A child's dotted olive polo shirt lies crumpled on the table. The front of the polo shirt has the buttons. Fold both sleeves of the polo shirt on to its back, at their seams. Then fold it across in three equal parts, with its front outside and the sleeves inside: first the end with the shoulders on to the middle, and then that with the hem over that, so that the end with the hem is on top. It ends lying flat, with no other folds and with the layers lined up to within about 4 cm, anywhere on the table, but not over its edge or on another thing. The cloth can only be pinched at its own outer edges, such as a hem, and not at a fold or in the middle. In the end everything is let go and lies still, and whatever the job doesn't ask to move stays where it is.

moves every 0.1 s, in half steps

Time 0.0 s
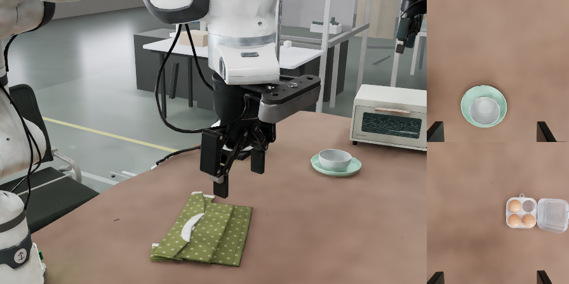C521 R512578415502600503438503421088e406519471 L645570621494600506441501419088e555522686

R494506537
R486514574
R476522626
R465524665
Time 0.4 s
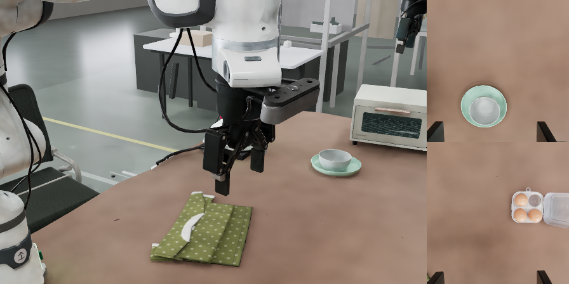C521 R512581424500600503439503421088e404518474 L645570621494600506441501419088e555522686

R453524687
R446524694
R441528688498504496500
R443530682498504496500
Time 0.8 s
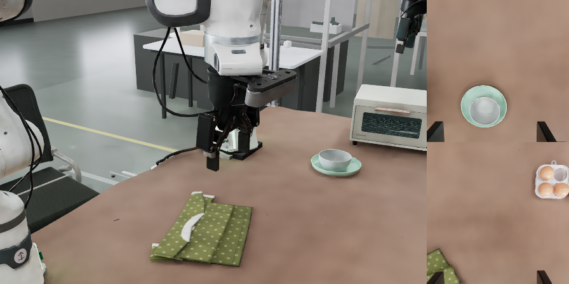C521 R508585449499600503440502420088e395515483 L645570621494600506441501419088e555522686

R444532678498504496500
R448534675498504496500
R452532675500504496500
R454532674500504496500
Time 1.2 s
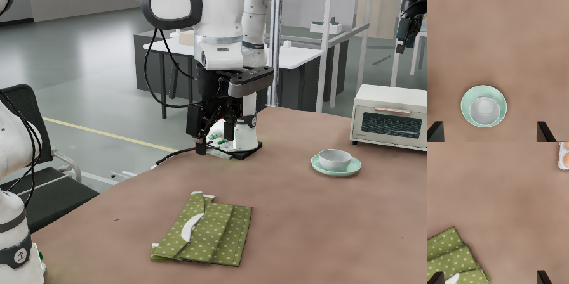C521 R502590480498600502440500420088e384515492 L645570621494600506441501419088e555522686

R454530673499504494500
R455528670499506494500
R455528668499506494500
R455528668500504496500
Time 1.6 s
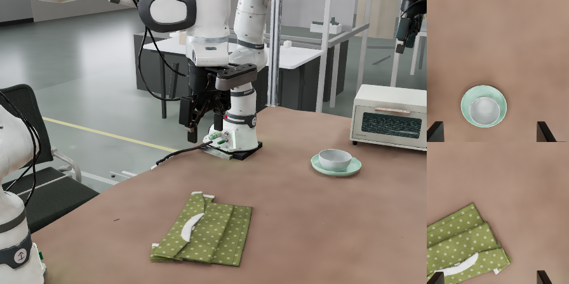C521 R496596508498600501440500420088e378515496 L645570621494600506441501419088e555522686

R457528668
R459528668
R463526665502504496500
R467526663
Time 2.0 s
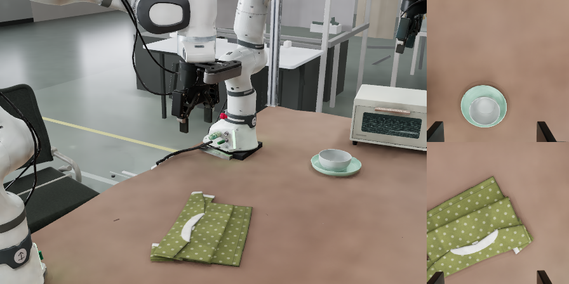C521 R490600534500600499440499420088e376516499 L645570621494600506441501419088e555522686

R473526648
R479524633
R490518606504504502500
R498510585504504504500
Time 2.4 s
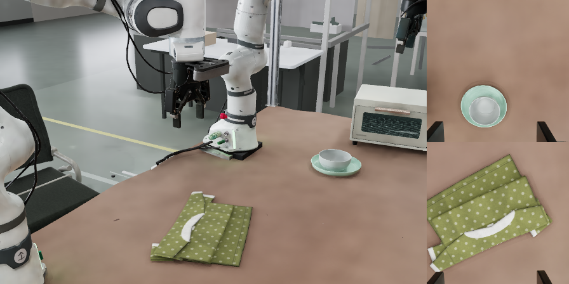C521 R485604552501600499439499421088e377516501 L645570621494600506441501419088e555522686

R506502554504504504500
R512496531
R514494515
R513494509
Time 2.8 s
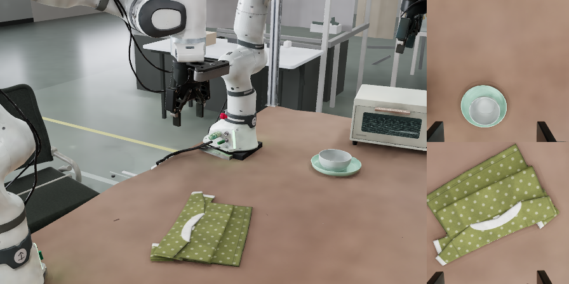C521 R484605557499600500439500421088e381516500 L645570621494600506441501419088e555522686

R511492505
R509492505
R508494503
R504496504
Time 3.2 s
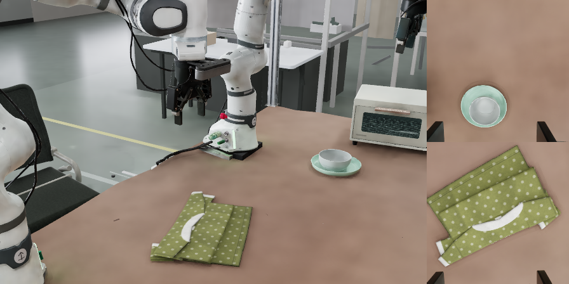C521 R486604557500600500438500421088e381516500 L645570621494600506441501419088e555522686

hold
hold
hold
hold
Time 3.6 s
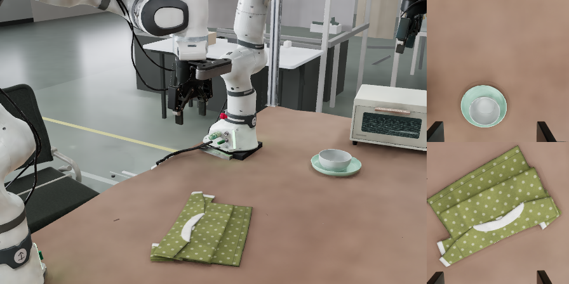C521 R486604558500600501438500422088e382516500 L645570621494600506441501419088e555522686

hold
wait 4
L493504493500502500500e496498500
L470512471500508500500e484494500
L435526439500518498500e466488502
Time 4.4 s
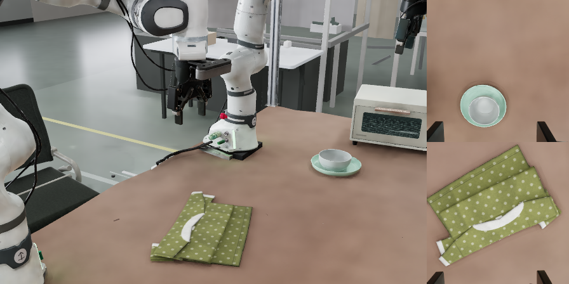C521 R486604558499600500438500421088e382516500 L644571619494600506440501420088e554522686

L390544406500528496500e444482506
L344560387497538494500e421474517
L300572386497546494500e403466535
L263582405495550493500e392464559
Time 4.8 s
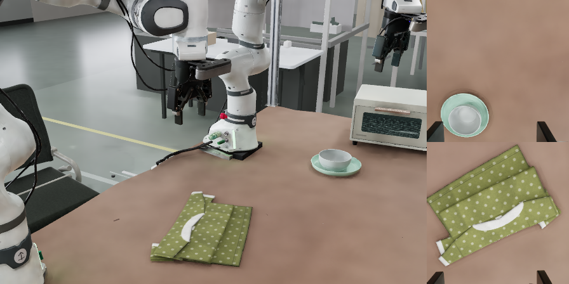C521 R486604558499600500438500421088e382516500 L622582598496600507424502435088e547520685

L240592430493552493500e393464581
L312564476493536495500e418472578
L307570498493538495500e428476589
L302578513492540497500e441480599
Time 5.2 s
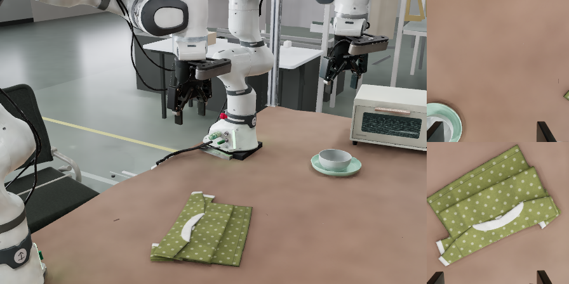C521 R486604558499600500438500421088e382516500 L588594587499600506411502454088e536517691

L277594524490548497500e448484609
L263602540490552499500e461488615
L279596558490548501500e475494616
L317580570490542501500e489498610
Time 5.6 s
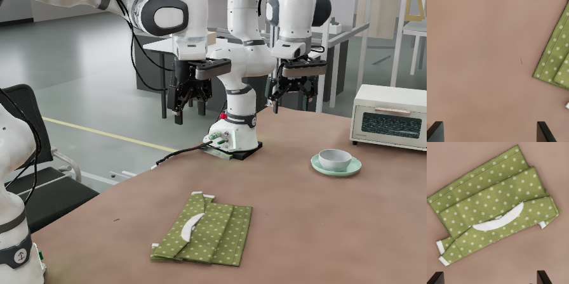C521 R486604558499600500438500421088e382516500 L553610589500600504402501479088e530515701

L367560570490532501500e499500597
L418536556490520501500e503502578
L462512539492510501500e505502560
L491496523492504501500
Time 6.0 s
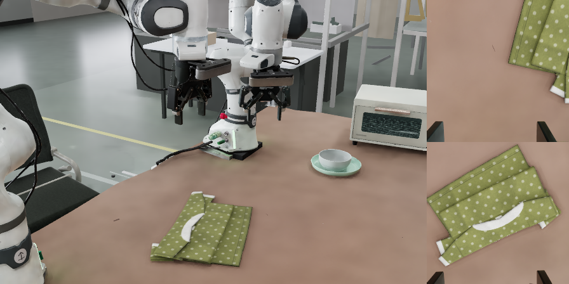C521 R486604558499600500438500421088e382516500 L538618595499600503400499490088e530515708

L502488514494500501500
L503488510494500499500
L501488510
L499488510
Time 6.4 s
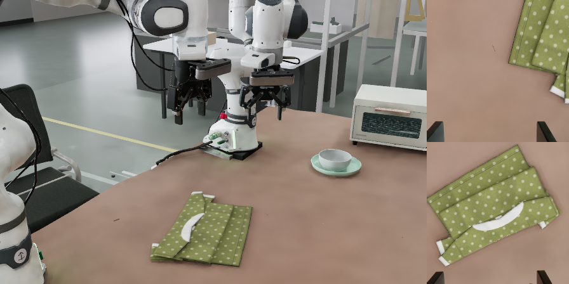C521 R486604558499600500438500421088e382516500 L539618596499600502401499490088e530515710

L501490510
L501492508
L503496506
L504500502
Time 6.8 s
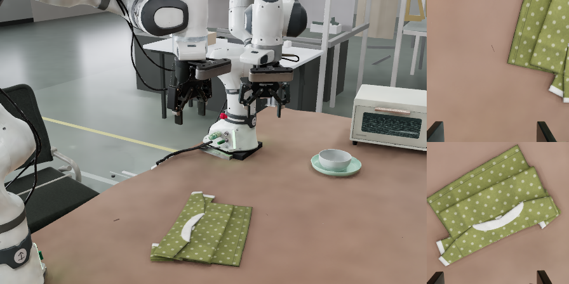C521 R486604558499600500438500421088e382516500 L538616597499600499400499491088e530515713

L504502500
L502502498
L502502496
L502502496
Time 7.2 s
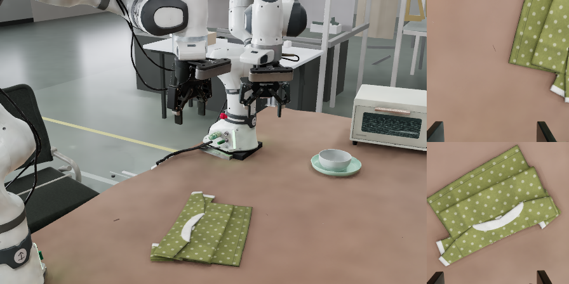C521 R486604558499600500438500421088e382516500 L539616597500600499400499491088e530515713

L500502496
L500502496
L500502496
L502502496
L502502496
R496532482500474498493 L473530489502502500492
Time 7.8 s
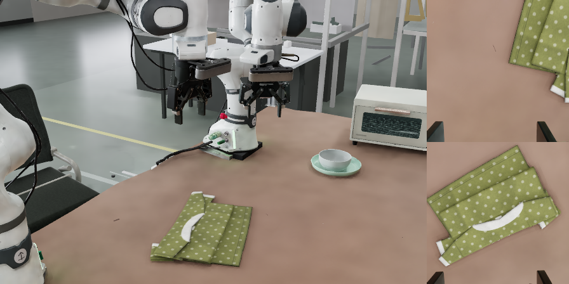C521 R486604558499600500439500421087e382516500 L538616597500600499400500490088e530515713

R492560465500450498493 L446560484502504498492
R485600441498418496485 L409600476502506496481
R480630428497398494491 L382630473504506496488
R475644420497386494482 L372646471504508496478
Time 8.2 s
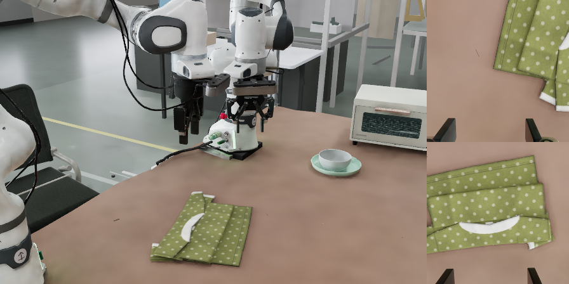C521 R485617550500600499474499403072e382516499 L526628594501600498400501493068e529515706

R470648419497382494490 L370650469505508495488
R468646419495380495482 L375648468505506495478
R469644421495380495491 L379644468505506493489
R469642427494380497483 L393628466504506496482
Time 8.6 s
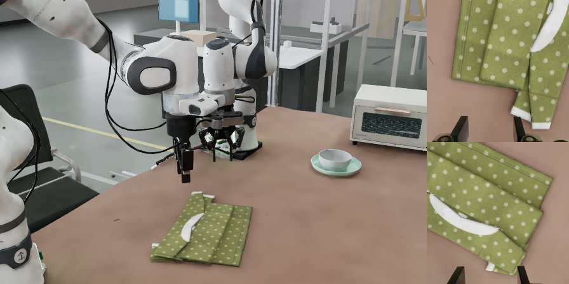C521 R481637536503600497534496406053e382515497 L506650592504600499400504497047e525517689

R470644433494382499491 L403612465504504496493
R473636445496392500486 L428586468504502498489
R477626456498404502494 L446566472
R481602472498426504491 L471540477
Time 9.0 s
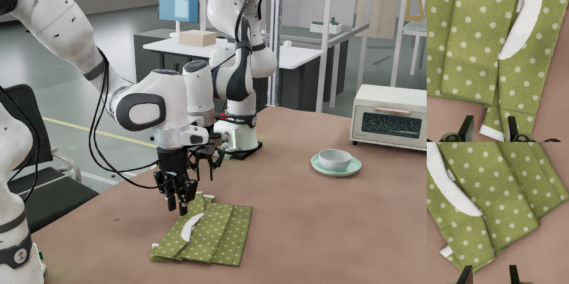C521 R478655525506600495576492436039e388515495 L494663589506600500400506499036e520521675

R484582486500442504500 L488520483
R490554501502462502500 L497508488
R493534509502476502500 L501502492
R495522511502486502500 L501502494
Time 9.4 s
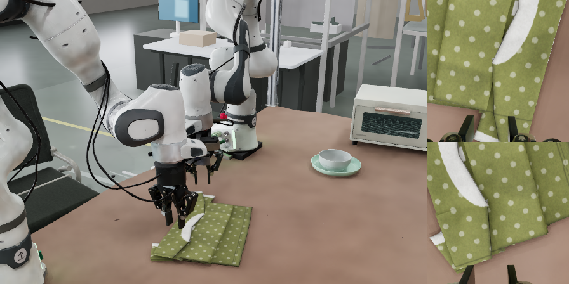C521 R477661523506600495586492450035e394516494 L493664587506600500400506499036e519522673

R495516511502490502500 L502502496
R495516511504492500500 L502504498
R495516511504494500500 L502504498
R495516511 L502504500
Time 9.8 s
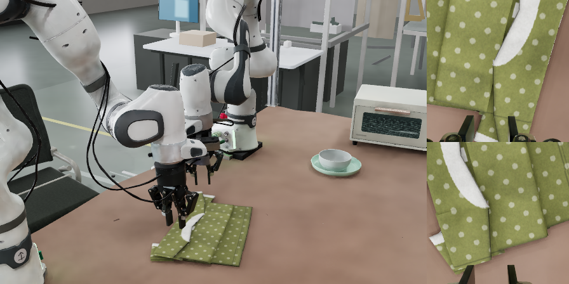C521 R477662523507600496588492453035e394516494 L493664587506600500400506499036e520522672

R493514509
R497510506
R498504502
hold
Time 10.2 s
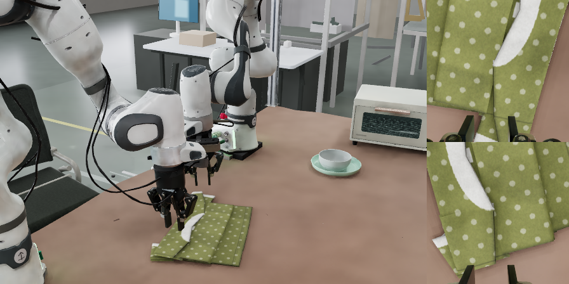C521 R476664524506600497588493453035e396516494 L493665587506600500400506499036e520523672

hold
hold
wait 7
R502528500 L500528500
R502558500 L500558502
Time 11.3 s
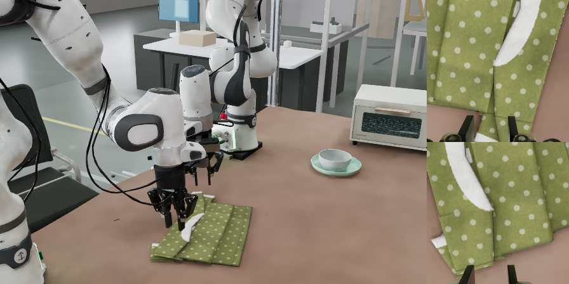C521 R477664524507600496589492454035e398516494 L493665587506600501400506499036e519523671

R500588500 L500586502
R498610502503504506500 L500606500
R497606506505504507500 L500600498
R501592510507506507500 L502584496
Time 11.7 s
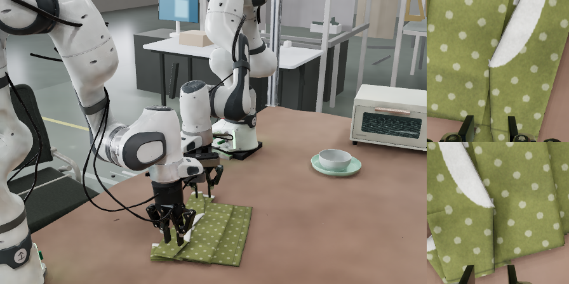C521 R476676522508600495589491455035e410519491 L493678588506600501400506499036e518527663

R508566513505506505500 L501556494
R510544515502504504500 L499534490
R510526515 L499518488
R510516513 L499510488
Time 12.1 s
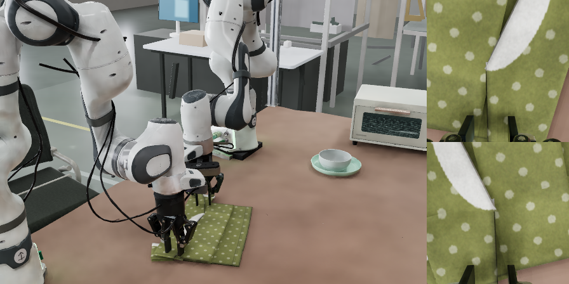C521 R476682523506600496589493455035e418522489 L493683588506600502400506499036e518530659

R507512511502504500464 L499508490496500498464
R505512509502504500464 L499508492496500498464
R503514508502504502466 L497510492496500500465
R503514508500504502483 L497510494496500500480
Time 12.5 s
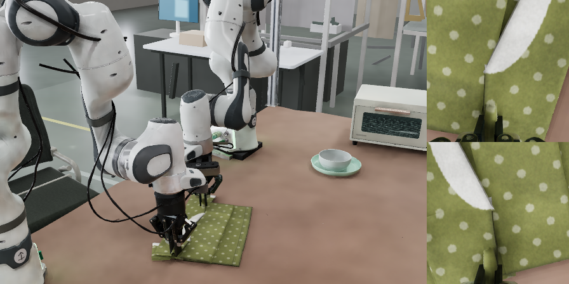C521 R476682523506600496589493454012e419522490 L493683588506600501400506499012e517530659

R503514508500504502488 L499510494496500500488
R503512508500502502488 L500508496498500500488
R501510506500502502488 L500506498498500500488
R498510504 L500506500
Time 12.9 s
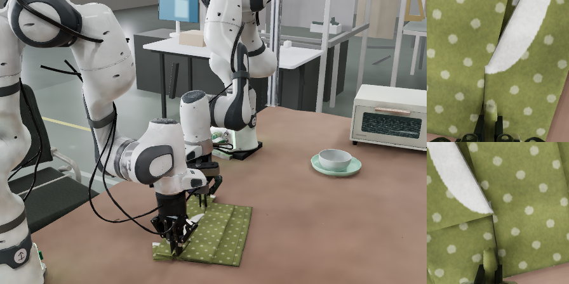C521 R477682524507600496588492453012e420523489 L493684587507600500400507500012e517531659

R496508502 L500506498
R496508502 L500504498
R495508505 L500504500
R495508505 L500504500
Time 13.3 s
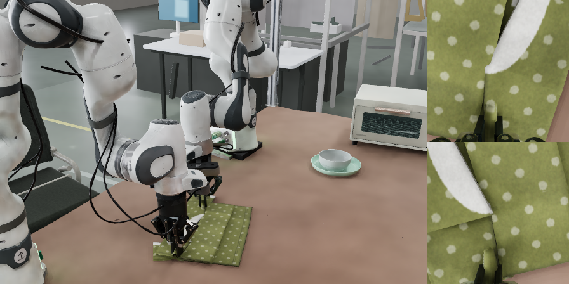C521 R477682523507600496588492453012e420523489 L493684587506600500400506499012e516531659

R495506507 L500504502
R495506507 L500504502
R495506507 L500504502
R495506507 L500504502
R495506507 L500504502
R491476507510496501490 L498474504492504503490
R487446508518492502490 L497442506483508508490
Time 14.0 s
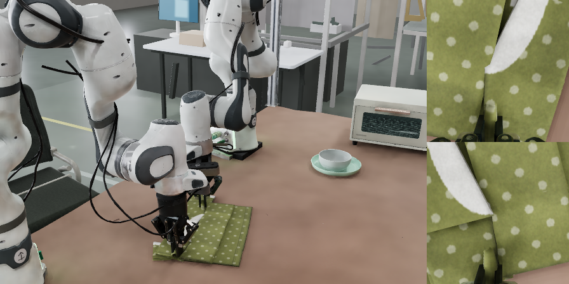C521 R477682524505600498588495453012e419523489 L492684586505600498400505500012e517530660

R483410506526488499490 L495404511475512511490
R481378494528484495490 L500370518473516511490
R477352478521484490490e258448583 L505340528475520509490
R469332475515482486490e223456595 L508322535477520507490
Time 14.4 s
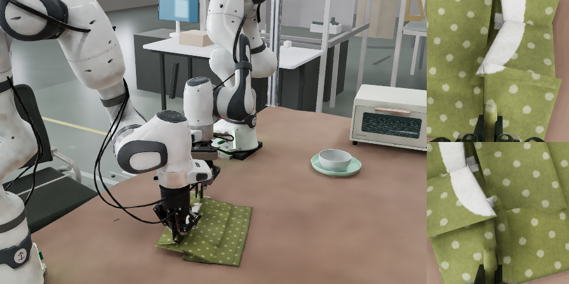C521 R478673528502599513589505455012e409519490 L490672585499599485400500506012e519525669

R460312483511482487490e199474593 L510318547484520504490
R459300491508482485490e191494582 L511324557490522503490
R460298499504484481490 L513330563494522501490
R462314498500486482490 L511334563496522500490
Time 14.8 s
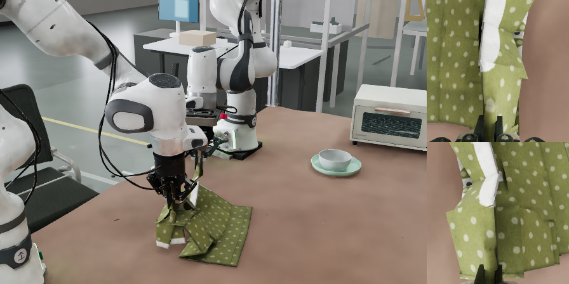C521 R475648529502598519592505462011e378516499 L490649587495598478401499516012e523517690

R460336501502488486490 L505338564496522500490
R464350504505490489490 L502340566496522500490
R471366507507490491490 L499354564496520502490
R475376509507490491490 L499366561498520504490
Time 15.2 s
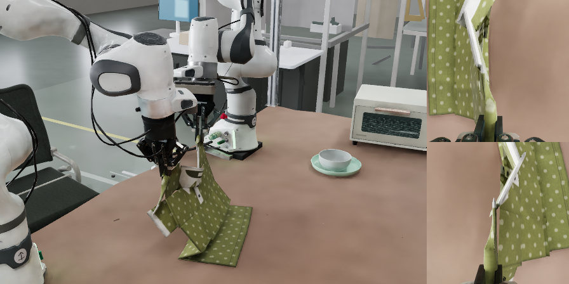C521 R471627531505598520594502465011e356521501 L490628591495597475403501524012e527515709

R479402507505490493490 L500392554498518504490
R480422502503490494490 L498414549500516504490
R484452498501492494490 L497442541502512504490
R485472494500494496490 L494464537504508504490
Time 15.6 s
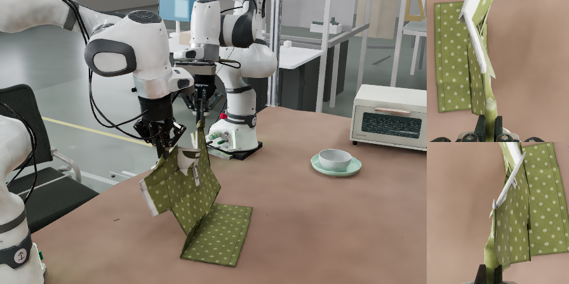C521 R470617533506597523594502467011e350523501 L491618594494596474404502529011e530516718

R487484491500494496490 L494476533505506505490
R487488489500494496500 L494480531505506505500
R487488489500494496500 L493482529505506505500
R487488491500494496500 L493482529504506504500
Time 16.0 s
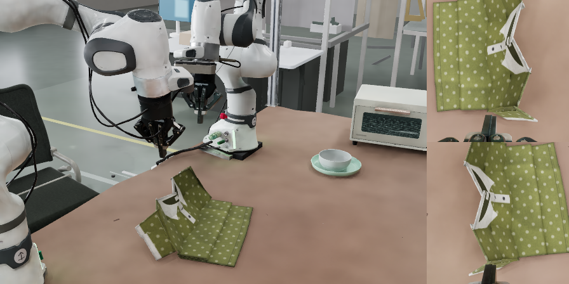C521 R470616533506597523595502468000e350523501 L490617595493596474404501530000e530516719

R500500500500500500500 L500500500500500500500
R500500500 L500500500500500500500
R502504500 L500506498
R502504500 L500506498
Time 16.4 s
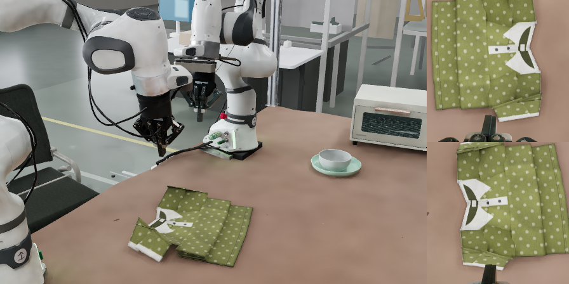C521 R469615532506597523595502469000e349524501 L490616596492596475405500530000e530516720

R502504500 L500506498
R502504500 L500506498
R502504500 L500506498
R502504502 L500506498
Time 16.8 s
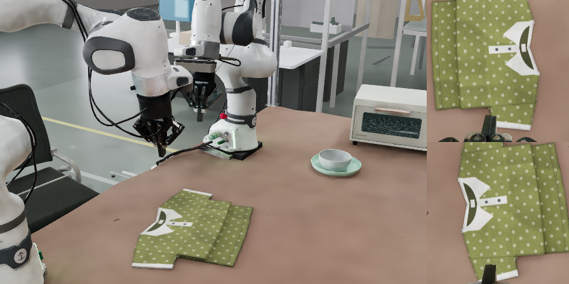C521 R469615532506597523595502468000e349524501 L490616596492596475405500530000e530516720

R500504504 L500506498
R500502504 L502506498
R501500506 L502506498
R501498506 L502506496
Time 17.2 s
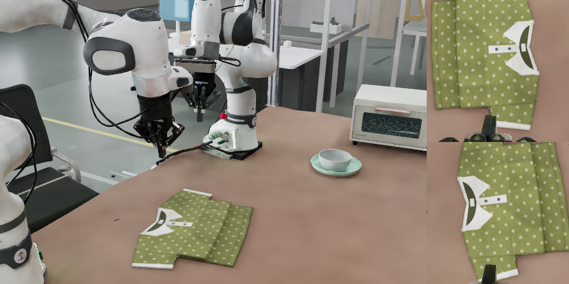C521 R469616532506597522595502468000e349524502 L490617596492596475405500530000e530516721

R500498504 L502506496
L500504496
L500504496
L498502496
L498502496
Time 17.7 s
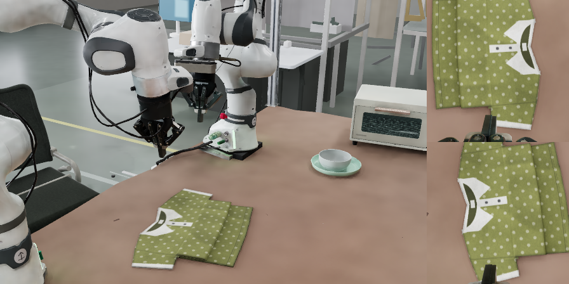C521 R469616532506597523595502468000e349524502 L491617596493597475405500530000e530516720

R488530503496494500514 L484532498504504500514
R475560507492488503505 L468562500510506499505
R457604511486482504512 L446602502516510498513
R447638512482476504500 L430632502522512497500
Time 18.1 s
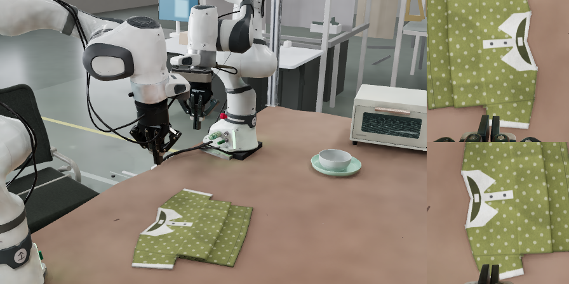C521 R466623533503598518596502471009e350524503 L487625597493598479405500533009e527516714

R441658515481472506516 L418648504524514497515
R437666515483468508509 L411654500526514497509
R442660517485468510515 L411646496524512499515
R444654519487468512508 L413638494524512499508
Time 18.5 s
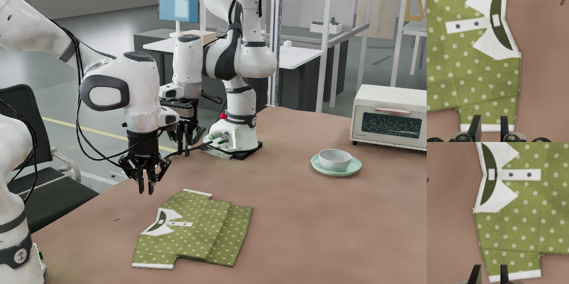C521 R456646535499600507598502482025e356522504 L476648599493599492408497540025e521516693

R450636520489472511512 L422620491522510499512
R456620519491474511505 L433602492518508500506
R467592512493478509507 L447576490514506500507
R477572509495484507500 L459554491510506499500
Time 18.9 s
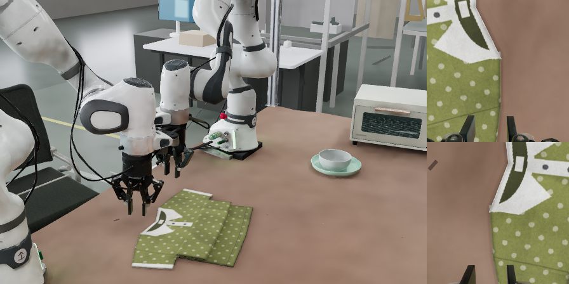C521 R450662537494600502599506492035e370518504 L467665599493600502410493543035e515521676

R487546506496488504500 L473528491506504499500
R492530503496492502500 L481508492
R496516502498492500500 L489496495
R500510502498494498500 L492492497
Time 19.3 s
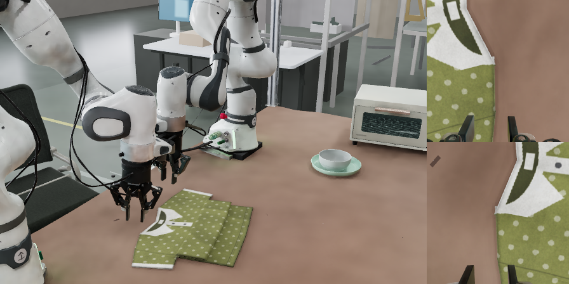C521 R448665537492600501599509493036e376517504 L465668598493600504410492543036e514524671

R500508504498494498500 L494492499
R500508502498494498500 L494492501
R498508504 L496492500
R498508504 L500494502
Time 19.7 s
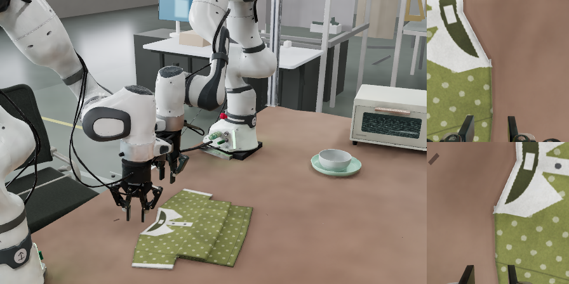C521 R449666537493600500600507496036e377517504 L464668598492600503411492544036e513524672

R498506502 L504496502
R498504502 L506496501
L506496501
L504496502
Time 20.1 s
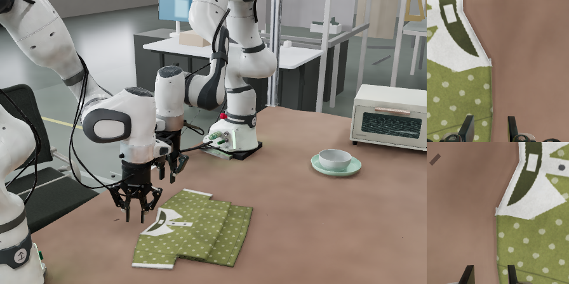C521 R448667538492600500600508496036e379517503 L464668598493600504411492544036e513524672

L502496502
R502496498 L502496502
R502496498 L502496502
R502496498 L502496502
R502496498 L502496502
R502496498 L502496502
R502496498
R502496498
hold
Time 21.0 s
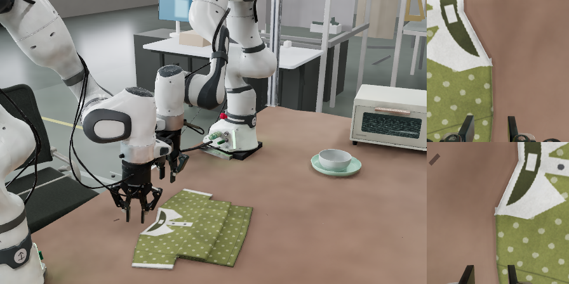C521 R448667538492600500600508496036e379517503 L464667598493600504411492544036e513524672

hold
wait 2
R498526500 L504532502
R498556498 L504562504
R496584498500498498500 L504586500
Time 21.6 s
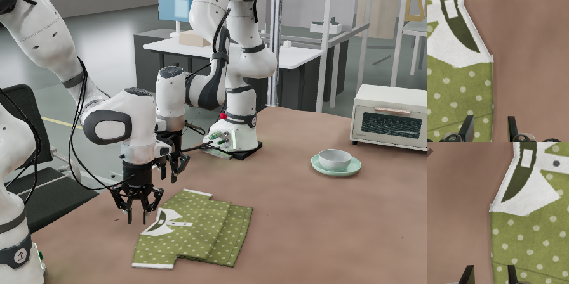C521 R450668536496600496600504497036e382517502 L465669599493600504410492544036e513524671

R486604504 L500608496496500500500
R478600521513502509500 L495606491
R474588535520504514500e709534411 L493596489
R474572537520506514500e665536432 L490572487
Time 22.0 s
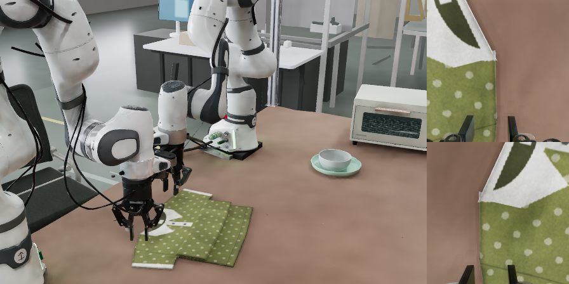C521 R451678533499600493600501499036e401517496 L466679600494600503410493544036e511528665

R476556537516506514500 L490554483
R482536536511502511500 L490536481
R488520534509500505500 L490528479
R491510527506500501464 L490524481498500500464
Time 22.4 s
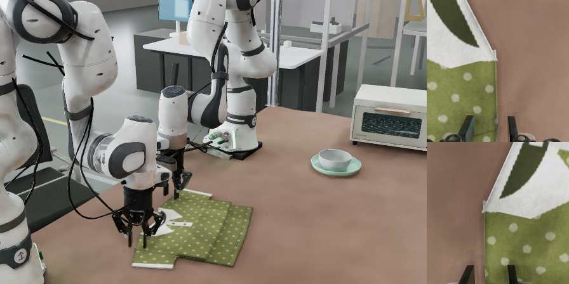C521 R449684534494600497600506497036e415521491 L466683601494600504410493544036e510530663

R491508523506502501464 L488524481498500500464
R490508519506502501466 L488526483498500500465
R490508519506502503483 L488526483498500500481
R490508515504500504488 L490524485498500502489
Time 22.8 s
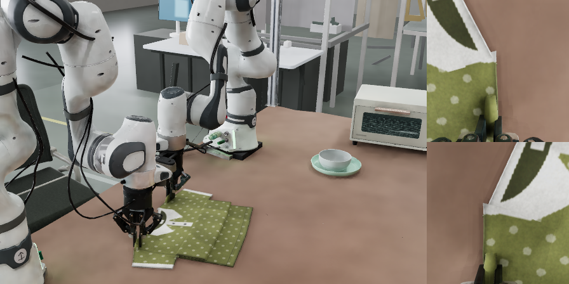C521 R449685535494600498600506497011e415521491 L466685600494600503410493544010e509530662

R490508515504500504488 L492518485498500502489
R494506515504500502488 L494508485498500502489
R498504514 L494508485
R497504512 L494508485
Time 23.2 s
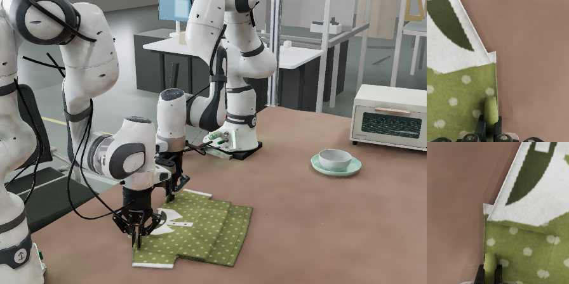C521 R449685536494600499600506497011e416521491 L465685599493600503410493544010e509531661

R497504512 L496508486
R496504502 L502508500
R496504498 L507508507
R496504498 L507508511
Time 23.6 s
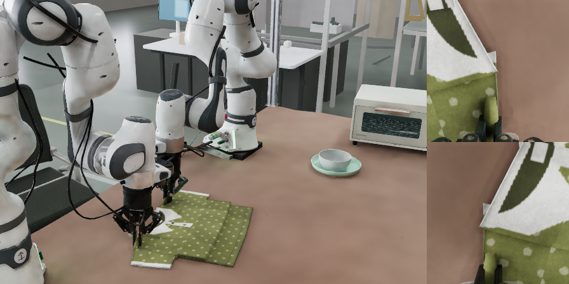C521 R449685538494600500600506497011e417522491 L464685597493600501410493544010e508532660

R496504496 L510508513
R495504495 L510508515
R495504493 L510508515
R495502493 L508508515
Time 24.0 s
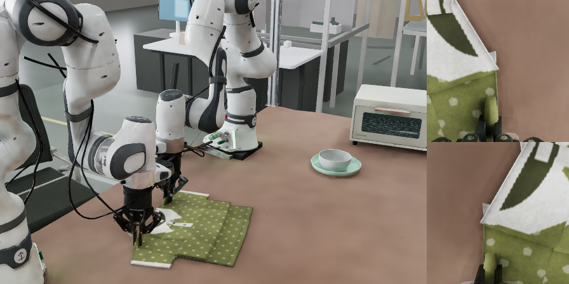C521 R449685538494600500600506497011e417522491 L464685596493600501410493543010e508532660

R495502493 L508508515
R495502493 L508508515
R495502493 L508508515
R502482496 L514486520
R506460501 L521464528
R515438504 L530442535
R530422499 L535420542
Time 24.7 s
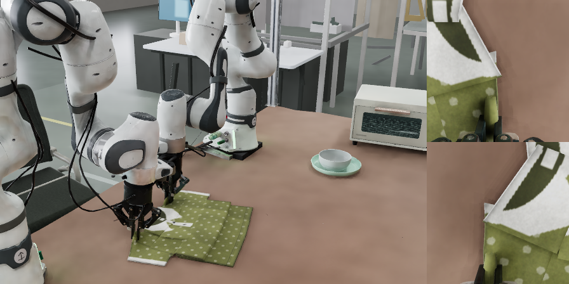C521 R447683542489599504599511495011e415521490 L465685596493600502410493543010e509532660

R537408486493498491490 L534394550
R536400478488498487490 L533372555
R524384483486500484490e239496609 L523350562498502502490
R516364496488502481490 L516338569498500504490
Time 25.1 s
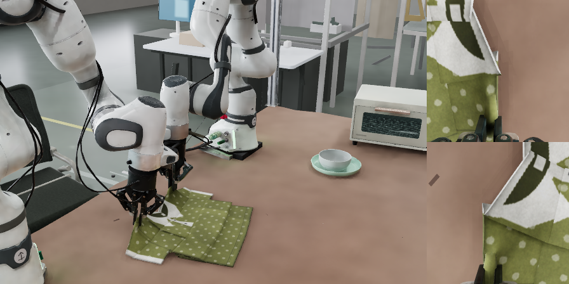C521 R449670544485599506598516492011e392517500 L468673599494600502410493543010e513525670

R501346510494508481490 L505328574497500506490
R486334518498512484490 L497322579495498509490
R474330521504516485490 L489320582495498509490
R465328526507520487490 L486320584493498511490
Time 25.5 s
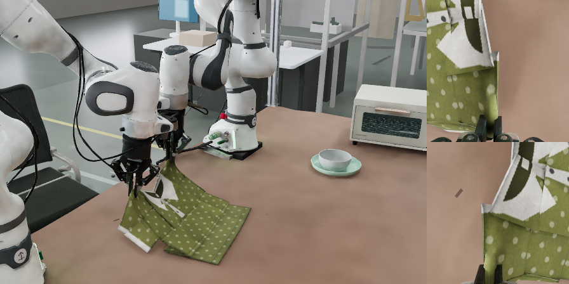C521 R446649548487599505598514486011e362520504 L466651604491600500410492542010e519517690

R457330531509522489490 L482324587495498511490
R452334536509524491490 L478326589495500511490
R445336543511524493490 L474330592495500513490
R441338547511522495490 L468332590497498512490
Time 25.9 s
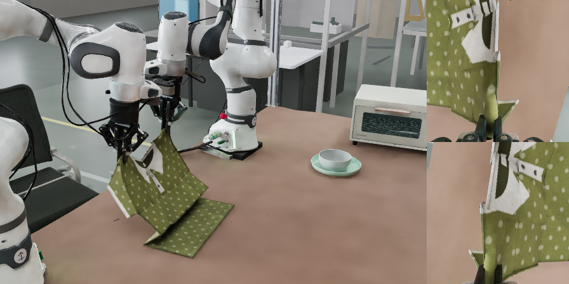C521 R439626552488599508596514475011e342528499 L462628611488599497410490543010e525515709

R434340554512520497490 L462332591499500512490
R430342556512520499490 L456334592502500514490
R425344561510518501490e440542473 L448336593504502514490
R419344564510516501490e455532477 L445338595506504515490
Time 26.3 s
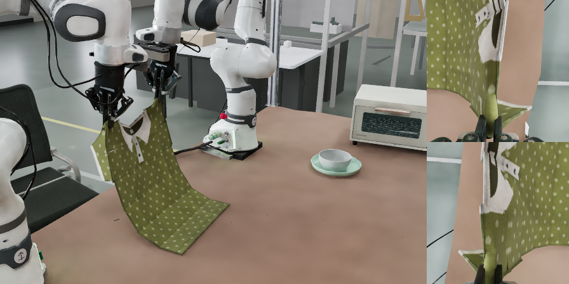C521 R429604560487598513592517465011e333532495 L457605619484599496411487543010e530517722

R411346569508514503490 L439340600508508515490
R406348571507514505490 L435342602508510515490
R404352574507512505490 L433346602510510515490
R404356574507510505490 L433350602510510515490
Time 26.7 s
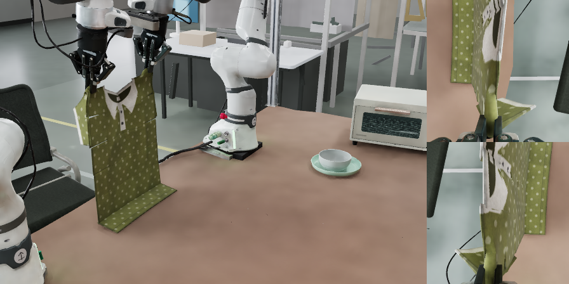C521 R417582569484598515588521458011e332533492 L448584628479598499413482546010e532518726

R411372569507508505490 L441366597512510513490
R419386562507506507490 L448380591510510513490
R434412552505504507490 L459404581509510511490
R447432542505502507490 L464424573509510509490
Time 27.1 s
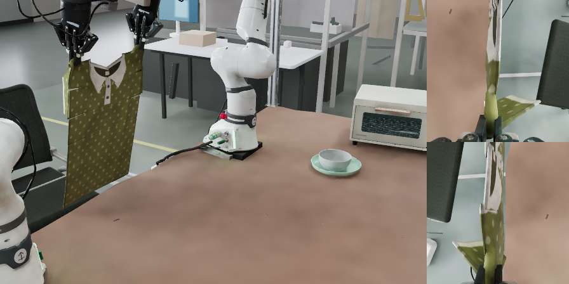C521 R407567576484597517586522454011e333533492 L441568635476597501415478548010e533518726

R465458532505500505490 L475450561509508507490
R475474525505498505490 L480468555509506507490
R480486520505498505490 L483480548509506505490
R480490518504496504490 L485486546509506505490
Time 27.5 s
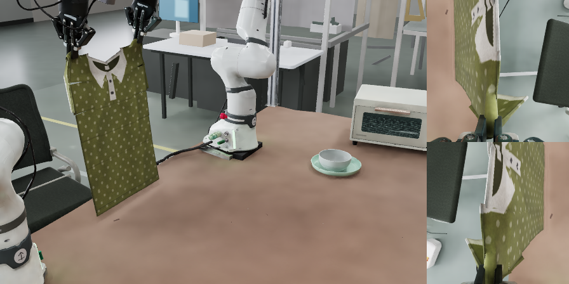C521 R406564577483597517585524453011e334532492 L441565636476597502415478548010e533518726

R480490518504496504490 L485486546509506505490
R480490518504496504490 L485484546509506505490
R484492514 L488486538505504505490
R491496509 L495488527
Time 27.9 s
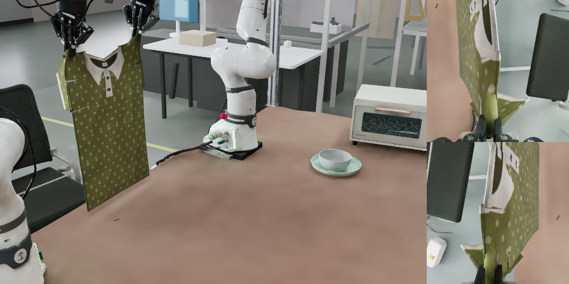C521 R404562579480596519585526455011e334531492 L438564640474596506417474549010e533518726

R496500504 L502494516
L507496509
L509498505
L508500503
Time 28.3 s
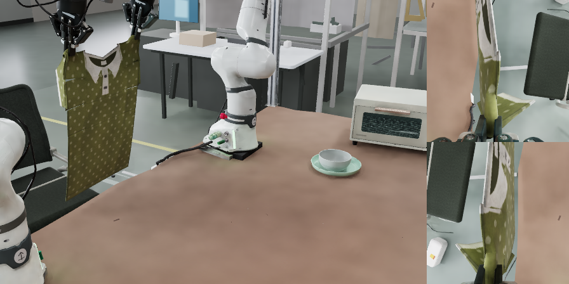C521 R404562580480596519585526455011e334532493 L438563642473596506417474549010e533518727

L506502503
L506504501
L506506499
L504506498
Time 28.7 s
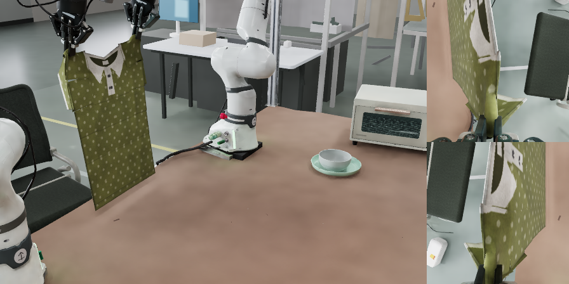C521 R404562580480596519585526455011e334532493 L439563642473596506417474549010e534518728

L502504496
L499500494
L499498494
L497498494
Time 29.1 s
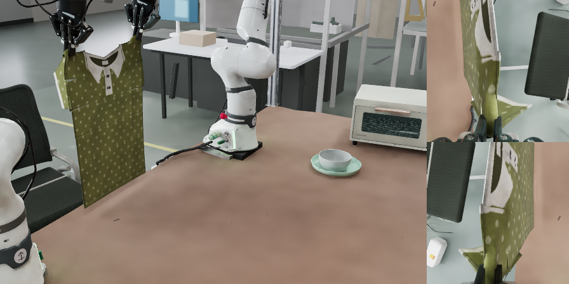C521 R404562580480596519585526455011e334532493 L439563642473596506417474549010e534518728

L498498496
hold
hold
hold
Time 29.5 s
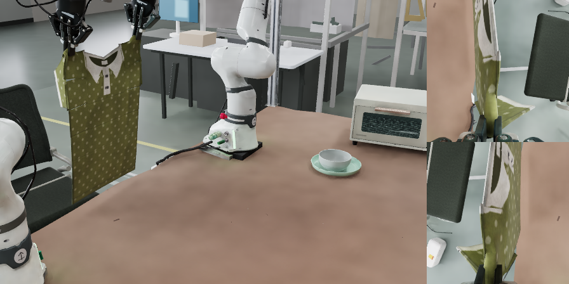C521 R404562580481596519586526455011e334532493 L439563642473596505417474549010e534518728

hold
hold
hold
hold
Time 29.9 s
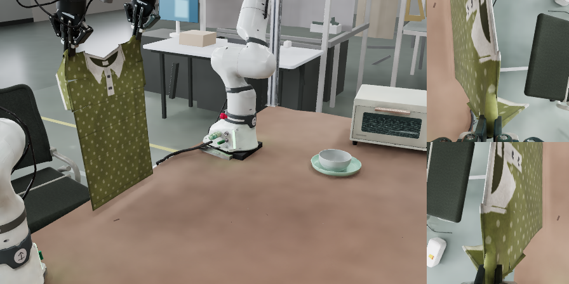C521 R404563580480596518586526455011e334532493 L439563642473596505417474549010e534518728

hold
hold
hold
hold
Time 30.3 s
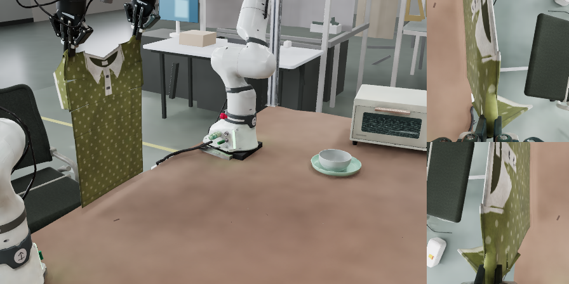C521 R404563580481596518586526455011e334532493 L439563642473596505417474549010e534518728

hold
hold
hold
hold
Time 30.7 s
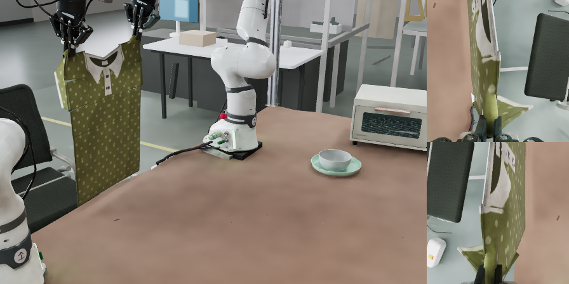C521 R404563580481596519586526455011e334532493 L439563642473596505417474549010e534518728

hold
hold
hold
hold
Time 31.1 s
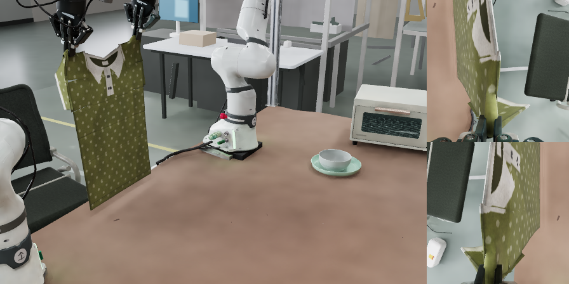C521 R404563580481596519586526455011e334532493 L439563642473596505417474549010e534518728

hold
hold
hold
hold
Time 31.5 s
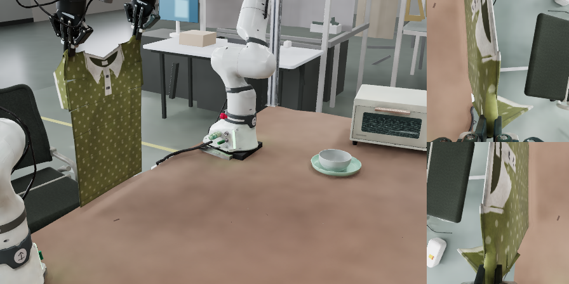C521 R404563580481596519586526455011e334532493 L439563642473596505417474549010e534518728

hold
hold
hold
hold
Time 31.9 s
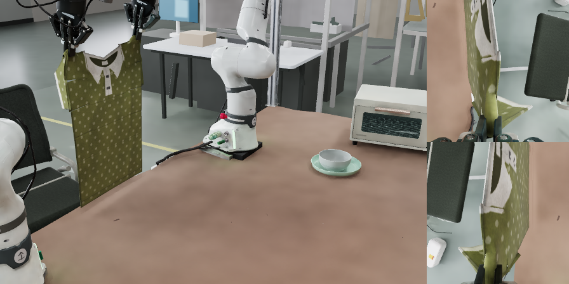C521 R404563580481596519586526455011e334532493 L439563642473596505417474549010e534518728

hold
hold
hold
hold
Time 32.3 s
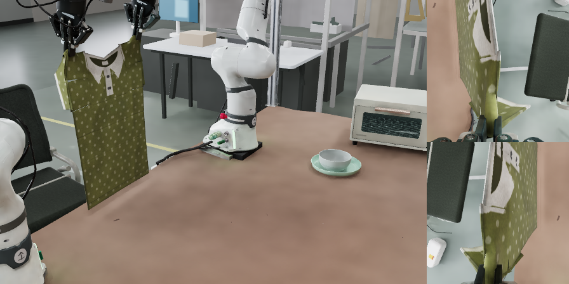C521 R404563580481596519586526455011e334532493 L439563642473596505417474549010e534518728

hold
hold
hold
hold
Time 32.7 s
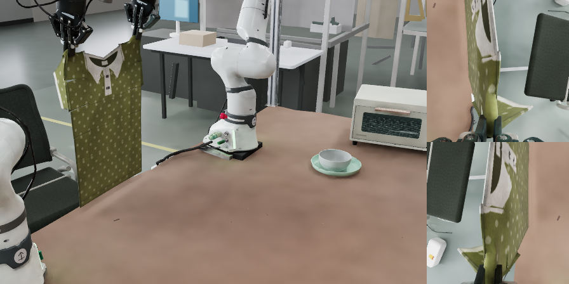C521 R404563580481596519586526455011e334532493 L439563642473596505417474549010e534518728

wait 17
R508504497 L506504497
R513506492 L513508492
R526514485500500502490 L526514485502500502490
R536518480 L538522479
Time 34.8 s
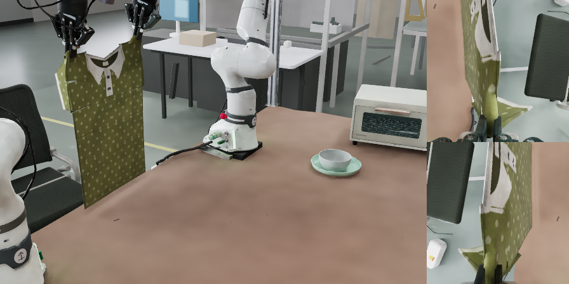C521 R405564579480596520585527455011e334532493 L440563641472596506417473549010e534518728

R549526470500500504490 L551532474504500504490
R560530465500500504490 L561538471
R576536457501500506490 L573544467503498506490
R585540452 L580548464503498506490
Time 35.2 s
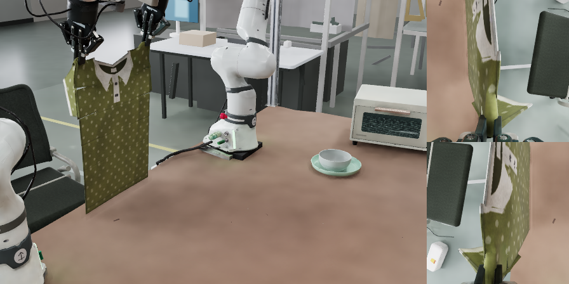C521 R413568575479595523584530455011e335531493 L448568635471595509418470549010e535518727

R598548446499498508490 L594552459501498508490
R604552444499498508490 L602556458501496510490
R613558436499498510490 L611562453501496510490
R621564434499498512490 L617570450503496510490
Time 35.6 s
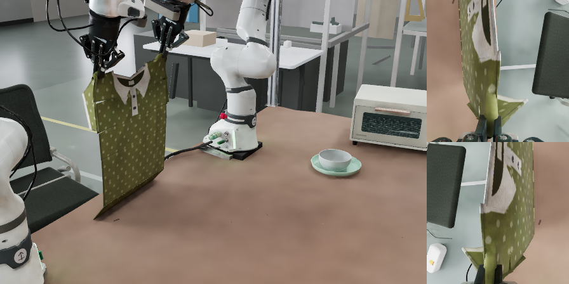C521 R427576566476594525583533455011e341528495 L463575626467594511419466547010e537518727

R627576429502498514490 L623582447503498512490
R633586428502498516490 L626592443503498512490
R638600424502496518490 L632608438506498513490
R642610421502496520490 L635620432508498513490
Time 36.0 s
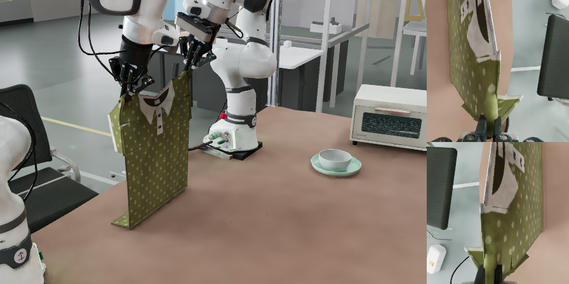C521 R446589555471592528580539455011e355521497 L483588617459590512421458546010e539518725

R646618421505496522490 L638630424510498513490
R650622420507494521490 L637638418512498513490
R652624422507494521490 L635642414511498511490
R652624426507494521490 L633644412511498511490
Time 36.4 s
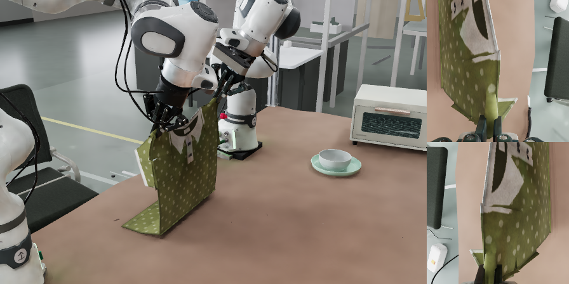C521 R467609542464588532576547455011e379516495 L505607607452586515425450543010e538516713

R653622430508496519490 L629646413511498511490
R653626434508496517490 L627646411509498509490
R652630436510496515490 L626648409509498509490
R652632436510496513490 L626652409509500507490
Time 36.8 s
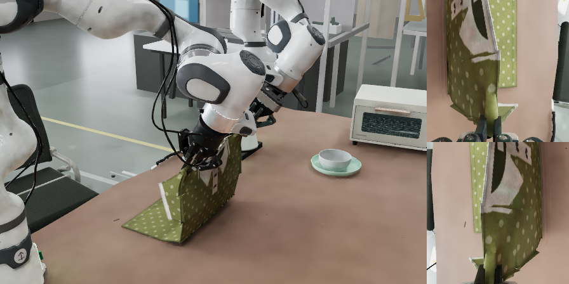C521 R487629531459584535572554456011e409519487 L524627595445582516427444540010e535517690

R652634436510496513490 L627656411509500507490
R652636436510498513490 L627658415509500507490
R654638436510498513490 L627656419511500509490
R653640434511498511490 L628654421511500511490
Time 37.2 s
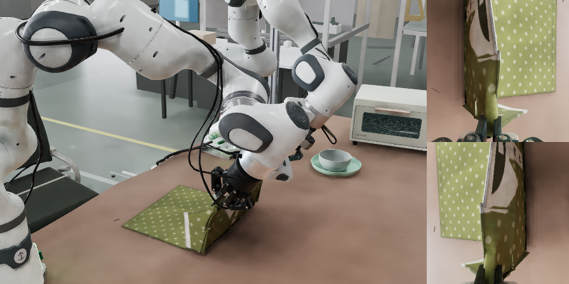C521 R506650521455580539568559457011e434533479 L544649583442580515429441538010e534528663

R650630436509500509490 L622640421509498511490
R642618437509502507490 L616630424507496509491
R628594443507504505490 L601606430505494507491
R617574448506506501490 L589586437503492506491
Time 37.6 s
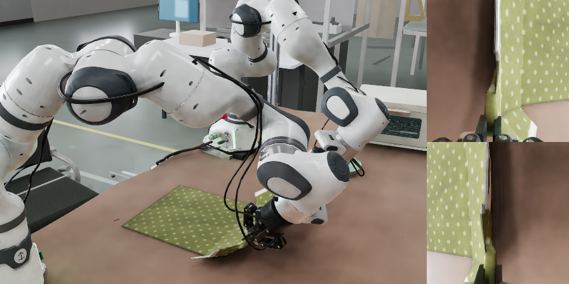C521 R524668512455578545565562456011e452553473 L562667573439578514429438534010e542545644

R594552459504506502490 L567560450501492506491
R574536465502504500490 L550544460501492506491
R550520476 L527526477501496506491
R530508484 L511516489
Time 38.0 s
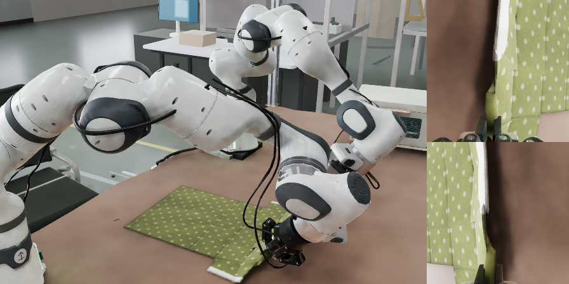C521 R534673508458577548564563455011e457564471 L570673567438578511428438532009e548554639

R515502490 L500508496
R509500493 L496506498
R505502493 L494506501
R507504493 L496508502
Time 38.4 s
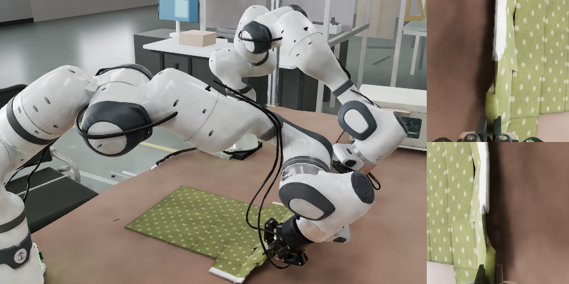C521 R535673507457577547564563456011e458565471 L570673567438577512429438532009e548555638

R506506497 L498510504
R506504499 L500508502
L500506500
hold
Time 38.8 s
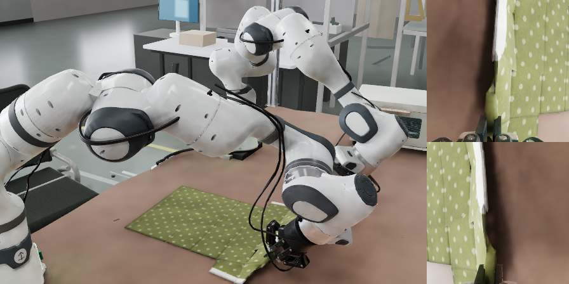C521 R536674507457577546564563455011e459567471 L570674567436576512430436531009e549556638

R498496500
R498496500
R496496498
R496496498
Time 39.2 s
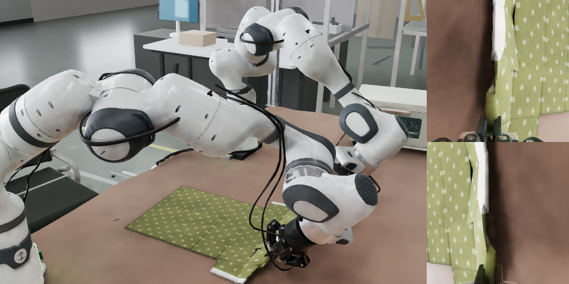C521 R536674507457577547564563455011e459568471 L570674567436576512430436531009e549557638

R496496498
R496496498
R496498498
R496498498
R496498500
R496498500
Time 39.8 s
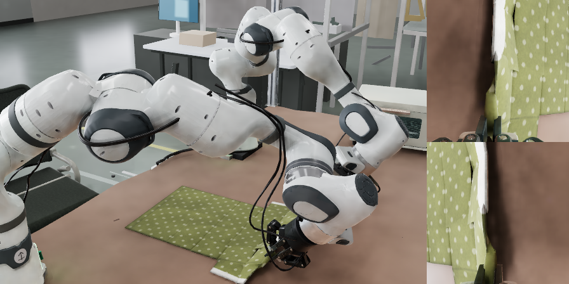C521 R536674507457577547564563455011e459568471 L570674567436576512429436531009e549557638

R496498498500500500517 L500498502500500498519
R498496498500500500517 L502496502500500498519
R508470485493500495517 L520464500499500488519
R519442474486500487507 L540434495495500478509
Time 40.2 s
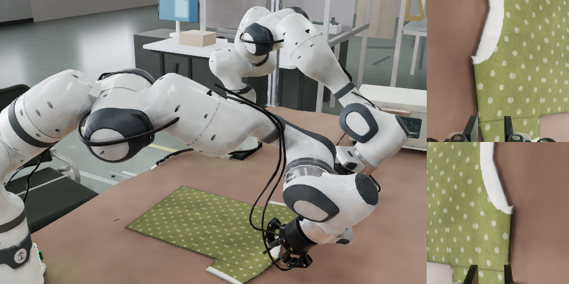C521 R537673506457578546564562455028e458566471 L571673566437577511429437531028e548555638

R506428467484478468500 L562396517494500462500
R488426465482456452500 L576368546492502449500
R451452478487430443500 L576352586489502443500
R420476487492412445500 L566348617489502441500
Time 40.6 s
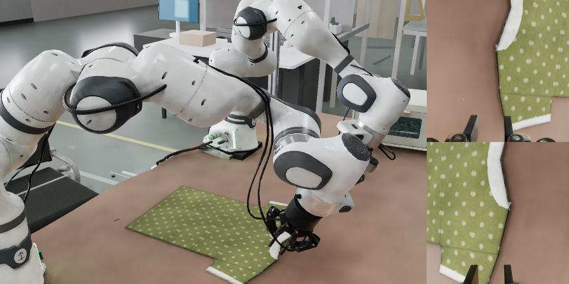C521 R538663502468589532585542468028e451552473 L585656568459591508415458533028e543542647

R398498492492402451500 L554356637487502443500
R392510490493398455500 L545364644488502447500
R396512488491396459505 L531384631487502455500
R402508485489394461505 L524400616485502461500
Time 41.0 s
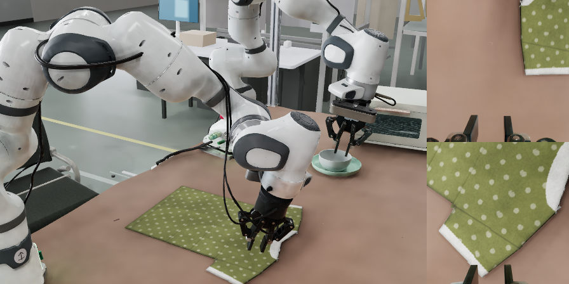C521 R526664503476596516597523509029e441538476 L595637583484599506407483533028e537524669

R408502487488396467506 L512426589487504471500
R414498486485398472500 L506444566489504477500
R426494486485410478500 L497468541492506485500
R438494489486420482500 L494484521495506491500
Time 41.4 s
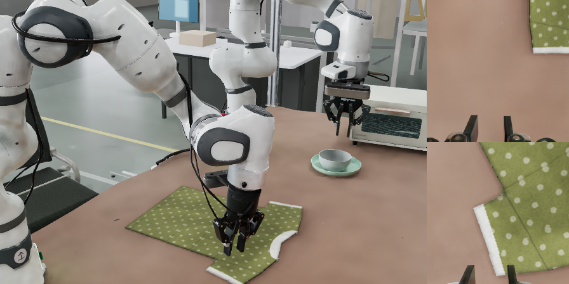C521 R512667502487599497579512560035e429528480 L598627595497600501406497533028e540517690

R456492489488438487500 L495496509495506495500
R471490491491452489500 L498500504497506494500
R487488495495470493500 L500500504497504494500
R500488498499482494500 L500498504497504494500
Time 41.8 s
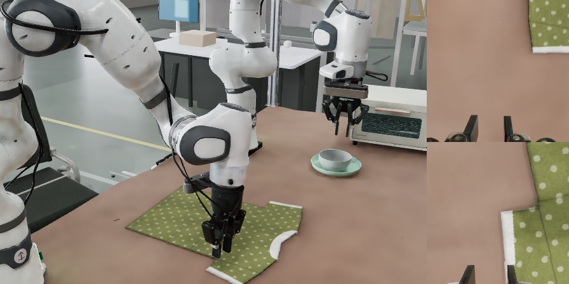C521 R505667501492599490564513575035e423525482 L598627595498600501406498534028e540517692

R508488499501490494500 L498496504498504496500
R512488499501494494500 L496494504
R512490499502496496500 L498492504
R512488499500496496500 L498494504
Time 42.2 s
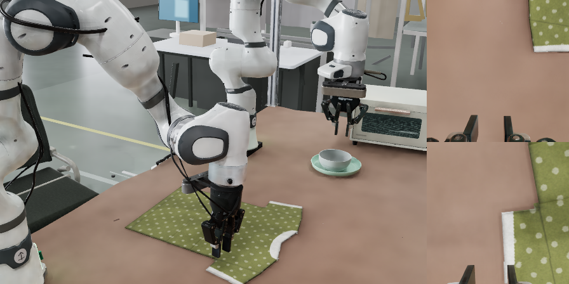C521 R505667501493599490563512577035e422524482 L598626595499600500407499535028e540517693

R510490497
R508492497
R504496498
hold
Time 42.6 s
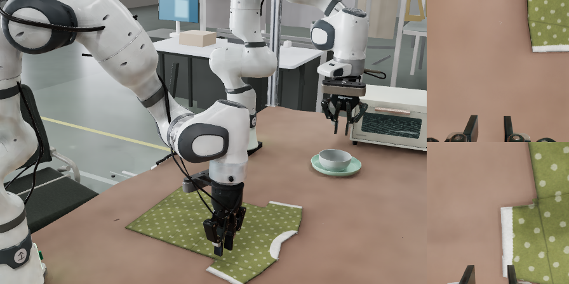C521 R507665501495599489562512578035e422524483 L597626596499600499407499535028e541517694

L502502498
L504502498
L504502498
L504502498
L504502498
L504502498
R501532506502498500500 L504502498
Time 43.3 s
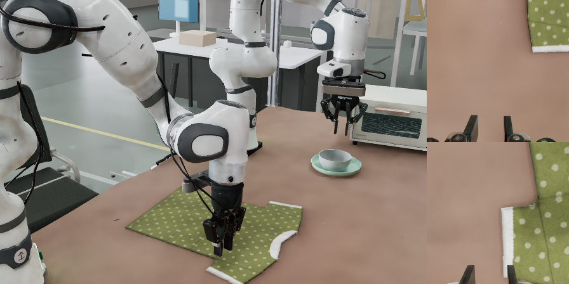C521 R506666501495599489562512578035e422524483 L597626596499600499407499535028e541517694

R501562510 L504502498
R499590512502496500500 L504502498
R502610514502496502500 L504502498
R504604514 L504502498
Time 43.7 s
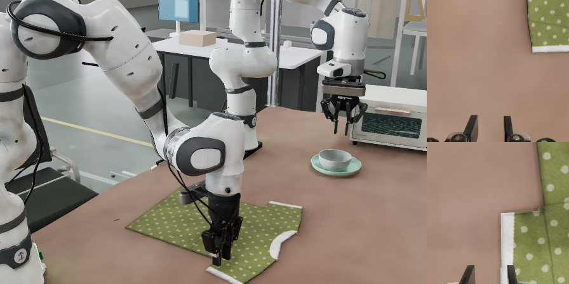C521 R505675501496599489559511580035e426527482 L597626596499600499407499535028e541517694

R508592513 L504502498
R511566511 L504502498
R517544508 L504502498
R521528508 L504502498
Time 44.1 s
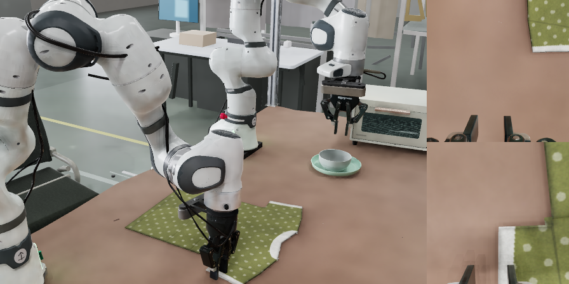C521 R504684502495599490558511581035e433531481 L597626596499600499407499535028e541517694

R521520506
R519516506498506500465
R517518506500506500465
R515518506500504500467
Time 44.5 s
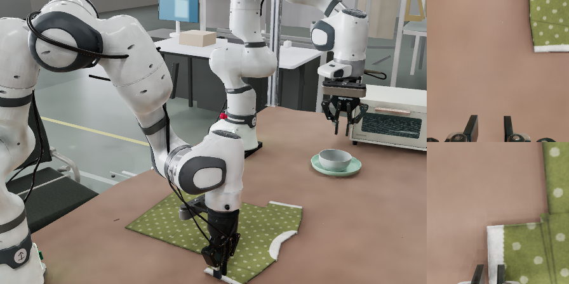C521 R505684502495599490558511580014e433531482 L598626595500600500406500535028e540517693

R515518506500504502484
R513516507500504502489
R509514505500502502489
R506510503500502500489
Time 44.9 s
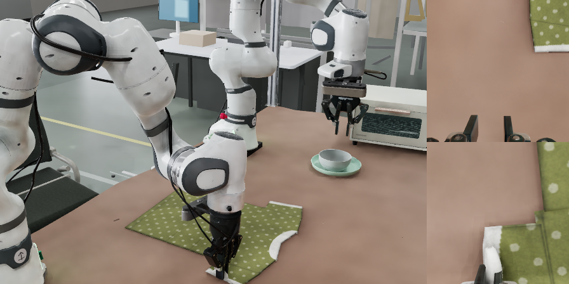C521 R506685502495599490559511580011e435532481 L598626595500600500406500535028e540517693

R504510504
R504510504
R504510504
R502508504
R502508504
R502510504
R502510502
R502508502
R502508502
R500508502
R500474504494498499490
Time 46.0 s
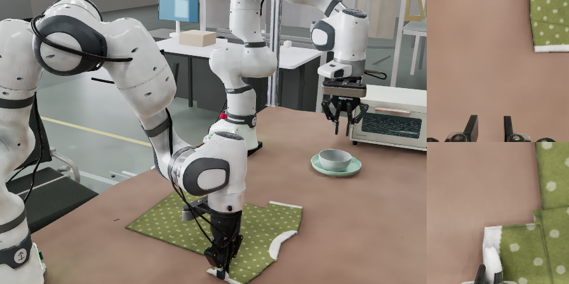C521 R506685502495599490560511579011e435532481 L598626595500600500406500535028e540517693

R501440506488496497490
R508404517476492499490
R509372527466488500490
R520366552454484503490
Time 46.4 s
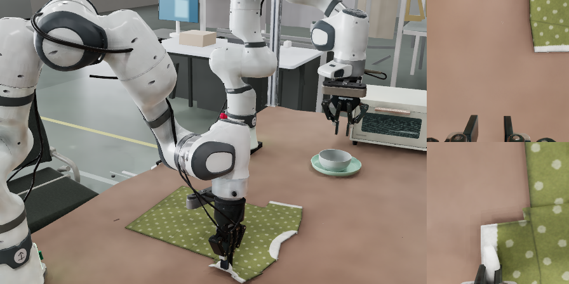C521 R509677506495598479556520580011e433531486 L598626595499600500406500535028e540517693

R526374571447482508490
R534420587444480519490
R543466596443478527490
R548528587455480529490
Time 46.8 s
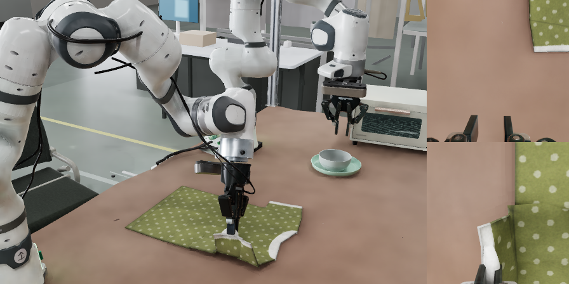C521 R513663519493587451544547576011e436535498 L598626595499600500406499535028e540517693

R549576577465484530490
R542588549477490527490
R533574528483494524490
R524534513490496517490
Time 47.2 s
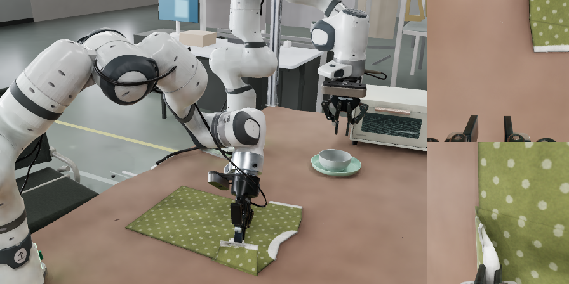C521 R517677527487578439535561571011e449553508 L598626595499600500406499535028e540517693

R517496504495496513490
R510470503499494508517
R504458502501494506517
R502430516510494503517
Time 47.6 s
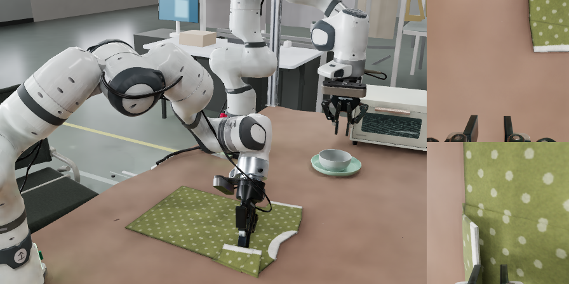C521 R520681528485577438534563570021e452560510 L598626595499600500406499535028e540517693

R502406532520494502506
R496368521529508489500
R486338502536524480500
R470324453535546470500 L480518502502476498500
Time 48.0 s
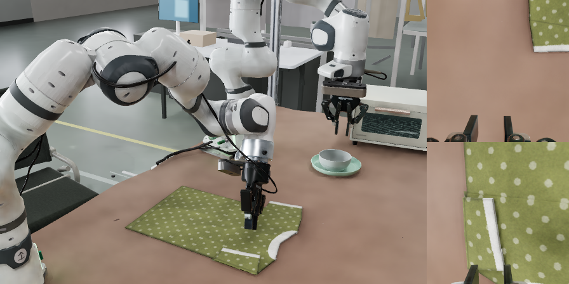C521 R526667532489585448544551574028e447551506 L598626596499600500406499535028e540517693

R452324413532564462500 L460538503502454498500
R439332388528576461500 L434566504504424496500
R428342382528580461500 L418588502505406493500
R426348384526582465500 L410600504505396491500
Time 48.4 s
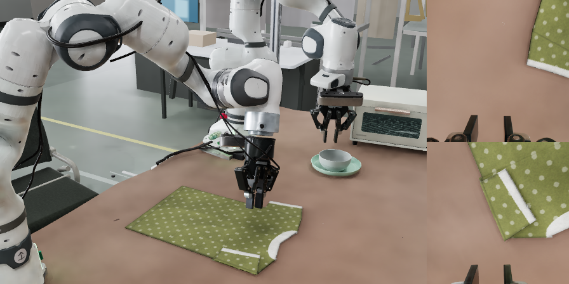C521 R526644518491593465578528555028e433532494 L588634596498600502400498498028e539517692

R427352388526584467500 L412606504507392487500
R431352391527586469500 L416608504506392485505
R435354395529588470500 L418608502506392483505
R438360400529586474500 L419606499506394483507
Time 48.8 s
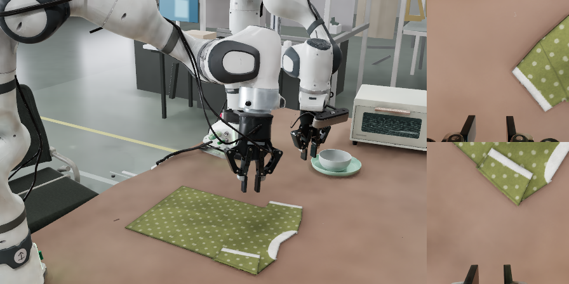C521 R522622500494598480598509516028e414521488 L573648597500600505417503444033e536517687

R441366406529584476500 L421604499504396483500
R445384422528574483500 L431594498502406484500
R444398436525566489500 L439584497500416486500
R449422460521550493500 L455566497501436488500
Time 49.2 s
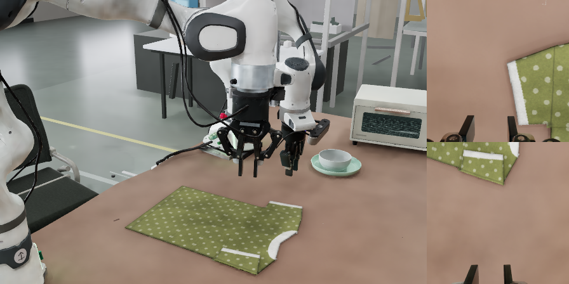C521 R519605485499600493598500478028e402516486 L562661598503600509452510413035e532519679

R455438477520538496500 L468552498499450490500
R463460496514522498500 L483534496499468492500
R467472508510512499500 L492522497497482494500
R470480516508506501500 L498514496498490496500
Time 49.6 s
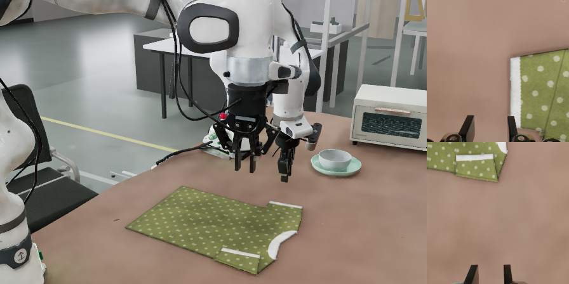C521 R518601481500600496594499466028e399516485 L559665598505599510466511407035e530521676

R470482520508502501500 L500512496498494496500
R472482519508500501500 L500512496498494496500
R472482519508500499500 L500512496498496496500
R475482513506498499500 L498512498
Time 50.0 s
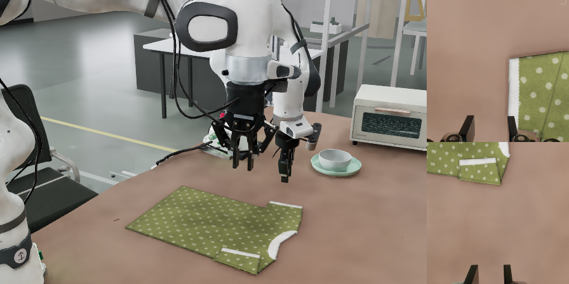C521 R516600483499600499593500464028e398516485 L559665598505599509468510406035e530521675

R479488507 L498510500
R484496502 L500506502
R490504499
R496508498 L504498502
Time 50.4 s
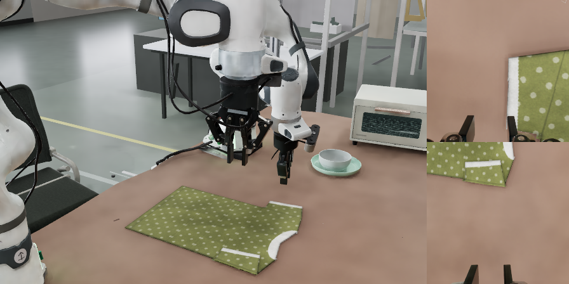C521 R514598483499600500594500465028e395515486 L558667598506599509468511406035e529521674

R502506498 L504496502
R506504499 L502496502
R508500501 L500498500
R510500501
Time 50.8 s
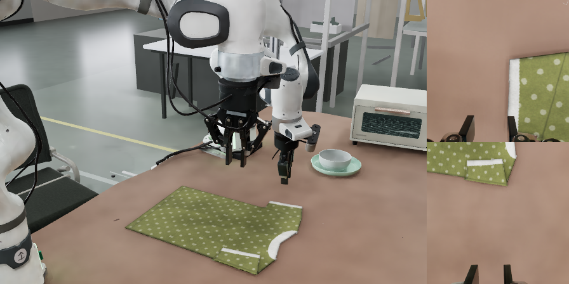C521 R513599483499600500594501465028e395515486 L558666598506599509469511406035e529521674

R508500501
R506500501
R506502499
R504502500
R504502500
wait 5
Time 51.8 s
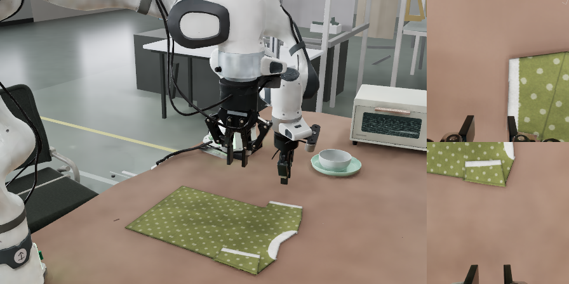C521 R514599483500600500594500466028e395515486 L558666598506599509469511406035e529521674

hold
hold
hold
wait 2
L503528492
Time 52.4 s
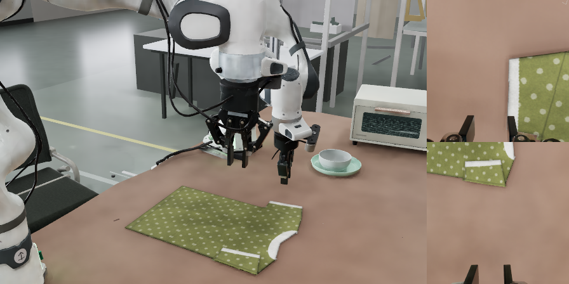C521 R514599483500600500594500466028e395515486 L558666598506599509468511406035e529521674

L504556481
L505584477
L505608475
L508606479
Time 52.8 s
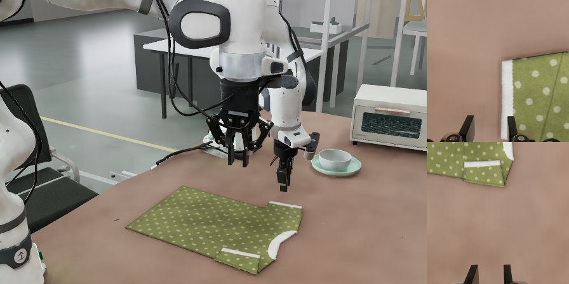C521 R514599483500600500594500466028e395515486 L558674596506600508467509406035e528524668

L508594481
L506572483
L504550483
L502532486
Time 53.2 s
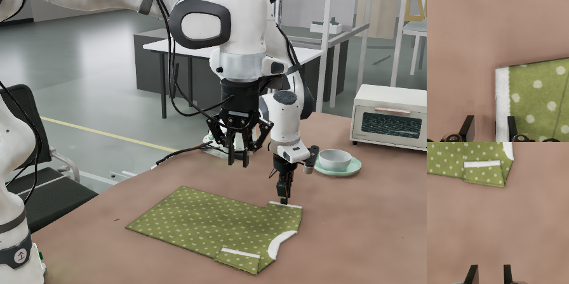C521 R514599483500600500594500466028e395515486 L559683595508599509467511406035e526529659

L501522488
L501518492500498504465
L501520492500498504465
L499520494500496504466
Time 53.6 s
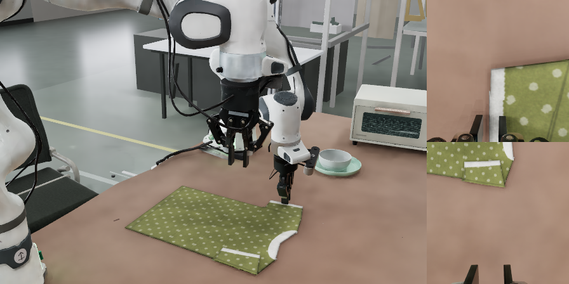C521 R514599483500600500594500466028e395515486 L559683595507599509466511407015e526530659

L499520494500496504482
L499520492500496504489
L499518492500496504489
L501518494500496502489
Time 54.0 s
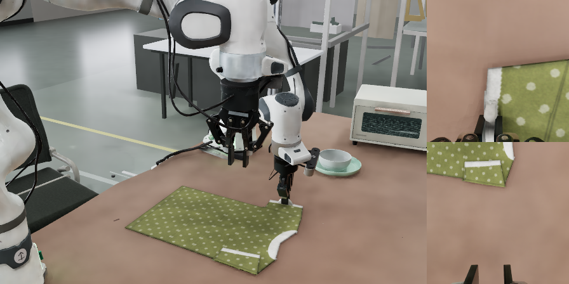C521 R514599483500600500594500466028e395515486 L559684594506599509467510406011e526530658

L502514496
L502508498
L498508504
L498508504
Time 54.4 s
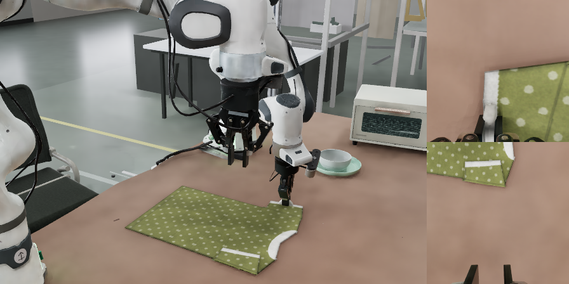C521 R514599483499600500594500466028e395515486 L559685593505599509468510406011e526531657

L498508504
L498508504
L498508504
L498508504
L498508504
L498508504
L498508504
R497500470500508500500 L498472502503502494490
R493500440500514500500 L498438502507506487490
R489500405500522500500 L491404489513510476490
R485500385500528500500 L481372474517510470490
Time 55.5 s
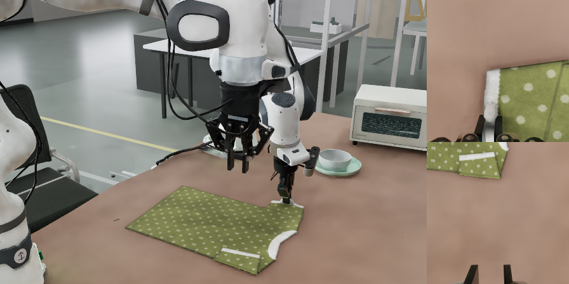C521 R514599474499600500591501459028e395515485 L559681592512598513465517408011e523531658

R483500389500526500500 L462368448526512467490
R485500403498524500500 L452376431534514466490
R488500429498518500500 L454418417544518463490
R492502449498512500500 L465462403552522460490
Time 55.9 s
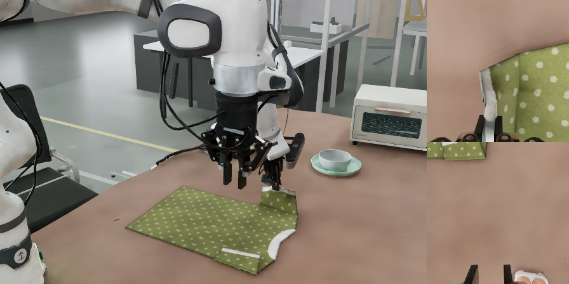C521 R512599460500600501586501449028e395515483 L550666584523594526461533414011e517530659

R495502472498508500500 L481522404548522464490
R499502488 L493566408545522469490
L508574427535518476490
L516558444528512483490
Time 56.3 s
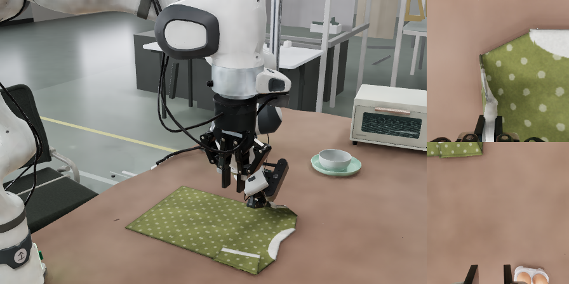C521 R511599456500600501585501447028e395515483 L543676573539581544457558431011e507551641

L519518459515506488490
L519480472507502493490
L513464474498500496517
L510462483496500496517
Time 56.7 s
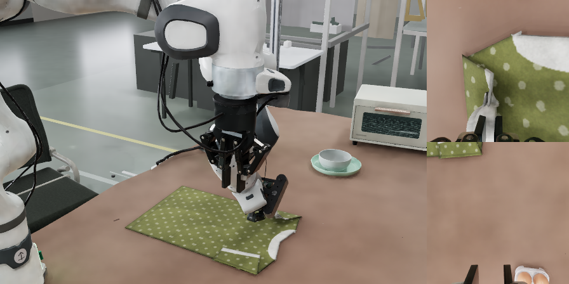C521 R511599456500600501584501446028e395515483 L544680569542577548457563435015e506561636

L497434474491500505517
L483404462483500512509
L485392439482526532500
L492386428482550550500
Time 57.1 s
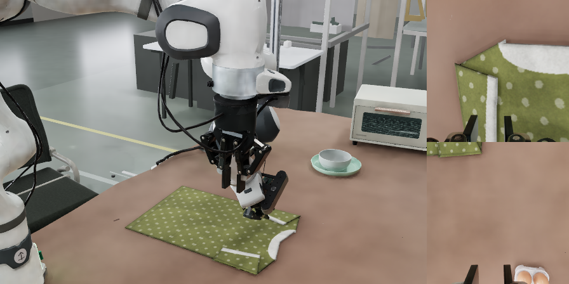C521 R511599456499600500584501446028e395515483 L542676564540581543451558435028e507559636

L508408431487576560500
L522432443491588559500
L529454452492598553505
L529466454491604547505
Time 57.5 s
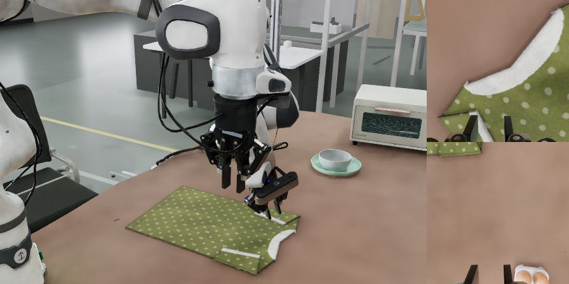C521 R511599456499600500584501446028e395515483 L544670550527593524413534464028e516550640

L525468455488608538506
L521466453486608532500
L518460462485598524500
L516458468484586518500
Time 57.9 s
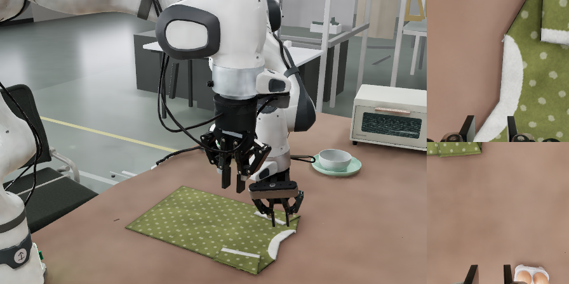C521 R511599456499600500584501446028e395515483 L548672539514599504403513522034e527547640

L512456481487566512500
L507456489489550507500
L502456500493530505500
L497456506494516503500
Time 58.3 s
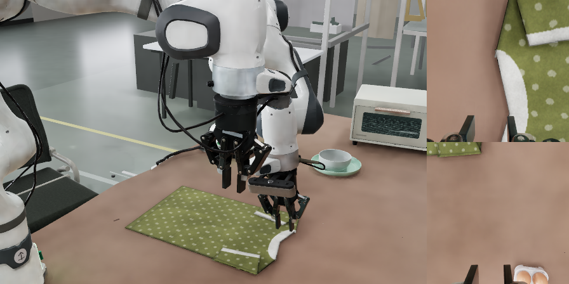C521 R511599456499600500584501446028e395515483 L549672535509600497411509545034e531547641

L497456512496508500500
L498456514
L500456516
L502456516
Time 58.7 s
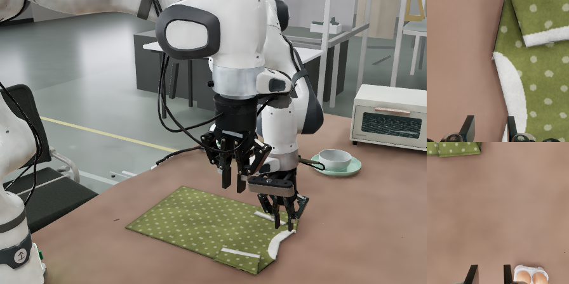C521 R511599456499600500584501446028e395515483 L549671535508600496412509547034e532546641

L502458514
L501464510
L503474506
L502488502
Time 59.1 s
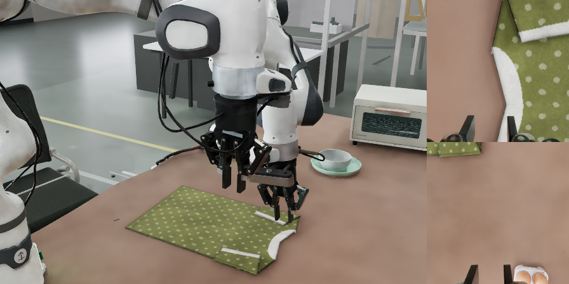C521 R511599456499600500584501446028e395515483 L549666537508600495412509547034e532542644

hold
L504506496
L503508494
L503506492
L503506492
L503506492
L503506492
L503506492
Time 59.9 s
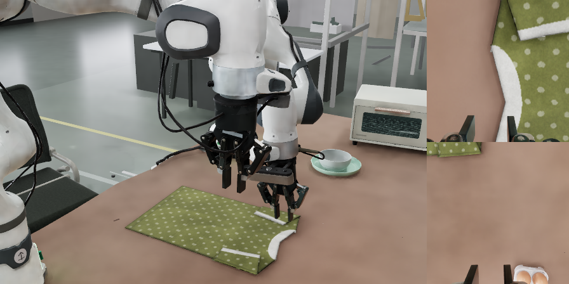C521 R511599456499600500584501446028e395515483 L549666537508600495412510547034e532542645

L503506492
L503504492
L503502494
L501500494
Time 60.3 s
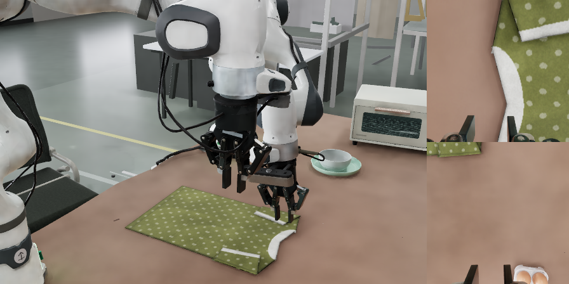C521 R511599456499600500584501446028e395515483 L549666537509599495413510548034e532543644

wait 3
L502498504
L500498504
L500498504
L498500504
L498500504
L498500504
L495530511502498500500
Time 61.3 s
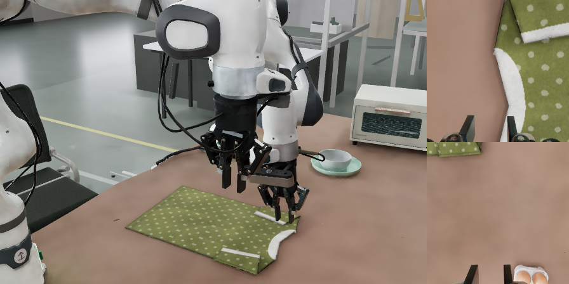C521 R511599456499600500584501446028e395515483 L549666536509599495413510547034e531543644

L492560515502496500500
L488586519
L488602518498496500500
L491592509
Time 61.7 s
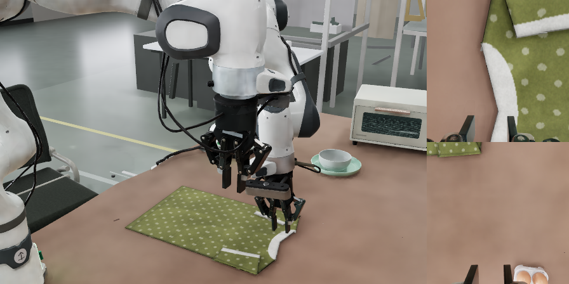C521 R511599456499600500584501446028e395515483 L547677539509600497412509546034e531547641

L496574504
L500546500
L502526498
L502510496
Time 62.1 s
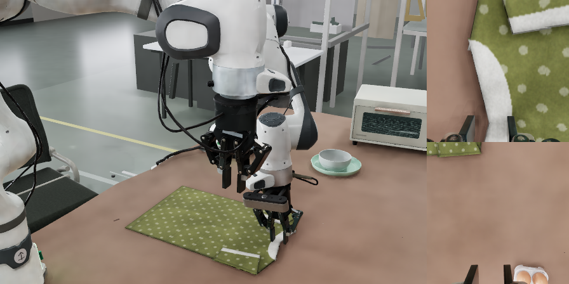C521 R511599456499600500584501446028e395515483 L547685539509600496411510545034e531550638

L502510498
L502510498498500500466
L502512498498500500466
L502512498498500500466
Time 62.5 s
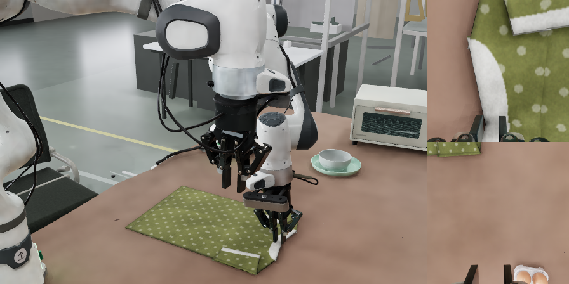C521 R511599456499600500584501446028e395515483 L547685539509600496411510545018e531550638

L502512500498500500482
L500510500498500500487
L500510502498500500487
L500510502500500500487
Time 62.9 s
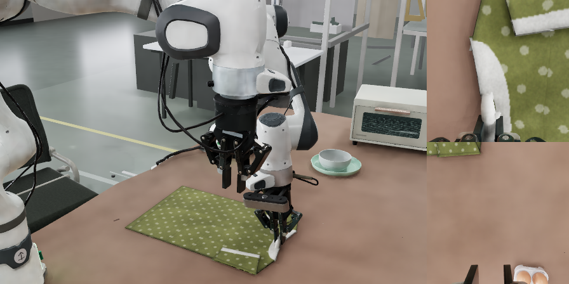C521 R511599456499600500584501446028e395515483 L547685539509599495411510545013e531551638

L500510502
L500510502
L500510504
L500510504
L500510504
L500510504
L500510504
L500510504
L491476509500500498490
L482440514500500496490
L468394520497500494490
L459350529497500492490
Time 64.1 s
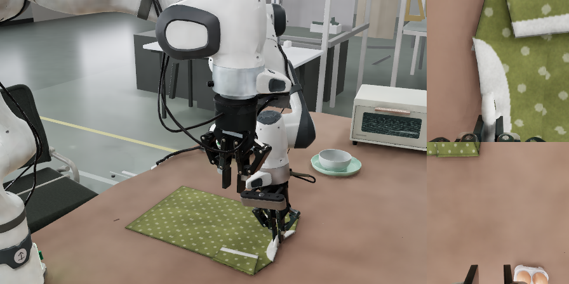C521 R511599456499600500584501446028e395515483 L546683538511599494412512545013e530550639

L447320542495498491490
L438308558494498487490
L420322576492498483490
L407344587491498477490
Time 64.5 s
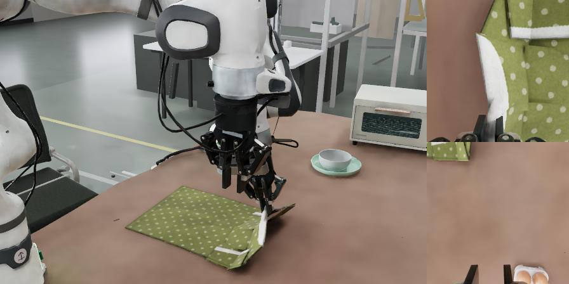C521 R511599456499600500584501446028e395515483 L535659540520597489413523544013e523536651

L391378597489500473490
L381404600486500469490
L375446601486500469490
L377476601486498467490
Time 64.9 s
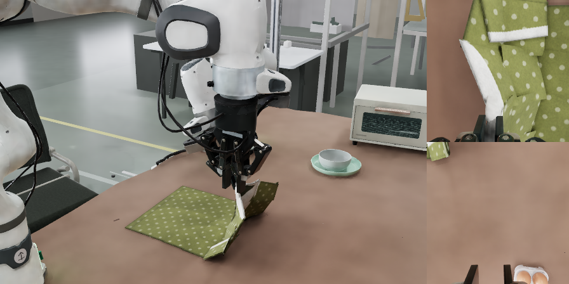C521 R511599456499600500584501446028e395515483 L518648549534592482418539542013e516528663

L390518591486498469490
L403546582487498471490
L423576565489498475490
L439600549491498477490
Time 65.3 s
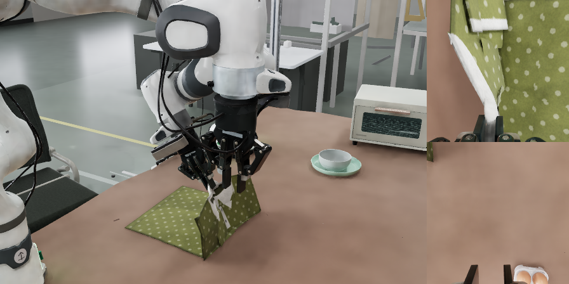C521 R511599456499600500584501446028e395515483 L498657563548584474426555538013e506529665

L455604531492498481490
L464602520494498483490
L473574507494498487490
L475550497495498491490
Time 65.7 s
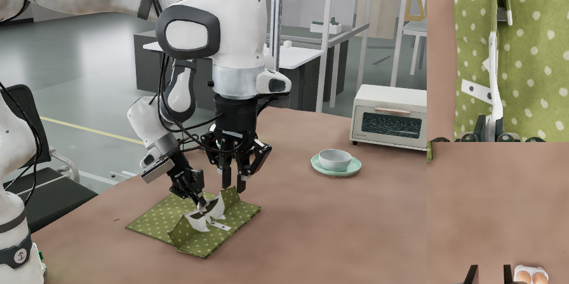C521 R511599456499600500584501446028e395515483 L492673569555579472430561537013e497536660

L485518490495500495490
L494494487
L499482490498498498518
L501482494500498498518
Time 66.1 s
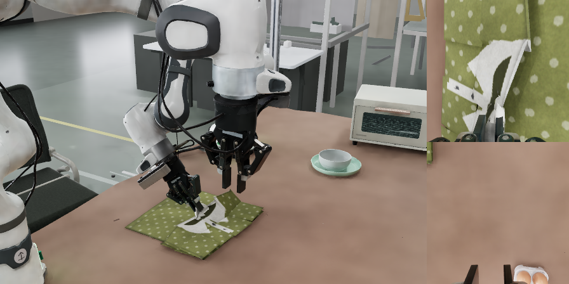C521 R511599456499600500584501446028e395515483 L490677568556578471431563536017e494539658

L482452504505498509518
L463420514510498519509
L432410540523498542500
L409406567533500561500
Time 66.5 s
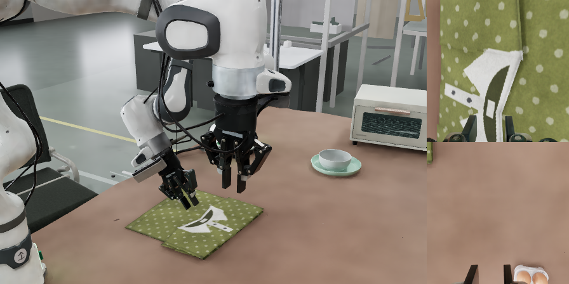C521 R511599456499600500584501446028e395515483 L483673570548585476425553538030e497537660

L399426586539500576500
L403448598542502582500
L417468596537502574505
L426480587532502567505
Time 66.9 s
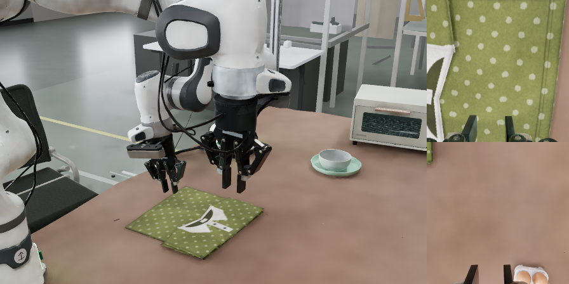C521 R511599456499600500584501446028e395515483 L467668580511599496411512544033e507530664

L440484571524502552506
L450482558517502540500
L468478540509502525500
L483474526504502516500
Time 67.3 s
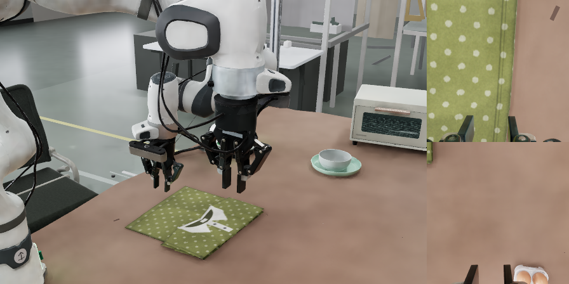C521 R511599456499600500584501446028e395515483 L461669587493600505411492544036e511529664

L492472519501502510500
L494472517501502508500
L496472517501502508500
L496472515501502508500
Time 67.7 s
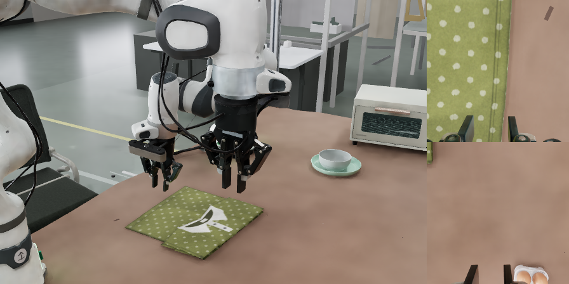C521 R511599456499600500584501446028e395515483 L459669587491599505411489544036e511528664

L502474514
L503480512
L503488510
L501496506
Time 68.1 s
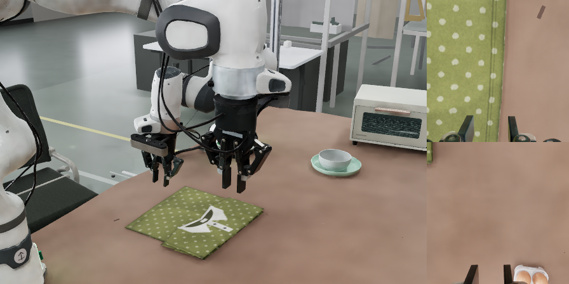C521 R511599456499600500584501446028e395515483 L460665589489599505411488545036e512526667

hold
L498506498
L498506496
L498504496
L498504496
L498504496
L498504496
L498504496
L498504496
L490536497500504500500
L482566500500510500500
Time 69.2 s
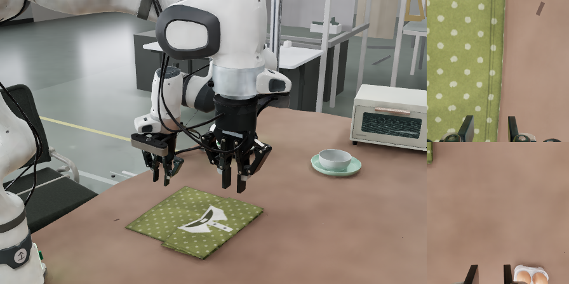C521 R511599456499600500584501446028e395515483 L460666590489599506412488546036e512527666

L476594501500512500500
L472610499498514500500
L475600495498510498500
L483582490498508498500
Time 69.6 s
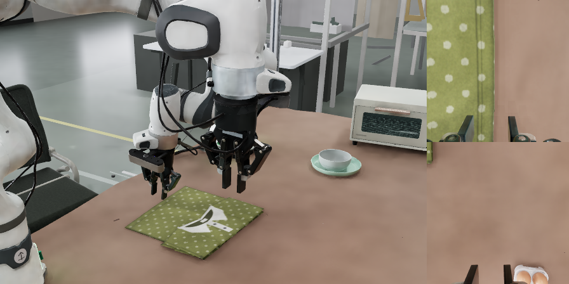C521 R511599456499600500584501446028e395515483 L457680592488599508414486549036e509532659

L490556485496506496500
L496534482494504497500
L500518482494504497500
L500510486494504497500
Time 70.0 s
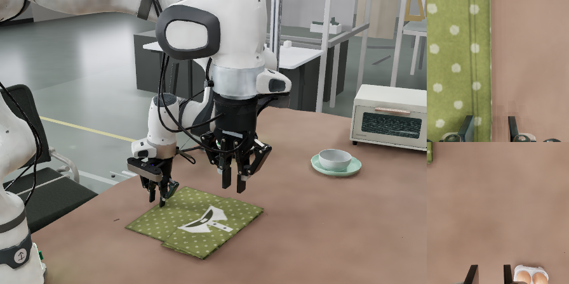C521 R511599456499600500584501446028e395515483 L456685592488599509414485549036e508536655

L503510490493504495464
L503512490493504495464
L503512490494504497465
L503512490494504497480
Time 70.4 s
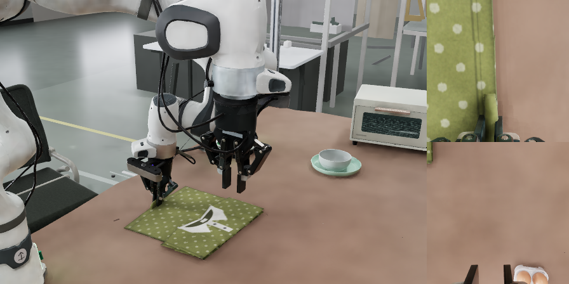C521 R511599456499600500584501446028e395515483 L456685592488599509414485550012e508536655

L503510490494504497488
L503510490494504497488
L503510492496502496488
L503510494
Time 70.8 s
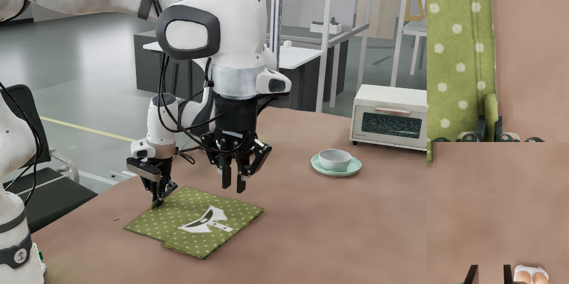C521 R511599456499600500584501446028e395515483 L456685591489599507415487552012e507536655

L502508496
L502508496
L502508498
L502508498
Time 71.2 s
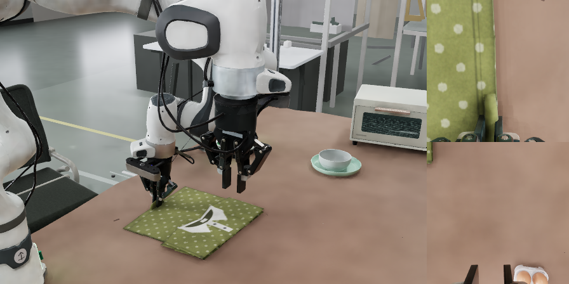C521 R511599456499600500584501446028e395515483 L456685590490599506415488552012e507536655

L502508498
L502508498
L502508500
L502508500
L502508500
L502508500
L509472495
L519438490502500502490
L530392484505500505490
L540348483507500507490
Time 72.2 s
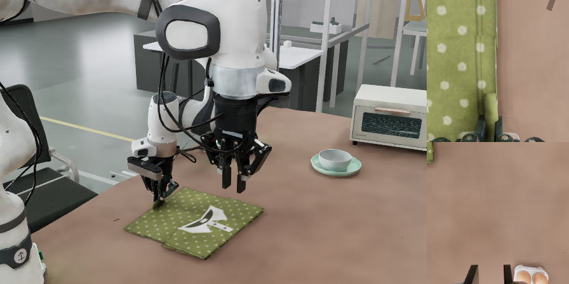C521 R511599456499600500584501446028e395515483 L458681587489599506415488551012e509535656

L550316484509500511490
L553300490510500513490
L563310491512502519490
L569326488515502522490
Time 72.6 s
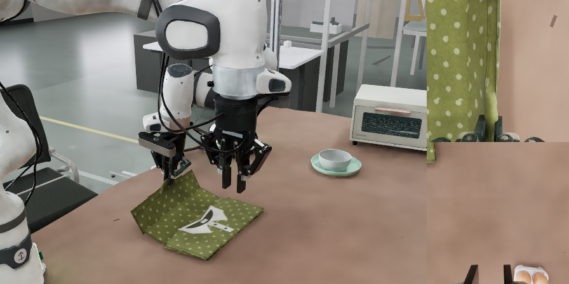C521 R511599456499600500584501446028e395515483 L468658580486599509415483550012e517527665

L582354478518502530490
L591374467520502534490
L601406454521502538490
L602428446521502540490
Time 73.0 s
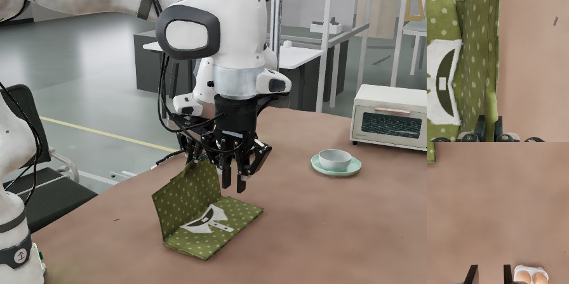C521 R511599456499600500584501446028e395515483 L487643573474595517417469547012e524525667

L598468438521504542490
L589502431521504544490
L575544431521504542490
L562572430519504542490
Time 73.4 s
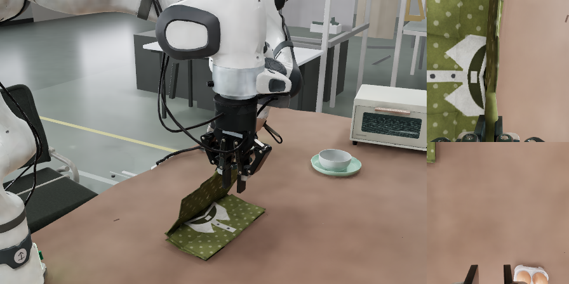C521 R511599456499600500584501446028e395515483 L507646564461589525422454543012e532532656

L545592438515504539490
L532600444512504537490
L519588452510504533490
L509572457508504531490
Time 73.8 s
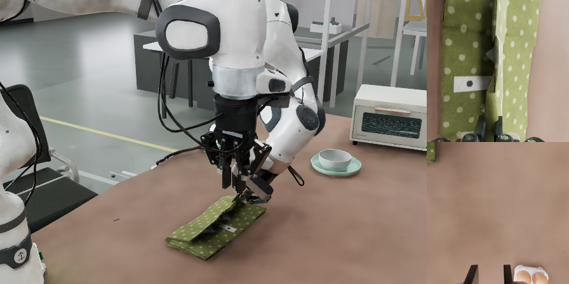C521 R511599456499600500584501446028e395515483 L518668558453582532427444539012e540549640

L500540462503502528490
L492516465501502526490
L483486474499502522490
L479470478496502519490
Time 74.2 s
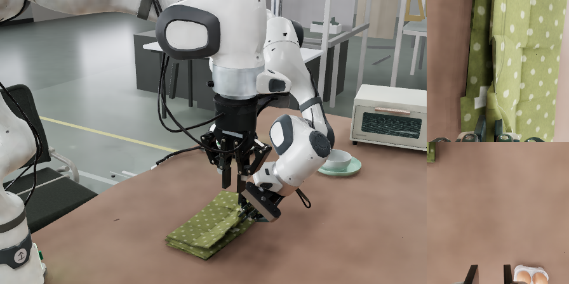C521 R511599456499600500584501446028e395515483 L521677555449579534430439537011e543560634

L478464484496502517517
L479462488496502517517
L494430481491502505517
L509398473485502496508
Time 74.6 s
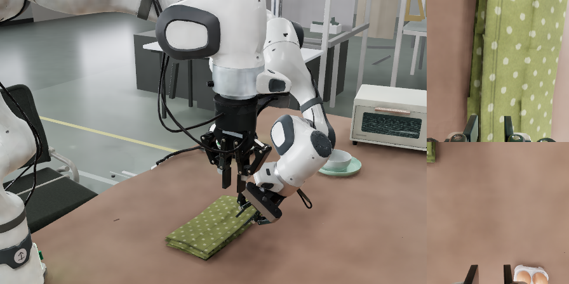C521 R511599456499600500584501446028e395515483 L521676554449579534430439538028e543560634

L498350484478504480500
L483312506472504467500
L447286542469504459510
L420278578469504455510
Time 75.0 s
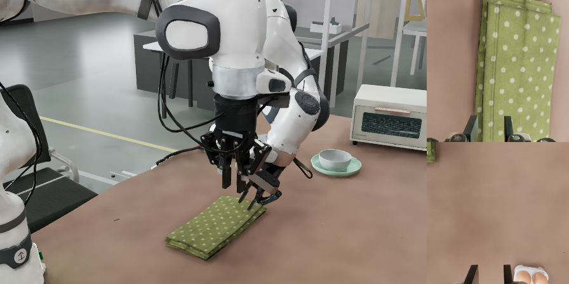C521 R511599456499600500584501446028e395515483 L523660546462590523422455545028e538549640

L411286603471504455516
L413300617471502457507
L428328611474502463510
L441354601478500466500
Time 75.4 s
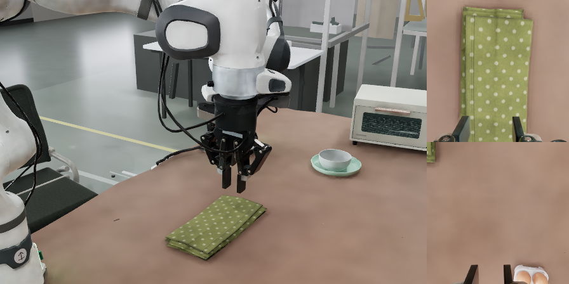C521 R511599456499600500584501446028e395515483 L508629556489599507415487551046e526526665

L459390583483500476505
L470416568488500481500
L482448550493500491500
L490470539
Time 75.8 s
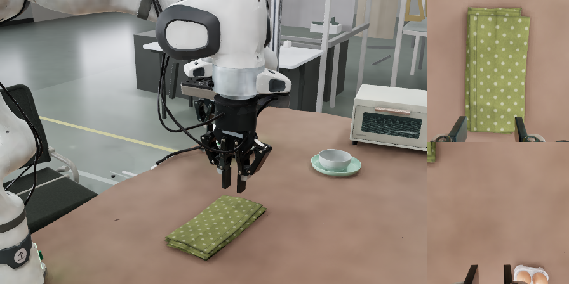C521 R511599456499600500584501446028e395515483 L504618562499600501414499551049e524520677

L496482533
L498484530
L496480531
L495478529
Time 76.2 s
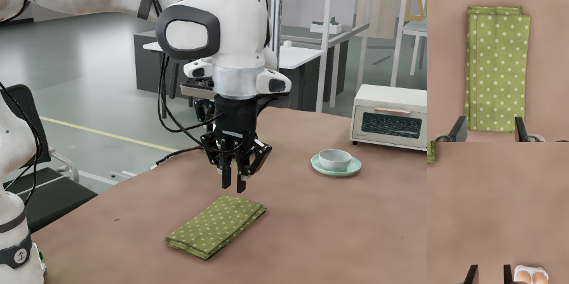C521 R511599456499600500584501446028e395515483 L504618563500600501414499551049e524520678

L495478527
L497482525
L498488518
L499496512
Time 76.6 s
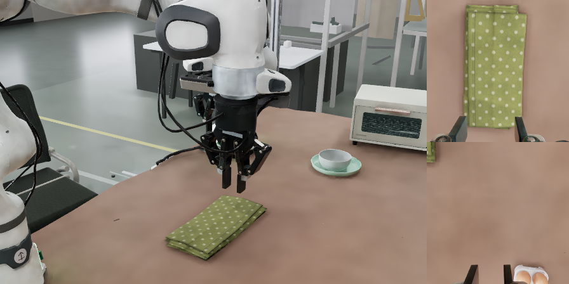C521 R511599456499600500584501446028e395515483 L503615566500600500414500552049e524519682

L500502504
L498504498
L498504496
L495504495
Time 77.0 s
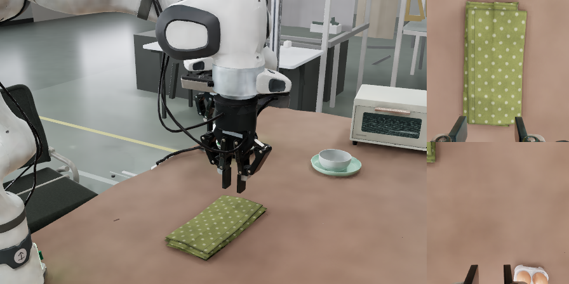C521 R511599456499600500584501446028e395515483 L504615567500600500414500551049e525518682

L495502495
L495502495
L495502495
L495502495
L495502495
L495502495
L495502495
L497502492
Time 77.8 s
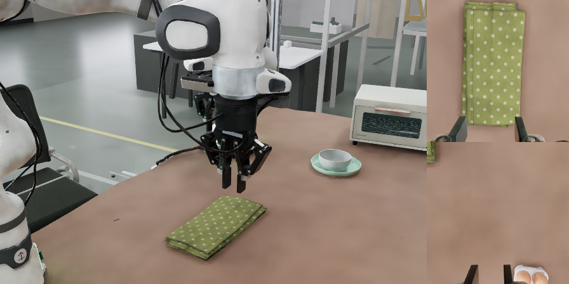C521 R511599456499600500584501446028e395515483 L503615567499600500414499551049e525518682

L497502494
L499500494
hold
hold
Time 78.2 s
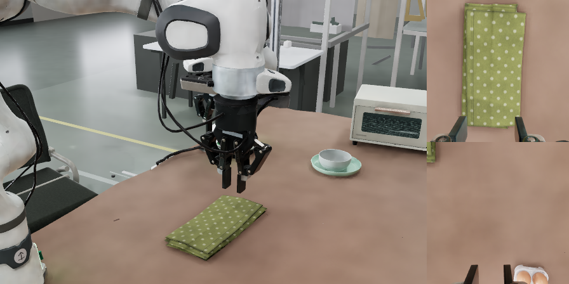C521 R511599456499600500584501446028e395515483 L503616566499600501414499551049e524519681

hold
hold
hold
hold
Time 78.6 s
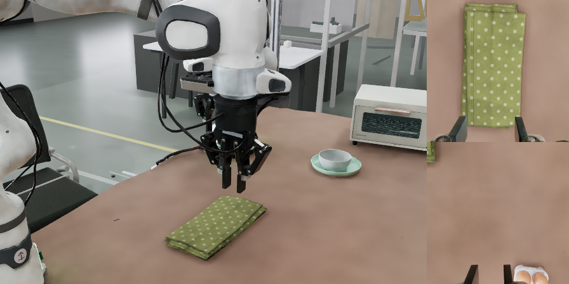C521 R511599456499600500584501446028e395515483 L503616566499600501414499551049e524519681

hold
hold
hold
hold
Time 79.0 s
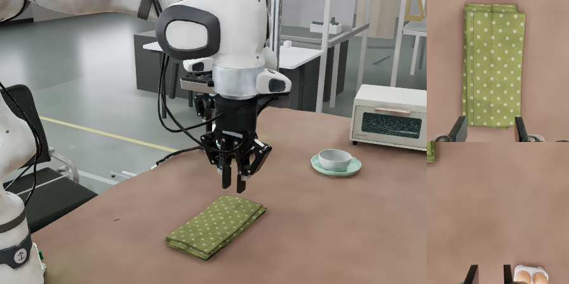C521 R511599456499600500584501446028e395515483 L503616566499600501414499551049e524519681

hold
hold
hold
hold
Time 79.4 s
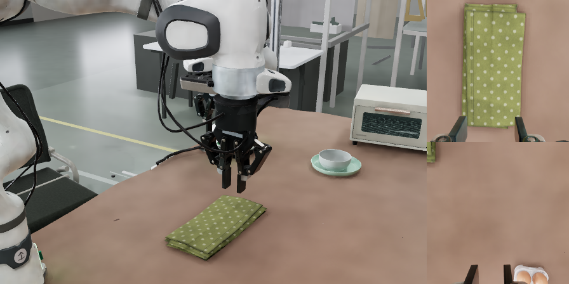C521 R511599456499600500584501446028e395515483 L503616566499600501414499551049e524519681

done
